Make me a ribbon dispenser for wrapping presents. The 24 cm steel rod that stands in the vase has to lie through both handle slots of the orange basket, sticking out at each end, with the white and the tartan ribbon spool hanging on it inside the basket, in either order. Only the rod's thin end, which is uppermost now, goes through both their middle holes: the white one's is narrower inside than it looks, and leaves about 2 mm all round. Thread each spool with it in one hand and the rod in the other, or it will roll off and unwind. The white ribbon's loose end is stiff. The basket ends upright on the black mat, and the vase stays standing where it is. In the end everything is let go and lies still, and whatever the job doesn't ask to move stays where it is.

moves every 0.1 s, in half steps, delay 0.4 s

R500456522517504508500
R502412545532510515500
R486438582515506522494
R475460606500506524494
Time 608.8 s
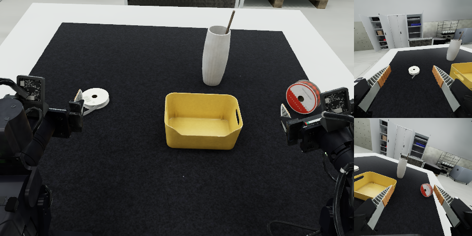C542 R571594370484504599595472516091 L443597374503501600600508497091

R472454618500506524493
R470438627505508525500
R470430627508508526494
R467432626506508527500
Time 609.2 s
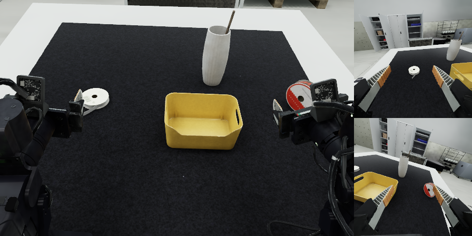C542 R568598379483513598596478519087 L443597374503501600600508497091

R466446625501508526494
R465464623494506526500
R464474621489506527494
R463482620486506526500
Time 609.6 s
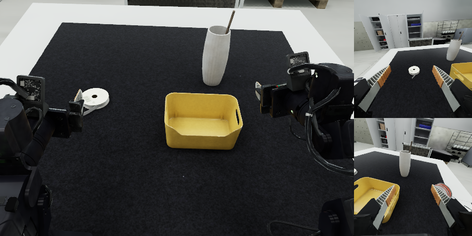C542 R562599398482523596597489521079 L443597374503501600600508497091

R462484618485504525494
R462486618484504523500
R464484604487504521495
R467484590490502517500
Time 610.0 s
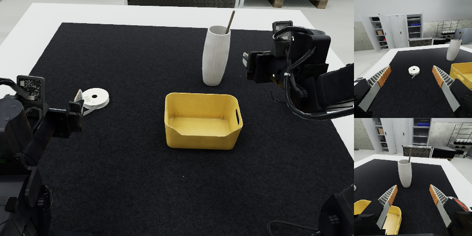C542 R556594419481524595598500519072 L443597374503501600600508497091

R473490564492502513500
R480492550495502511500
R485496527497502507500
R490498514
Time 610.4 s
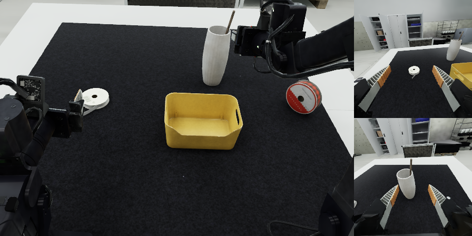C542 R551591437480527594598510518067 L443597374503501600600508497091

R492498506
R495494506
R495494506
R495494506
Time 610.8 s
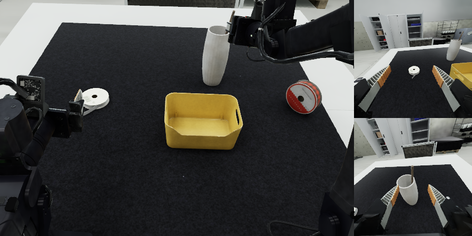C542 R548590446479528594597515517065 L443597374503501600600508497091

R496494505
R498496504
hold
hold
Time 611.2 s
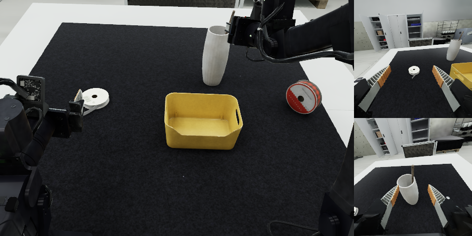C542 R548590446479529594597516517065 L443597374503501600600508497091

hold
hold
R494506523498500501486
R490514546497500502486
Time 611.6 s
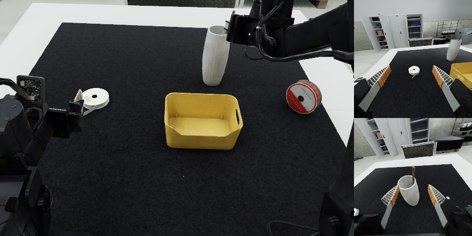C542 R547590447480528594597516516065 L443597374503501600600508497091

R487516559497500502480
R488518554496500501487
R491512540497500499493
R493508532
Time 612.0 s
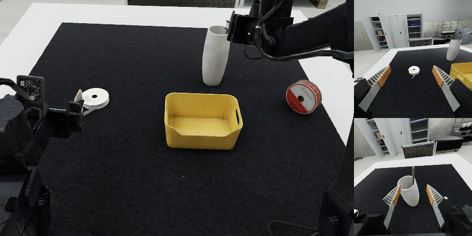C542 R547590449480528594597517516056 L443597374503501600600508497091

R494506526
R496508522
R497508517
R497508514
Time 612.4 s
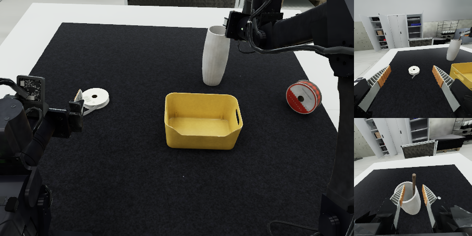C542 R545592458480529594597517516040 L443597374503501600600508497091

R496506515500498500500
R497506517
R497508517
R498506511
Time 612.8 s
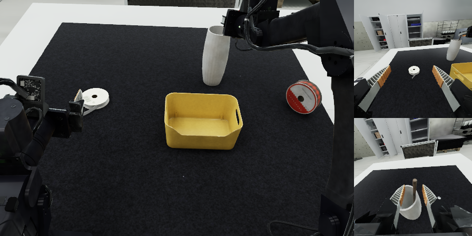C542 R544592462480529594597517516040 L443597374503501600600508497091

R499506506
hold
hold
hold
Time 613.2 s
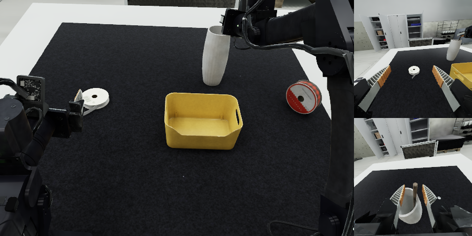C542 R544593465480528594597518516040 L443597374503501600600508497091

R500502500500500500461
R500502500500500500461
R500502500500498500483
R500502500501498502494
R500502500500500500494
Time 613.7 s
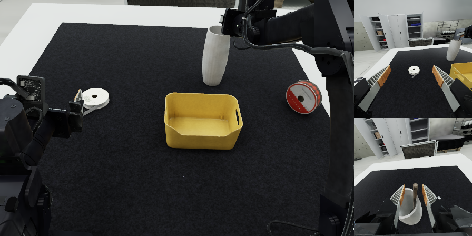C542 R544593465480529594597517516029 L443597374503501600600508497091

R500502500500500500494
R500502500500502493494
R499502498498504487494
R488492496499502481494
R478482493500502476494
R476448490506504477494
R480412485513504479494
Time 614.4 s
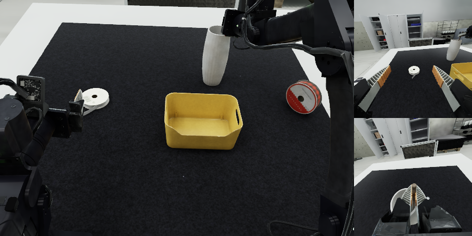C542 R544593465480529594597517516007 L443597374503501600600508497091

R488372479519506485494
R495332475529508490494
R504294463538508496494
R512274453544508501494
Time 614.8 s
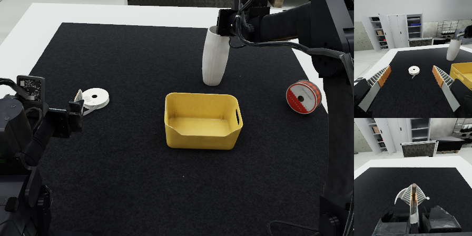C542 R540593464482532593598509516007 L443597374503501600600508497091

R519276439544508504494
R524290428541508506494
R525310415536508510494
R525330408531506513494
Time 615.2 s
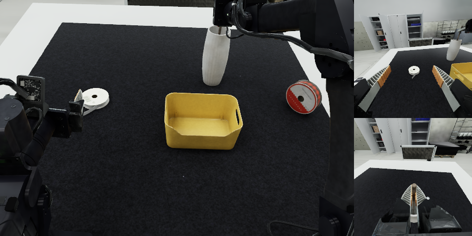C542 R537581462484527595599503516007 L443597374503501600600508497091

R513352402522500526494
R502368400515494540494
R476426405497482563494
R452482412481472578494
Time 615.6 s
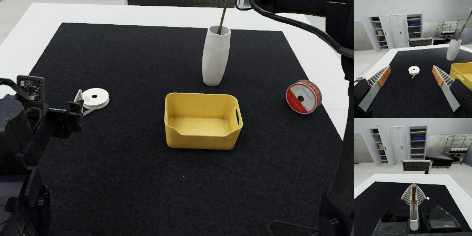C542 R539553453486510598599504514007 L443597374503501600600508497091

R436536420469462586494 L534498496496530508495
R427564429463458588494 L568496490491562516495
R431574431466458586494 L567502488478576517489
R435562433472460587494 L564494488471582517492
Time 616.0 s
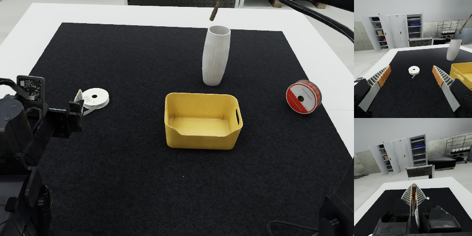C542 R539538441482502598596522517007 L443597374503501600600508497091

R439548432481462586494 L564484483471586515487
R441536434485462585494 L569484477473592514491
R440530437488464586494 L567476478477592509487
R440530440490462584494 L561468480477588506492
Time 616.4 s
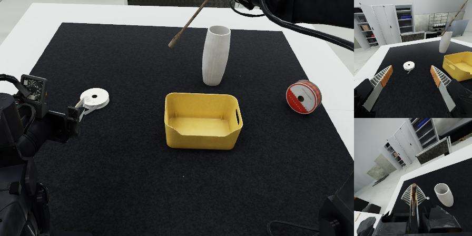C542 R528557432463516592577561521007 L445601374520514597597510479081

R440552447486464579494 L553464486482576502490
R442578447479464572494 L546466486487566502494
R450574452479470562494 L541474482490550500494
R455556455484474555494 L535474484493538497500
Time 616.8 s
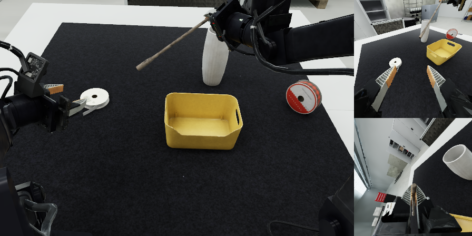C542 R521576424445515582547587515007 L451599375552535578582507443065

R465524466493482543494 L526478482497524495500
R475508474498486533494 L520482484499516491500
R485484481504490524494 L518484483499510491500
R492470484508494516494 L515482487500506490500
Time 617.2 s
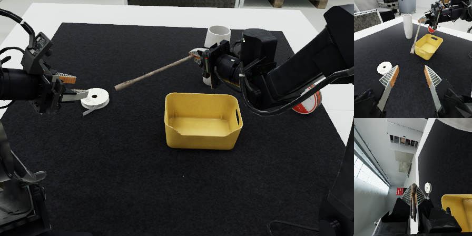C542 R513599417431512572518598500007 L454597378570544556562502422056

R495466486511496512494 L513480491500506490500
R497470488508496509494 L513478494500504490500
R497476488507498507494 L511480495502504492500
R497480488506498505494 L508486497500502493500
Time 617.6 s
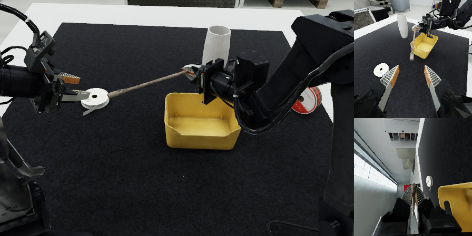C542 R509606415426508567505600493007 L455597377573546551557502418055

R498482489505498504494 L505494497
R498484494 L502496499
R501486497
R502488499
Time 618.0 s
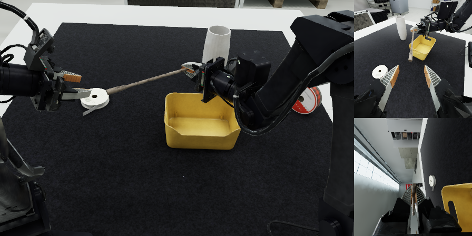C542 R509604415426505567502600495007 L456595376575544550555501417055

R502488499
R502490499
R500490500
R500494500
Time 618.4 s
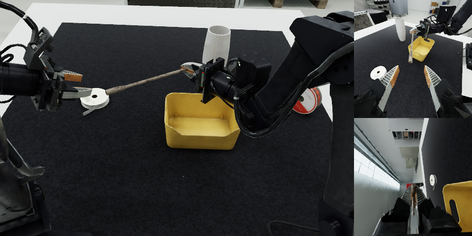C542 R508603413425503566501600496007 L457594375576542550555499416055

hold
hold
hold
L512508528505498504492
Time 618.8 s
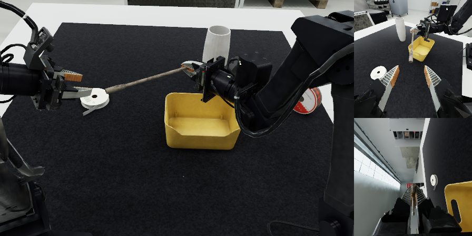C542 R509602413425502566500600497007 L457594376576542550555499416055

L523514555508494504492
L519516553508494504500
L517526546503492505493
L517528539501492504493
L526536531498496504500
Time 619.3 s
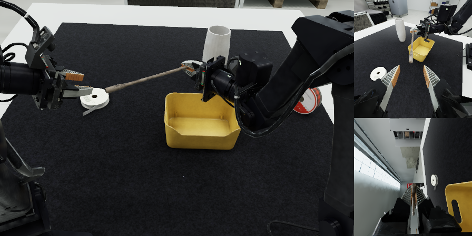C542 R509602413425502566500600498007 L459594377577541549554500416050

L524538528495496503500
L515534526497492502500
L511530524498492504500
L505526518498492504500
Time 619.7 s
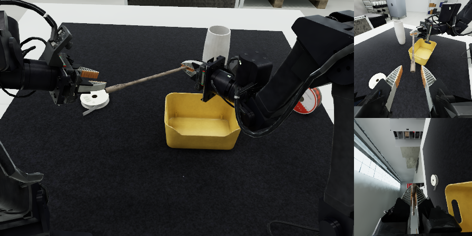C542 R509602413425502566500600498007 L464595382578540548552502414041

L503524515498494504500
L502526511498494504500
L506530505496496505500
L508530504495496503500
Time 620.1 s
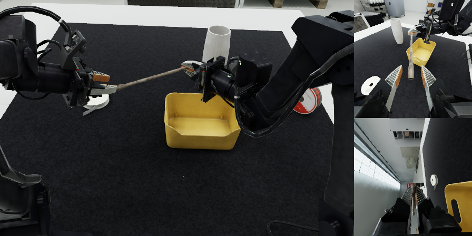C542 R509602413425502566501600497007 L469598384579541546551501414041

L504528507495496503500
L499524506496494505500
L495522506498494504500
L495520506499494506500
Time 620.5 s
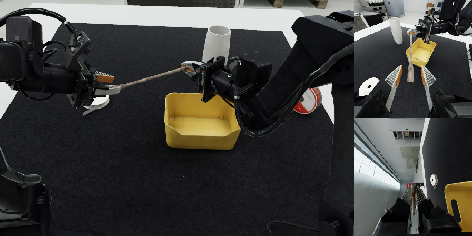C542 R509602413425502566501600497007 L471600385579541546550500413041

L493520504498494504500
L493518504498494504500
L493516504498494504500
L496510505
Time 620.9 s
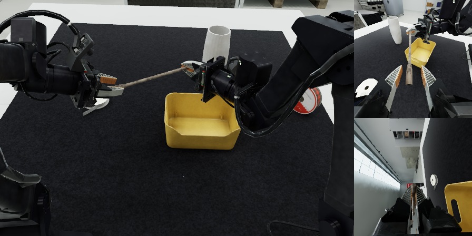C542 R509602413425502566501600497007 L472601385579541545549499413041

L498504504
hold
hold
hold
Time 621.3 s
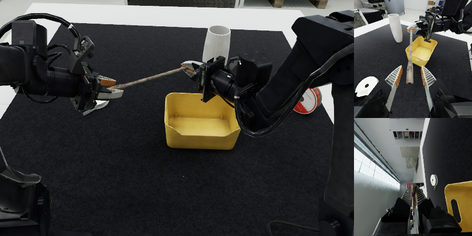C542 R509602413425502566501600497007 L471602385578542546551499414041

hold
L503502501
L503504505502500499500
L505508504
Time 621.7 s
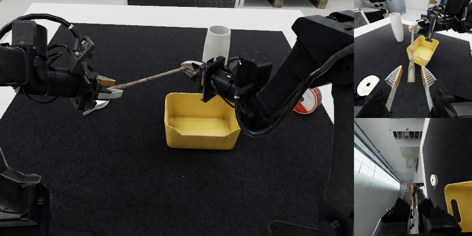C542 R509602413425502566501600497007 L471603386577543547552500415041

L505508504500502500500
L504504502
hold
L501494504
L499494503
L499494503
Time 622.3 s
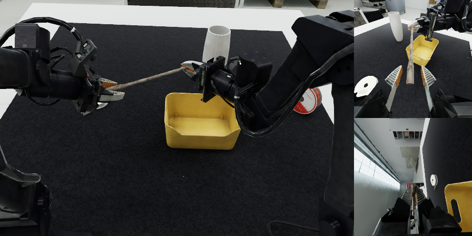C542 R509602413425502566501600497007 L472605386577543546552499414041

L499494503
L499494503
L499494503
L499494503
L499494503
L499494503
L499494503
L499496503
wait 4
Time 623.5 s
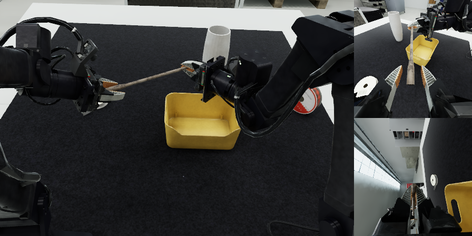C542 R509602413425502566501600497007 L472605386578543546551499414041

L502500499500500500460
L502500499500500500460
L500500500500500500481
L500500500499500498488
L500500500499500498488
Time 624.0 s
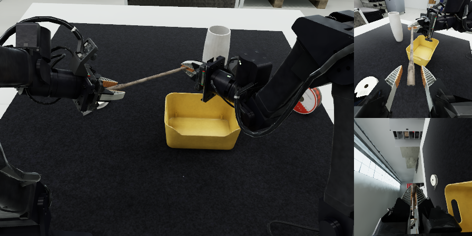C542 R509602413425502566501600497007 L472604386577543546551500414030

L502500499500500500488
R500500500500500500521
R500500500500500500521
R500500500500500500516
R502504499
R502506499
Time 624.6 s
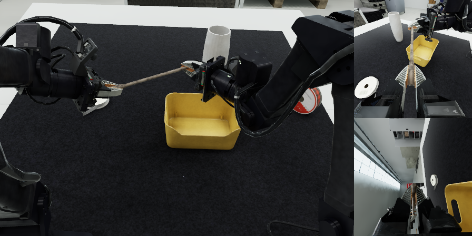C542 R509602413425502566501600497009 L472604386577543546551500414013

R502504499
R514506481499496498510
R523506463501492497510
R548528436493486486522
R570548421489480476517
R599538443493476461511
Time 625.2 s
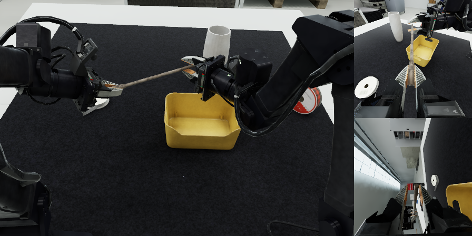C542 R508601413425502566500600498027 L472604386577543546551500414013

R613528467496470452500
R621514483502464443500
R618516485503460440500
R615524480501456437500
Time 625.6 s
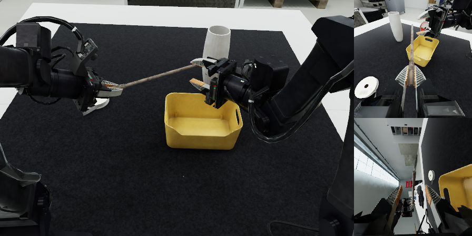C542 R516602405422506562505600496053 L472604386577543546551500414013

R613536474498454436500
R617548473495452436500
R628548478497452432500
R640560482495450428500
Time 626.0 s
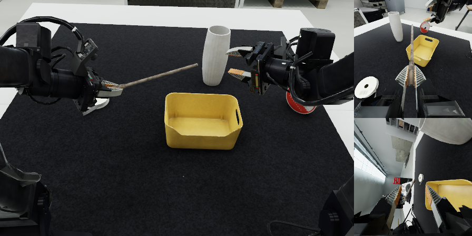C542 R539595408421521558531595508054 L472604386577543546551500414013

R645566479494448427500
R647568475493448425506
R644570470491448426506
R633570465489450427505
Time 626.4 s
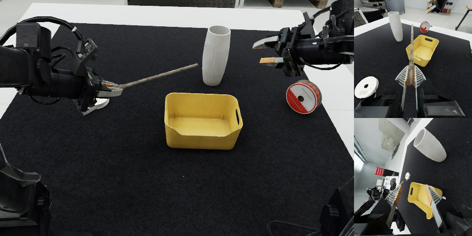C542 R557592414424541550557579521054 L472604386577543546551500414013

R626570468489452430500
R627568484493458430500
R634566501499464431500
R601584492494468441500
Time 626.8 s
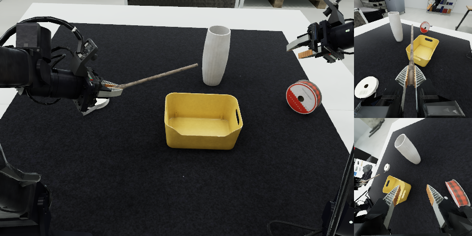C542 R580594420435562544576553536059 L472604386577543546551500414013

R564600481489472452500
R524602467483478468500
R502596464481484479500
R496560473487488487500
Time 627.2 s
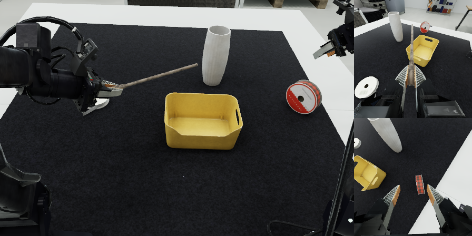C542 R603599424460582541583513555061 L472604386577543546551500414013

R495528482491492494500
R499510484493496497500
R496510481493498500500
R494510477492498503500
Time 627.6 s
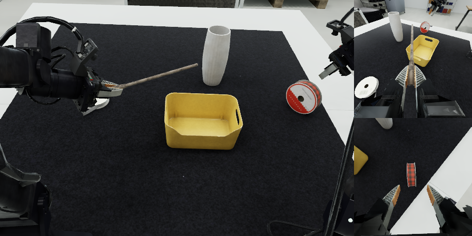C542 R609612422471590534579502562061 L472604386577543546551500414013

R491510477491498504500
R493508478491498504500
R493506483492498503500
R495506486495500503500
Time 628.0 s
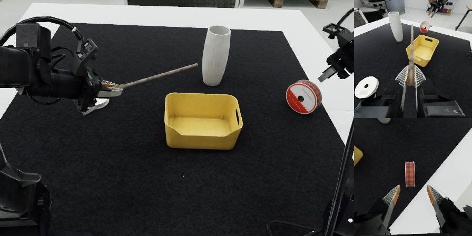C542 R609613422474590534577498563061 L472604386577543546551500414013

R498504489
R498502494
hold
hold
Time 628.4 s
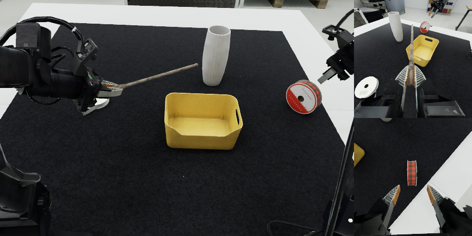C542 R609614421473591532577500564061 L472604386577543546551500414013

hold
hold
hold
hold
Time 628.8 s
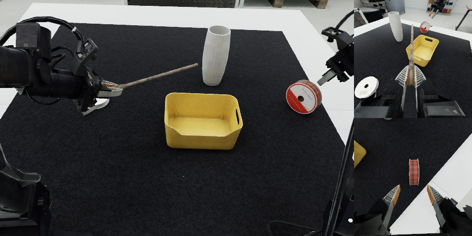C542 R608614420472591531577501564061 L472604386577543546551500414013

R497520517
R494540531504500499500
R496538529
R490552528
R487560528
R490560521
R489564520
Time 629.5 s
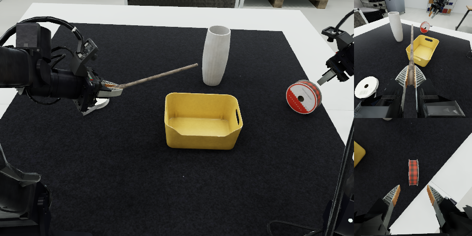C542 R608615420473591532577500564061 L472604386577543546551500414013

R491562518
R491560518
R488560515494502502495
R489556512492502503495
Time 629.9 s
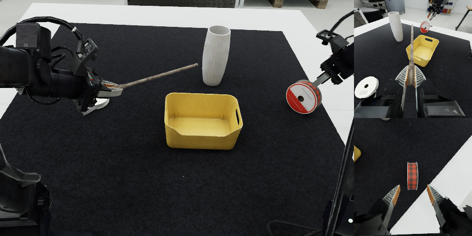C542 R607617423473590534576498565061 L472604386577543546551500414013

R491554508492502503500
R490554507492502503500
R491556504491500501500
R491552504491500501500
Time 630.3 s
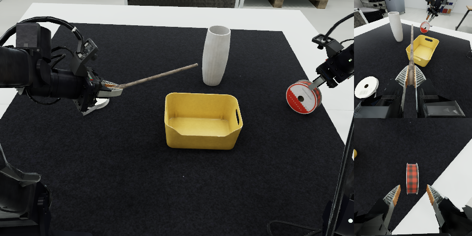C542 R606621424473590534576498565060 L472604386577543546551500414013

R493548504491500501500
R495542503491502501500
R498540504491502501500
R498538504494502502500
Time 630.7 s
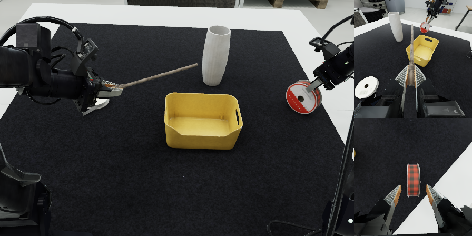C542 R605624425473590533576499565057 L472604386577543546551500414013

R498538504494502502500
R498530504
R499518503
R501506502
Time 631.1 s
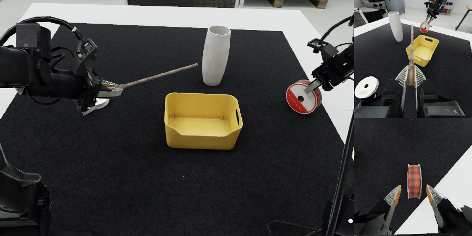C542 R604625425472590533576500565057 L472604386577543546551500414013

hold
hold
hold
hold
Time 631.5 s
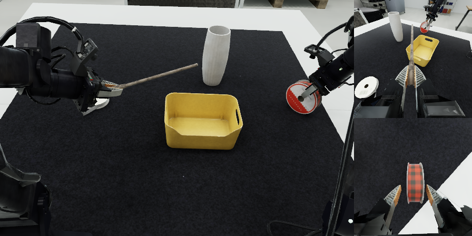C542 R604630425471591530576502565057 L472604386577543546551500414013

R501500497500500500460
R501500497500500500460
R501500497500500500462
R501500497500500500473
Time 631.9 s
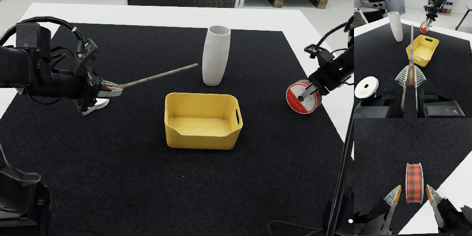C542 R604630425472591531576502564057 L472604386577543546551500414013

R501500497500500500473
R501500497500500500473
R497486488494500502490
R491474477488500503490
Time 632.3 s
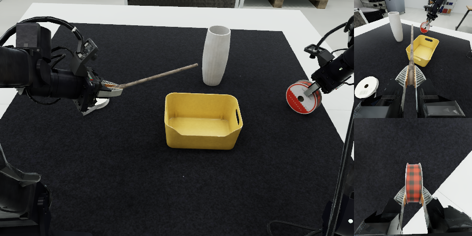C542 R604630425472591531576502564028 L472604386577543546551500414013

R497442492494506502490
R502412511502512499490
R474394525511518498490
R440392522513522498490
R396400508512522499490
R376410499511522502490
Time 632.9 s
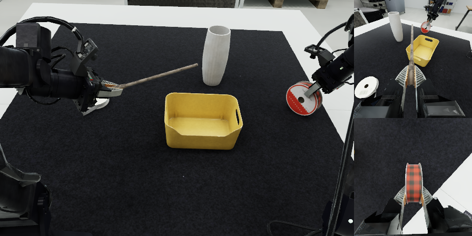C542 R604628424471592527577505563028 L472604386577543546551500414013

R376424499511524502490
R383432502511528502490
R387434504513530501490
R387432504514530500490
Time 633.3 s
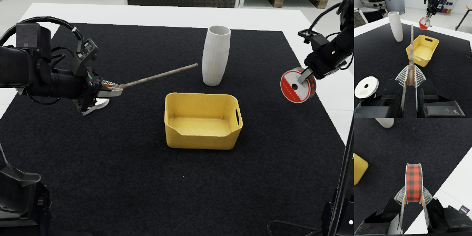C542 R593618425474592530582504557028 L472604386577543546551500414013

R387428504514530500490
R388428506516530502490
R386428507517528503490
R386426507518526502490
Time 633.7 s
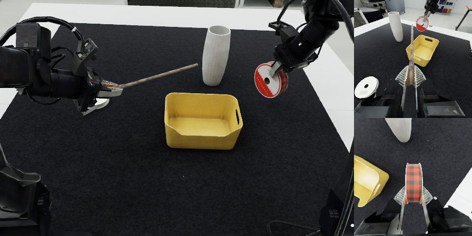C542 R571612422476592532586505551028 L472604386577543546551500414013

R394426507519522504490
R402422509522518504490
R423430501521514505490
R437440497518510505490
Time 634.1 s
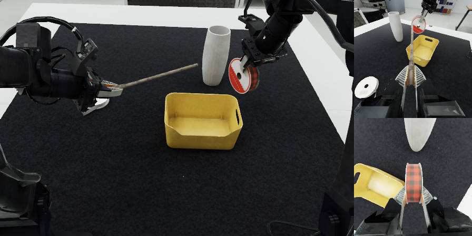C542 R550608419480592534590503544028 L472604386577543546551500414013

R453446495517508503490
R462446497517506503490
R471446500517504503490
R478448503516502506490
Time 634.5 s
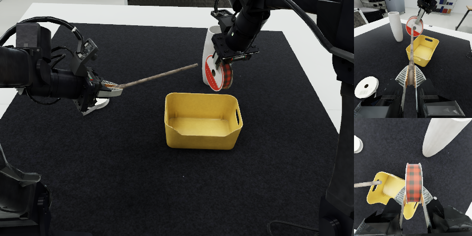C542 R535605417481591537591502541028 L472604386577543546551500414013

R487448506516502506490
R494450509515504504490
R495452511515502504490
R495454511515502504490
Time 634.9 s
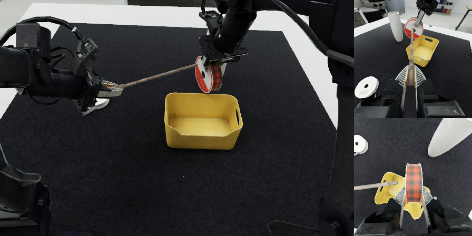C542 R527605414482591537592501540028 L472604386577543546551500414013

R495454511515502504490
R495454511515502504490
R495458511512502504490
R495470511509500503490
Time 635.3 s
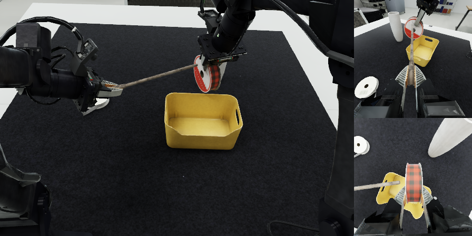C542 R526604414482591538592501539028 L472604386577543546551500414013

R497484509507500503490
R497490507
R499492506
R499494503
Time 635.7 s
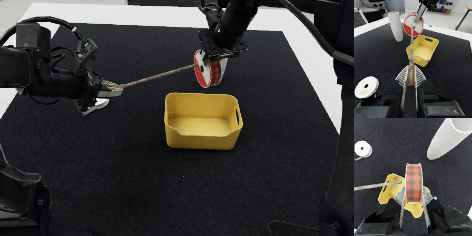C542 R526600414482589542592501539028 L472604386577543546551500414013

hold
hold
hold
hold
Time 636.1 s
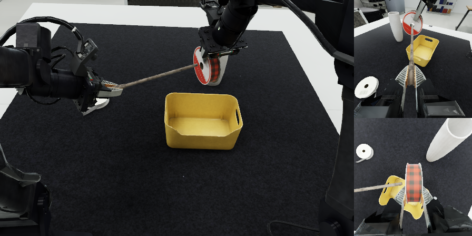C542 R526599415481588543592501539028 L472604386577543546551500414013

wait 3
R496496498
R493492497
R495492496
R496498493
R499506491
R500508490
R502508492
R500508490
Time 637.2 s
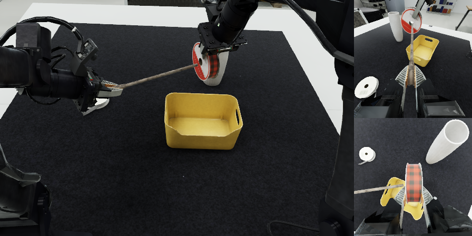C542 R525597416480587545592501539028 L472604386577543546551500414013

R502508492
R501506494
R502506496
R502504499
R502504499
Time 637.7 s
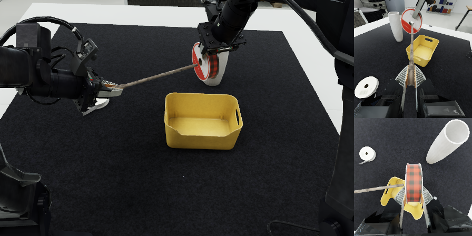C542 R525597415480587545592501539028 L472604386577543546551500414013

hold
hold
hold
hold
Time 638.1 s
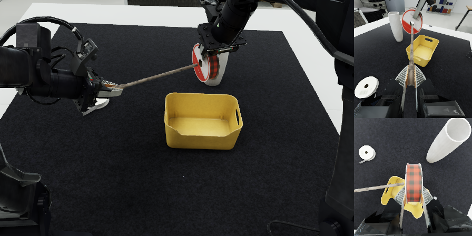C542 R525597415481588544592501539028 L472604386577543546551500414013

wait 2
R489502495499496498490
R482502491499494498490
R470502484499490498490
R464502483500490500490
R459502479500488500490
R454502475500486500490
R446502471500484500490
R443502466500482500490
R460502477500488500490
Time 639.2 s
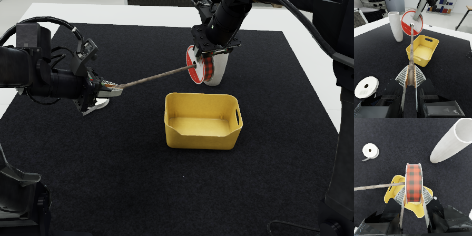C542 R521597413479588543591501542028 L472604386577543546551500414013

R465502478500490500490
R470502481500490500490
R469502480500490500490
R473502482500490500490
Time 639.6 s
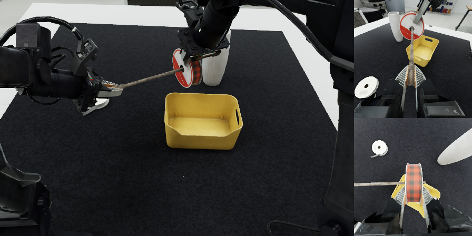C542 R512597407475588541586501550028 L472604386577543546551500414013

R478502486500492500490
R482502488500494500490
R482502488500494500490
R482502488500494500490
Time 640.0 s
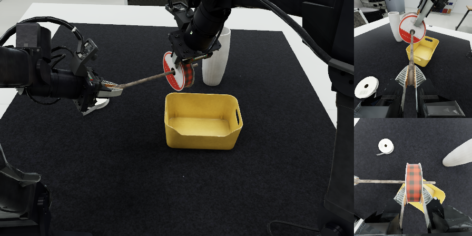C542 R508597404474588540584501554028 L472604386577543546551500414013

R482502488500494500490
R483502490500494500490
R488502493
R493502497
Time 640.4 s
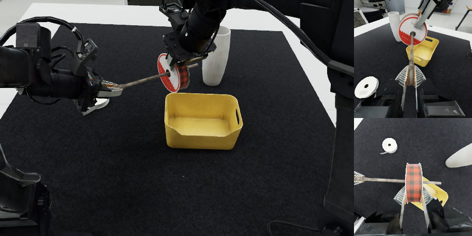C542 R504597402472588539582501557028 L472604386577543546551500414013

R497502499
R497502499
hold
hold
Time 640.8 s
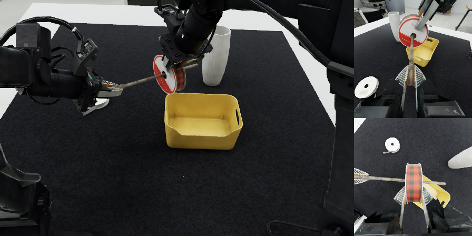C542 R502597400471588539581501559028 L472604386577543546551500414013

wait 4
R497502499500498500518
R497502499500498500518
R498502501500500500516
hold
hold
hold
R511494488494506499500
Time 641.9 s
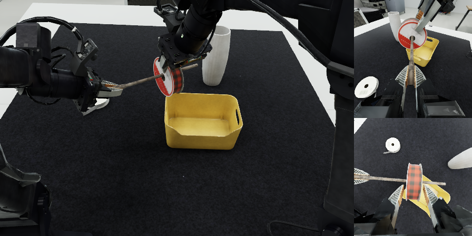C542 R502597400471588539581500559044 L472604386577543546551500414013

R520486477489510498500
R520460472487528509500
R515430473490546521500
R499430477488566532500
R490444478484582537500
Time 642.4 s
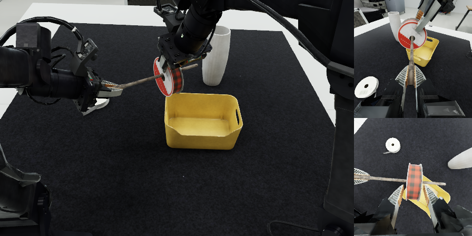C542 R502597400471587539581500559045 L472604386577543546551500414013

R482472481477592540500
R483492482472596541500
R484496487472600541500
R482498491472600541500
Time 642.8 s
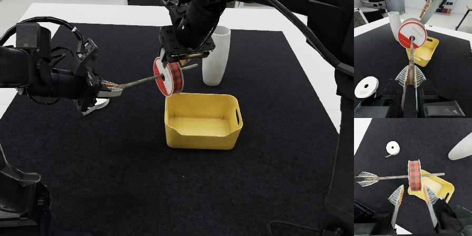C542 R502591396471588539590511542045 L472604386577543546551500414013

R477500494472602541495
R474504498472602541495
R469518504472596541495
R467528508473592538500
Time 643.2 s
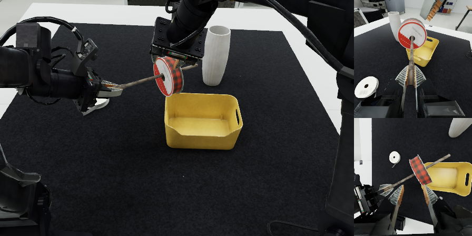C542 R498589392471587539595530506045 L472604386577543546551500414013

R469544519478582532500
R468552527482572527500
R474556530486556519500
R477558530491542511500
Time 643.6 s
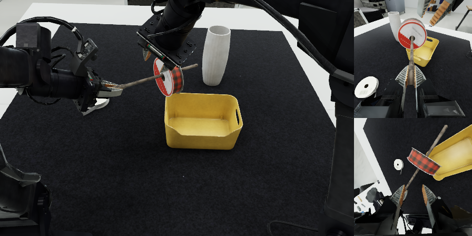C542 R492588390470586541580546461040 L472604386577543546551500414013

R482552527495528506500
R484548523498518501500
R488540518499512498500
R491540516499508496500
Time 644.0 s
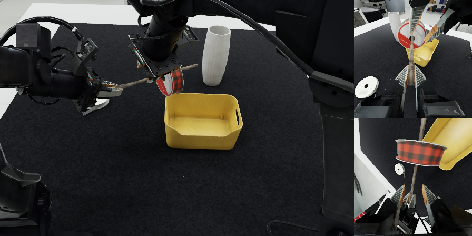C542 R486596391472587541553549431039 L472604386577543546551500414013

R496538512500506493500
R500532510500506493500
R503526508500506493500
R506522508500506493500
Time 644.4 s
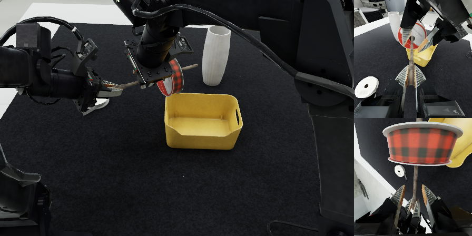C542 R483602393472587541546550427039 L472604386577543546551500414013

R506520508500506493500
R507520507500506493500
R507520507500506493500
R507518507500506493500
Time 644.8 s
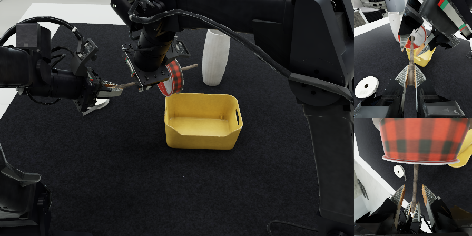C542 R482604394472587541546550426039 L472604386577543546551500414013

R507516507501504494500
R505508504
R504500502
hold
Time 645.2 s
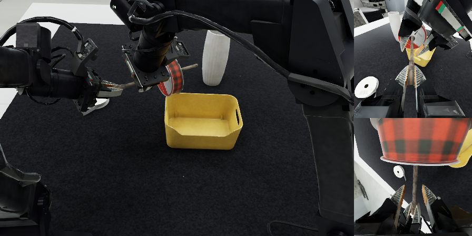C542 R482604394473587541546549426039 L472604386577543546551500414013

hold
hold
R500500500498500501462
R500500500498500501462
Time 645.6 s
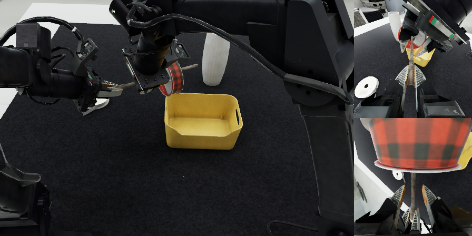C542 R483606395476588542546548426039 L472604386577543546551500414013

R500500500498500501483
R501500497499498498494
R501500497499498498494
R501500497499498498494
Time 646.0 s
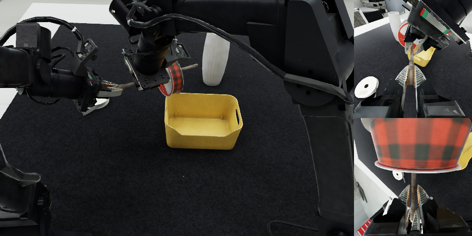C542 R483606395476587542545549425012 L472604386577543546551500414013

L498500501500500500524
L498500501500500500524
L500500500500500500520
R497498502
R495494503
R495494503
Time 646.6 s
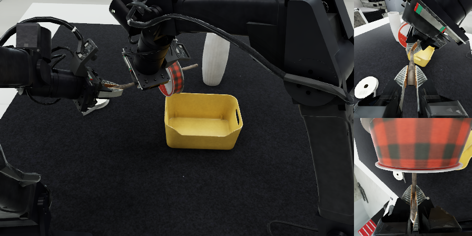C542 R483606395476588542545548425007 L472604386578543546551500414025

R495494503 L492510481498504501509
R495494503 L485518464498510501509
R495494503 L467526455498508501519
R495494503 L450532452497504499515
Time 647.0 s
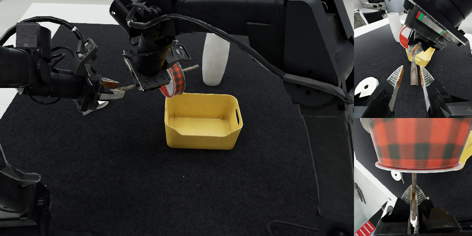C542 R484607394477588541546547425007 L472604386578543546551500414036

R509504484490468492494 L450532454494502499518
R521514464480434482494 L457530459493502497510
R544518465474412472494 L466526475492498498510
R567518474473406468494 L465522495492492498505
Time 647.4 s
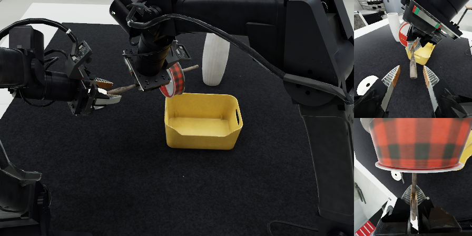C542 R483607394477588541546547425007 L468605384578543546550502413054

R576518484475404464494 L465522526489482502505
R579518480476400461494 L462524550487472506500
R572518478481398457494 L454534578482462512505
R570514479484396458494 L445542598478454515500
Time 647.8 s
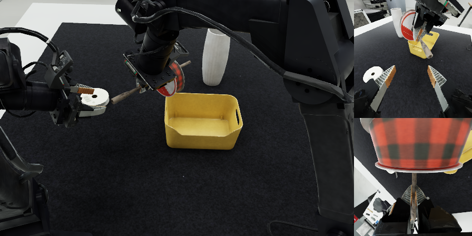C542 R485607392473592528568539438007 L460608380576543548553503415071

R570510482490396456494 L438548612475448517507
R569506487495398457494 L433548618475444517505
R570504493501398456494 L428546622477442520507
R573502501507400454494 L425544621477440520500
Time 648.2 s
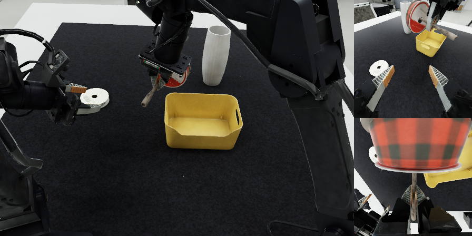C542 R494608395480597512594523473007 L455611387569548554562500421076

R571498505512400453494 L429544623483442521506
R571496508515402454494 L433544623487444521500
R570490503514406457494 L450560587488452518500
R573482497516410460494 L464572554486458515500
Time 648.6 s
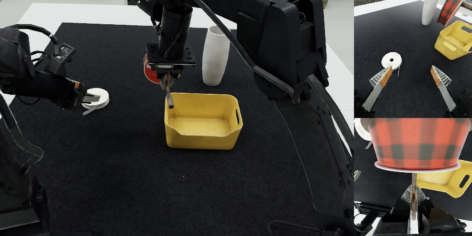C542 R500607395491599507597507523007 L448618403553559561577496437085

R565462492519424470494 L477572520485468510500
R558452492519436478494 L483566507487476509500
R544456494516454484494 L484546501491484508500
R536472492511468488494 L484534498495488506500
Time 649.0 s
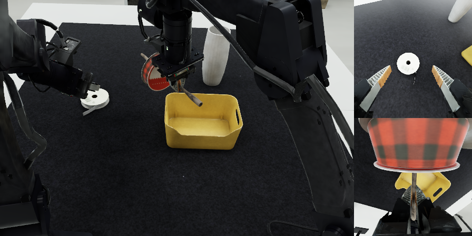C542 R508611397507599512575487565007 L443625419535567565589499454089

R529484493506482491494 L485528496495490506500
R522488493503490493494 L487526495493492504500
R517484493 L488528493493492504500
R517482493 L490526492493492504500
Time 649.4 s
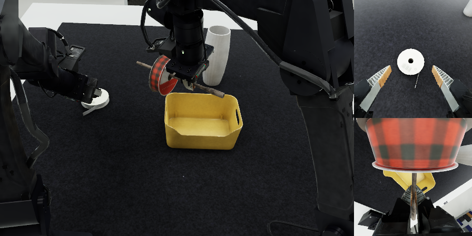C542 R515607395512597521552476582007 L442632421528571565592499461089

R518484490 L491524494494494502500
R518484490 L495516496
R516484492 L496506501
R511488495
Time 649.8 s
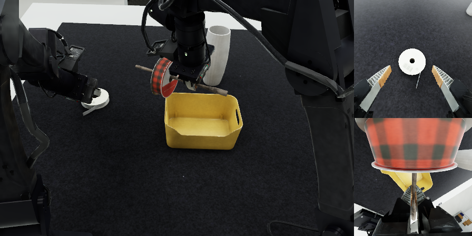C542 R516607395513596523543473586007 L441632421526571565593500463089

R508496497
R505504497
R504504495
R502504496
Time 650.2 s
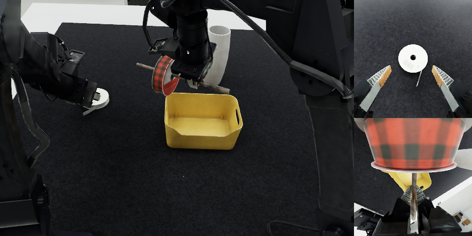C542 R517605395513596525543472586007 L440635420524573564594500465089

hold
hold
hold
L506512508503500501500
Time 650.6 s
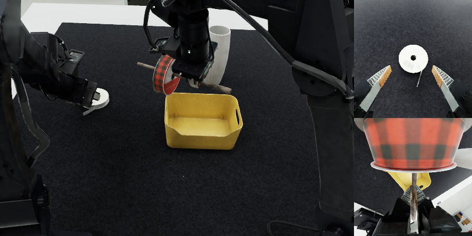C542 R517604395513596525543472586007 L440635420524573564594500465089

L510526518506500501500
L507540514
L506546508500498500500
L503536512498498501500
L504526519
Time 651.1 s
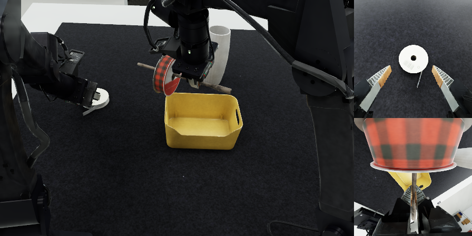C542 R518605394513596525543472586007 L441636421524572565594500465089

L505512528
L506498537
L504490538
L503492532
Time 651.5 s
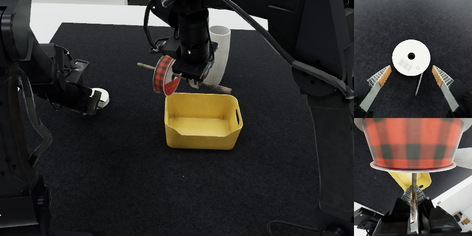C542 R518605394514596525543472586007 L442644421525574563594499465089

L502492528
L501494526
L502494525
L503496522
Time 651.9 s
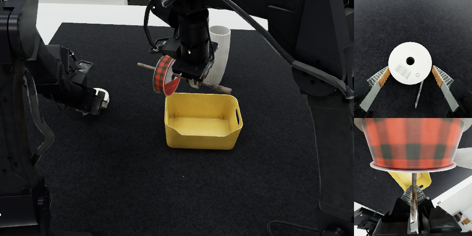C542 R518605394514596525543472586007 L444645425525573563593499465089

L500496514
L498500508
L496500505
L496500505
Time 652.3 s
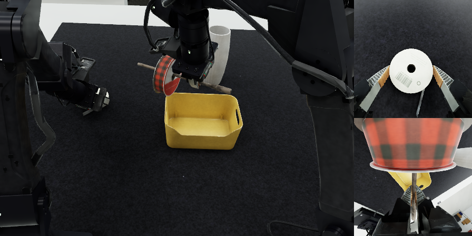C542 R518605394514596525543472586007 L444645428524573564594500465089

L496500505
L498500504
L498500504
hold
hold
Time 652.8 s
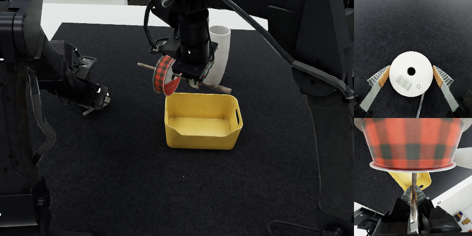C542 R518605394514596525543472586007 L445645429524572565594500465089

hold
hold
hold
hold
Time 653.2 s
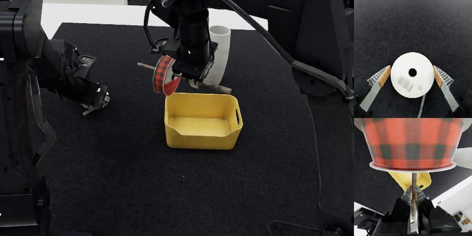C542 R518605394514596525543472586007 L444644430524573564594500465089

L500498500500502500460
L500500500500502500460
L500500500500502500460
L500500500502502499460
L502500499502502499460
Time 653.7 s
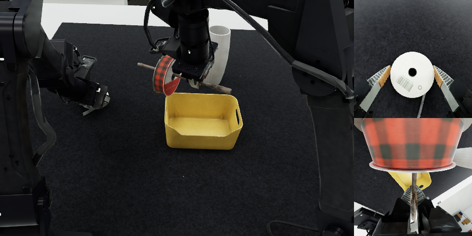C542 R518605394514596525543472586007 L445645429523573564594500466086

L507488496499500496490
L512478492496500491490
L520438508503494476490
L527398522511490459490
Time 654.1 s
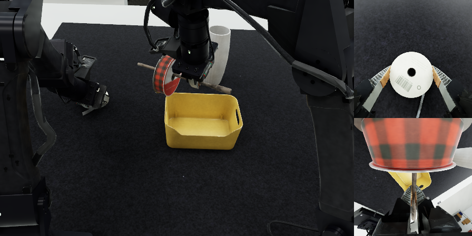C542 R518605394514596525543472586007 L445645430523573564594500466083

L540380531517484435490
L550372538521480420490
L553380532516482407490
L552386523512486400490
L552386508505494397490
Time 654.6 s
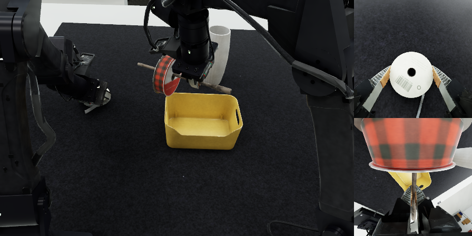C542 R518605394514596525543472586007 L447641430529571564595490469083

L553386496500500396490
L553386478494510398490
L551388465487518400490
L549392447479530405490
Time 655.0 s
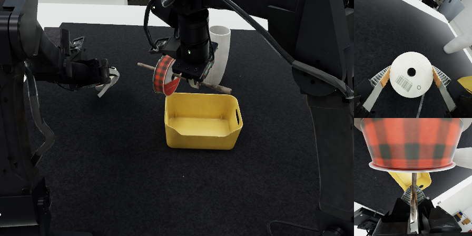C542 R518605394514596525543472586007 L454628435547552571585453478083

L545396435473538410490
L540412424467542423490
L533426417465544434490
L534452419467538452490
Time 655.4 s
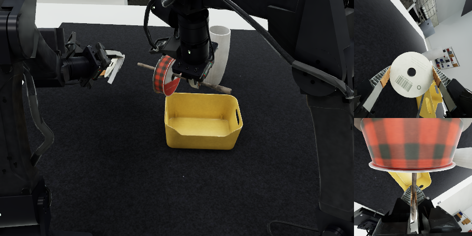C542 R518605394514596525543472586007 L462616433568528568552417482083

L538470424472532466490
L540484439481522479490
L541486453492514488490
L534486465498510494490
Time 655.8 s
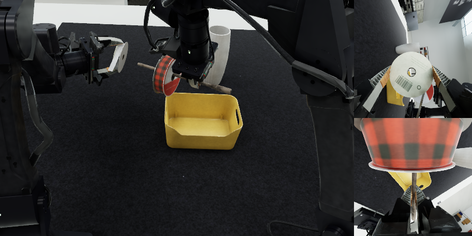C542 R518605394514596525543472586007 L467605426584510554518402490083

L524486474503506498490
L512482482506502498490
L504482488507500500490
L502482489507500500490
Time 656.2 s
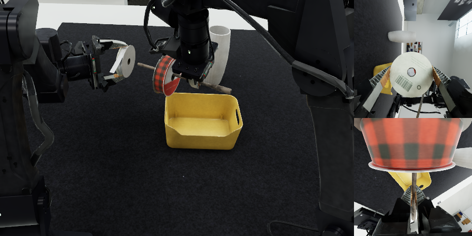C542 R518605394514596525543472586007 L473603418590504543503400503083

L500482490507500500490
L500482490507500500490
L499482491508500502490
L500482493508500502490
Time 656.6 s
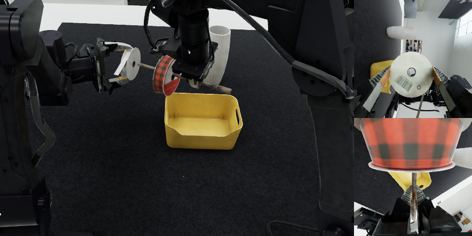C542 R518605394514596525543472586007 L476603415591503540501400505083

L501482494507500500490
L501488497506500501490
L499496498
hold
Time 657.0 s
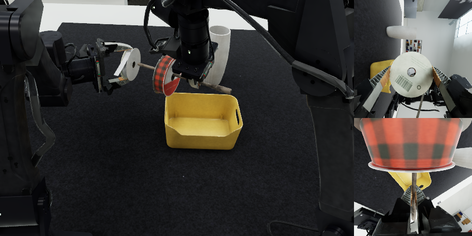C542 R518605394514596525543472586007 L476603415591503540501400505083

hold
hold
L500504500
hold
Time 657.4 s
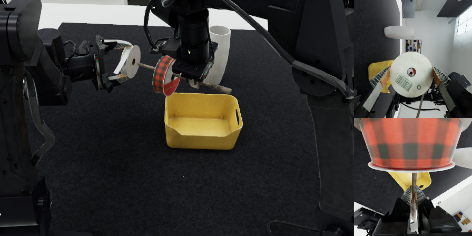C542 R518605394514596525543472586007 L476601414591502540501400501083

hold
hold
hold
hold
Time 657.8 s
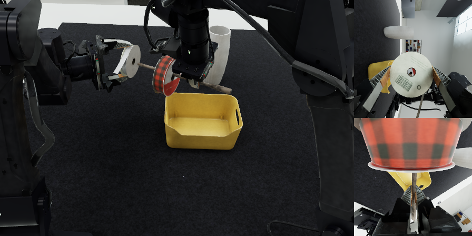C542 R518605394514596525543472586007 L476601414591502540502400501083

hold
hold
L503498498
L505498497501502497490
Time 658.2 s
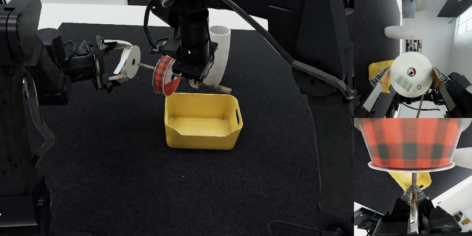C542 R518605394514596525543472586007 L476601414591502540502400502083

L507498496
L507500496
L505502497
L504502499
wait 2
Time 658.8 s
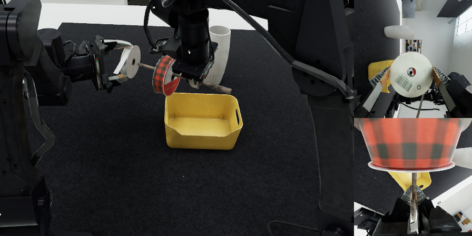C542 R518605394514596525543472586007 L476601414592502540501400502083

hold
hold
hold
L499506503
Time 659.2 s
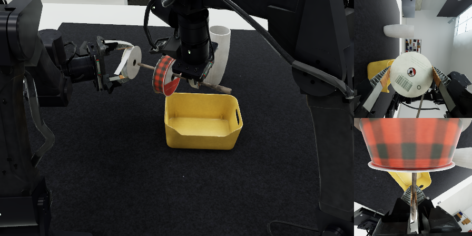C542 R518605394514596525543472586007 L477601413592501540501400502083

L499508503
L498508501
L498508501
L500506500
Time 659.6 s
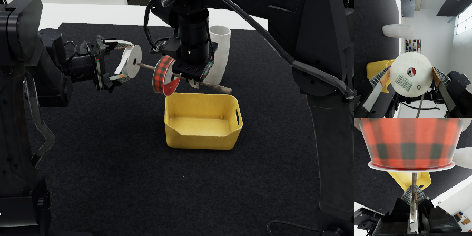C542 R518605394514596525543472586007 L477600413592501540501400500083

L500504500
hold
hold
hold
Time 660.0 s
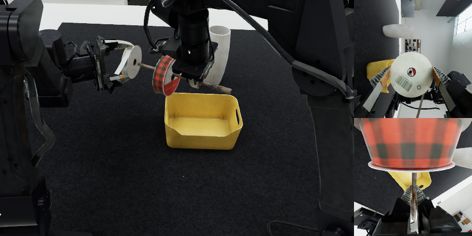C542 R518605394514596525543472586007 L477601413592501540500400501083

L500502500
L501502502
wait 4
L508500497500504500490
L514500495
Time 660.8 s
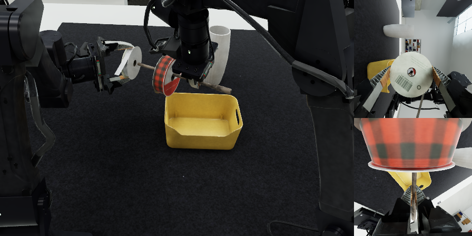C542 R518605394514596525543472586007 L477601413592501540500400501083

L522500493500508500490
L524500493500508500490
L515498497
L512498497
L512496497500504500490
L512496497
L515496497500504500490
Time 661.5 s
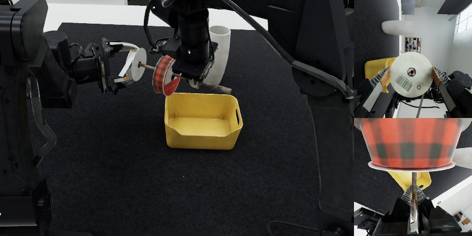C542 R518605394514596525543472586007 L480602412593501537500400502083

L517496496500506500490
L514496495
L509496499
L504496499
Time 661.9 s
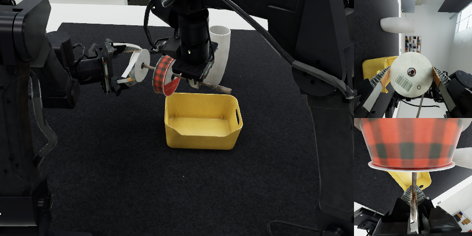C542 R518605394514596525543472586007 L482602411594501535500400502083

hold
hold
hold
hold
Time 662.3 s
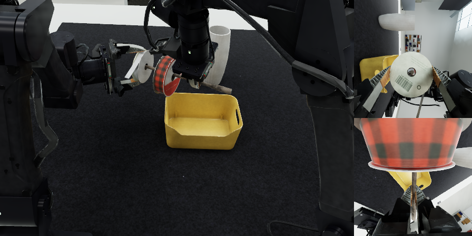C542 R518605394514596524543472586007 L484602410594501533500400502083

hold
hold
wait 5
L514498495502504499490
L527498489502508499490
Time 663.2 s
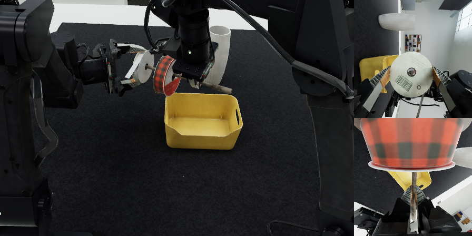C542 R518605394514596524543472586007 L485602411595501533500400502083

L544498480502512499490
L552498474503516501490
L554498473503516501490
L553500471503516501490
L550498471503516501490
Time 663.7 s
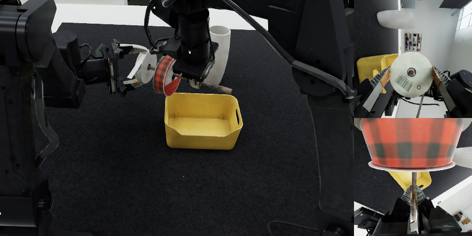C542 R518605394514596524543472586007 L487602410595501530500400503083

L546498471503514501490
L530498480503510501490
L515498490
R497498502 L502496496503502501514
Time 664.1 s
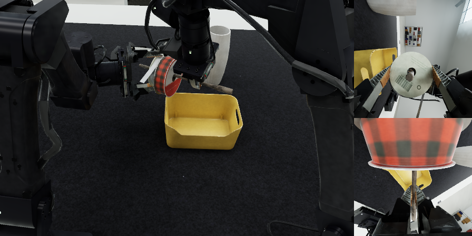C542 R518605394514596524543472586007 L496602405598501521501400503083

R497498502 L499496498503500501508
R497498502 L499498498503500501508
L501496497
L501494497
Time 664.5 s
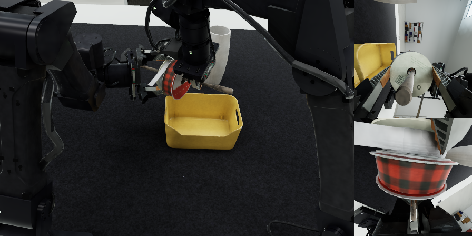C542 R519605394515596523543473586007 L501602402599501516501400503083

L501494497
L486492490503504498500
L475492481503508498500
L455494480502506499500
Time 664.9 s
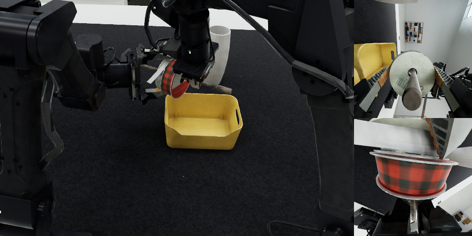C542 R518605395514596524544472586007 L501602402599502516501400503090

L435500483
R509506506497478499494 L432500486
R516516513496456501494 L441500487500500500500
R548530513489444498494 L455536494493494504500
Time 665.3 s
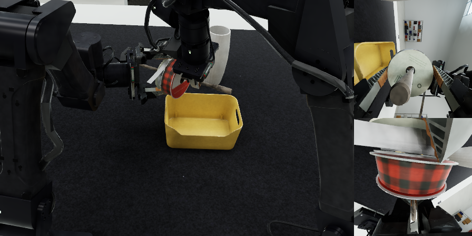C542 R518605395514596524544472586007 L500601401599501514501400501090

R576528516487442499494 L463568503488488511500
R592520522490446500494 L482566488502478528500
R597518521492448498494 L493550468517470546500
R583528519494458495494 L507536435534464568500
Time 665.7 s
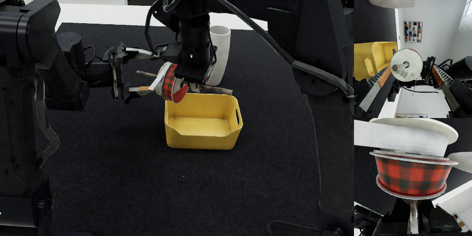C542 R518607394513597523536474590007 L491601401599501515501400501090

R571540512493468490494 L512542414541460586500
R539542505494478487494 L510564404541452596500
R514542500495484486494 L495576411543442602500
R499538498497490488494 L502548431555440588500
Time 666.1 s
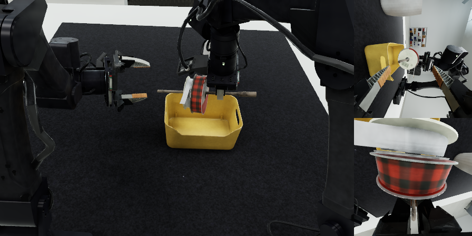C542 R535616397512598516512483598007 L488605398596512526513401496090

R497542492494492487494 L511516449569440576500
R502532489495494489494 L529534468567446566500
R506520491497496492494 L542560484560448563500
R508512494498498494494 L540610509551450572500
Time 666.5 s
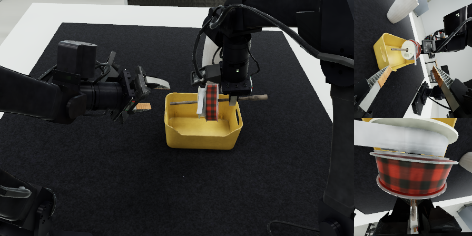C542 R542620398515598514502485599007 L495604381583533544547415475090

R508510494 L534638528546450575500
R508508494 L520614544544454562500
R507508493 L531570542546464543500
R507508493 L534524540541474521500
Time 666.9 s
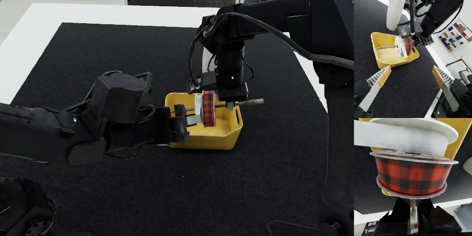C542 R541625398518598513499487599007 L510610364565541564575452455090

R504506495 L527522530529480514500
R502504496 L505512521520484508500
L494504516512486504500
L486500512508490502500
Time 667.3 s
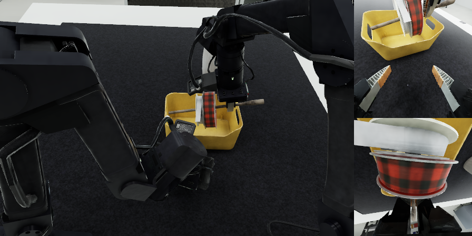C542 R541625398519597514498487599007 L517636365537551578591494460090

L487504509506492501500
L488504508506492501500
L488506508504492502500
L487508506502492503500
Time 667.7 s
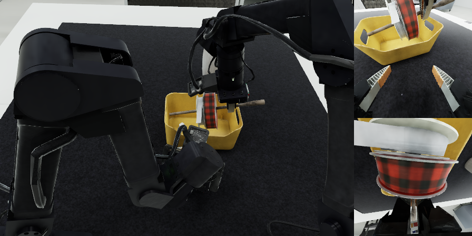C542 R542625397519597513498487599007 L520637367532545583593500463090

L491508504
L496504501
hold
hold
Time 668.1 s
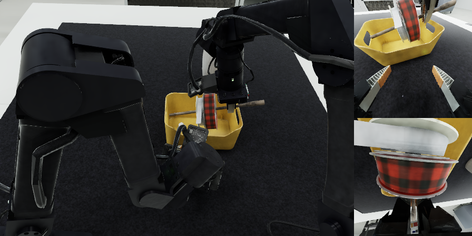C542 R542626397520597513498487599007 L520637368531544585594501465090

hold
hold
L499504498
L499504498
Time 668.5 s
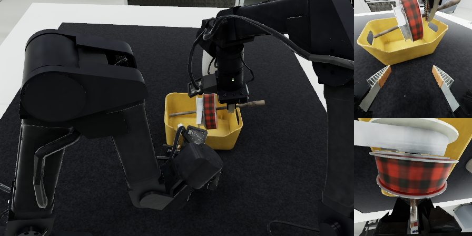C542 R542626397520597513498487599007 L519637368529543586594503467090

L499504498
hold
hold
hold
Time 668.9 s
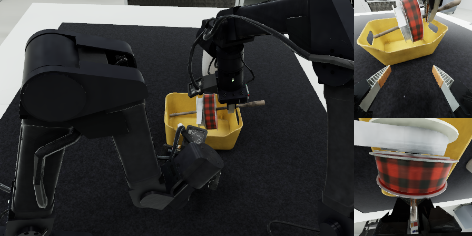C542 R542626397520597513498488599007 L519637369529543586595502468090

hold
hold
R492502503501500504494
R485508503500500507494
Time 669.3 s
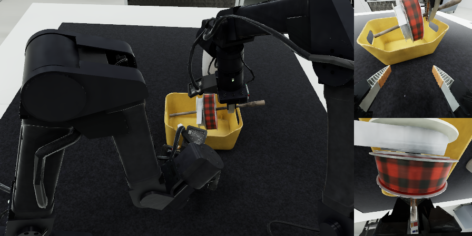C542 R542626397520597513498488599007 L518638368528543586595502468090

R481510504501500509494
R476512504500498510494
R477514501500500510494
R479514497498504508494
R467514498500504507494
R454514497502504506494
R446512498502504506494
R446506503502504506494
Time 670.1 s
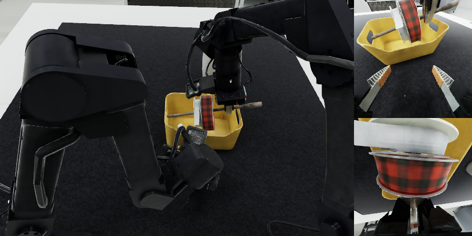C542 R540627397518598512497488599007 L518638368528543586595502468090

R457504505502504506494
R467500505501506504494
R475498502502504503494
R475498502
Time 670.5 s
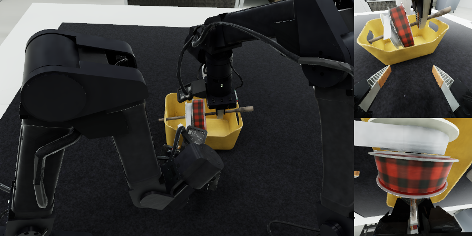C542 R535629395517598511497489599007 L519638368528543586595502468090

R475498502
R475498505
R477498506502502503494
R485496506
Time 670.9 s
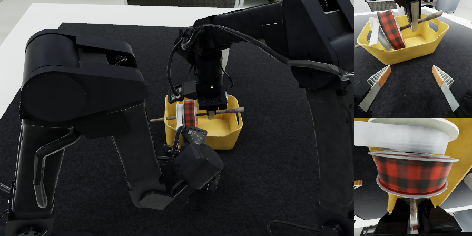C542 R529631396516598512496489599007 L519638368528543586595502468090

R491496504
R493494504
R495494506
R495494506
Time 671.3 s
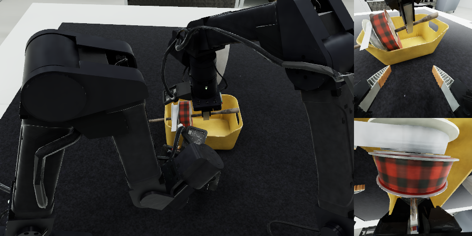C542 R526631395516598512496489599007 L519638368528544585595502467090

R495494506
R495496503
R497498502
hold
hold
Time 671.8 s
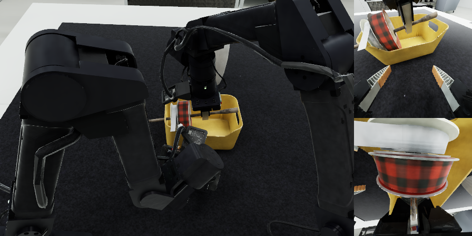C542 R526631395516598512495489599007 L519638368528544585595502467090

hold
hold
hold
R493508497492500510494
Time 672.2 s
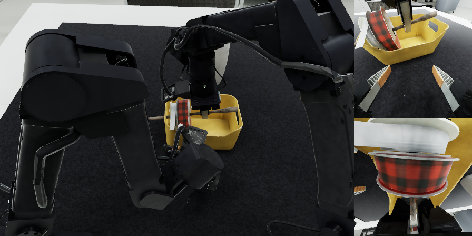C542 R525631396516598513497488599007 L519638368528544585595502467090

R488512493486500519494
R487512492485500520494
R491514494486500522494
R493514497484498523494
R498516501486498522494
R504518502488500518494
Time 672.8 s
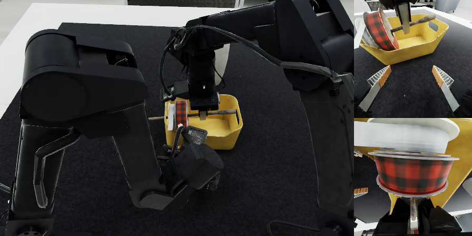C542 R524631395512599509498491600007 L519638368528544585595502467090

R504516502490500514494
R500512500494498509494
R499510498496496508494
R497506499497496507494
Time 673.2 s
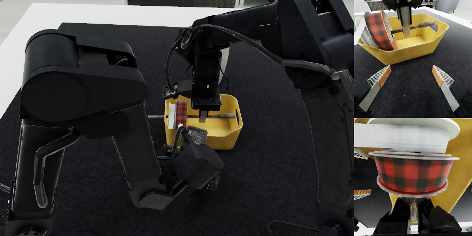C542 R524633395503600502500498600007 L519638368528544585594502467090

R499506498499496506494
R500506500
R502506499
R503504498
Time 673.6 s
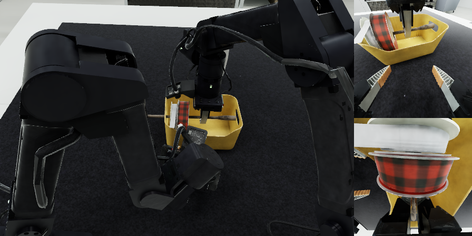C542 R524634395500600500501500600007 L519638368528544585594502467090

R502504496
hold
hold
hold
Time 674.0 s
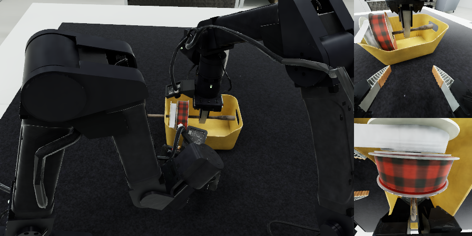C542 R524635395498600500500500600007 L519638368528544585594502467090

hold
hold
R508498504
R518498509
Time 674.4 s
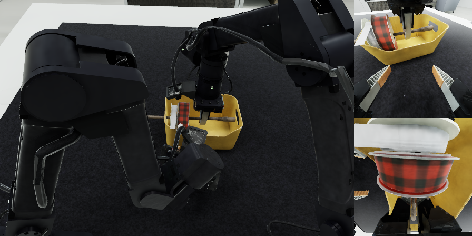C542 R524635395498600499500501600007 L519638368528544585594502467090

R526498514
R531498517
R521496513
R517496510
R514496510
R516496509
R517496510
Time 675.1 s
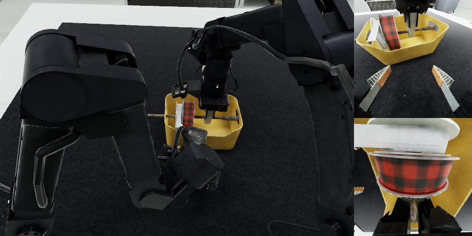C542 R528636397498600499501501600007 L519638368528544585594502467090

R518496509
R518496509
R516496509
R509496506
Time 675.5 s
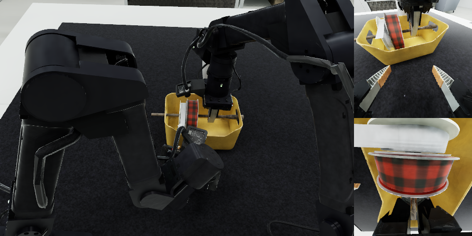C542 R530636398498600499500501600007 L519638368528544585594502467090

R504496502
R501496502
R498496501
R500496500
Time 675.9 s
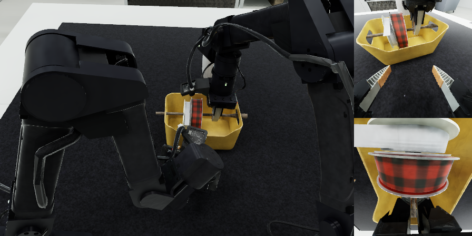C542 R533636399498600499500501600007 L519638368528544585594502467090

R501496502
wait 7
R498498501
hold
R498498501500500500526
R500498500500500500526
R500498500500500500519
hold
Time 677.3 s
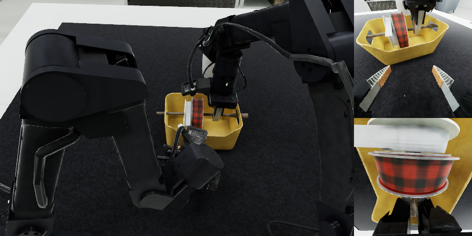C542 R533636399498600499500501600007 L519638368528544585594502467090

hold
hold
R507474488495500496500
R511448478489500495500
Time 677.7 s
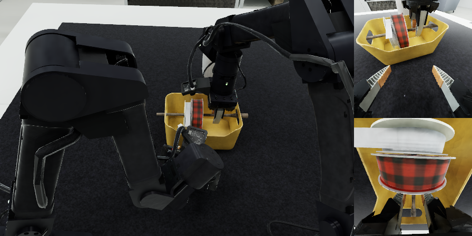C542 R533636400497600499500501600031 L519638368528544585594502467090

R511422478492500496500
R510408476495500496500
R517402462495500496511
R526402446493500497511
R531404435496502498518
R529404436502502499513
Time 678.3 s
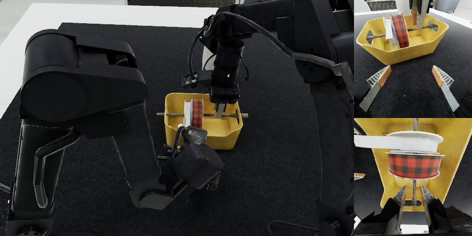C542 R533630399498600497500503600031 L519638368528544585594502467090

R519438453500500500507
R513476469
R508510483492500496500
R503522491492500496500
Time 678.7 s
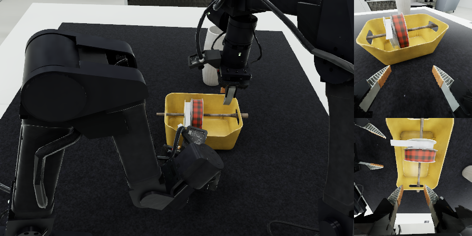C542 R536611393497600499500501600050 L519638368528544585594502467090

R502522492492500496500
R503522493492502496500
R503520493493502497500
R502518496495502496500
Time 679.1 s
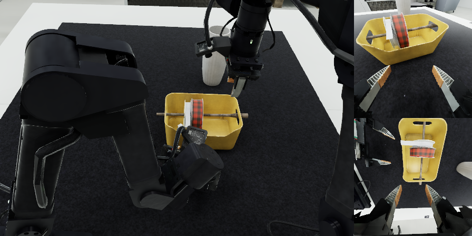C542 R538602390496600502500498600054 L519638368528544585594502467090

R501514497
R498508501
R499504503
hold
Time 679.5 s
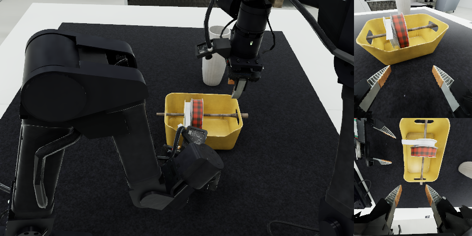C542 R538603389497600500500500600054 L519638368528544585594502467090

hold
hold
hold
hold
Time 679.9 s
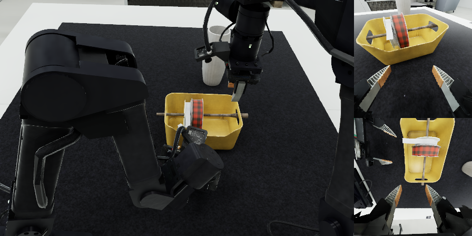C542 R538605389498600499500501600054 L519638368528544585594502467090

hold
hold
hold
hold
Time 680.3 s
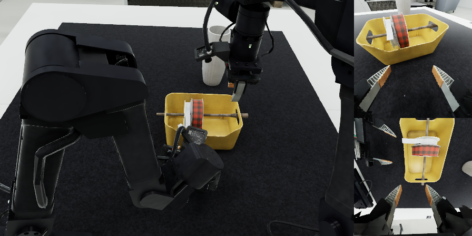C542 R538605389498600499501501600054 L519638368528544585594502467090

hold
hold
hold
hold
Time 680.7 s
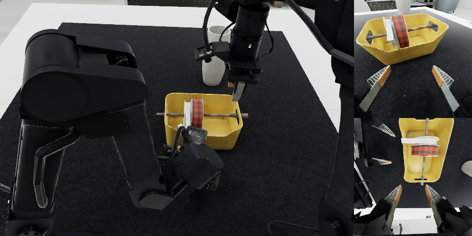C542 R538605389498600499501501600054 L519638368528544585594502467090

done
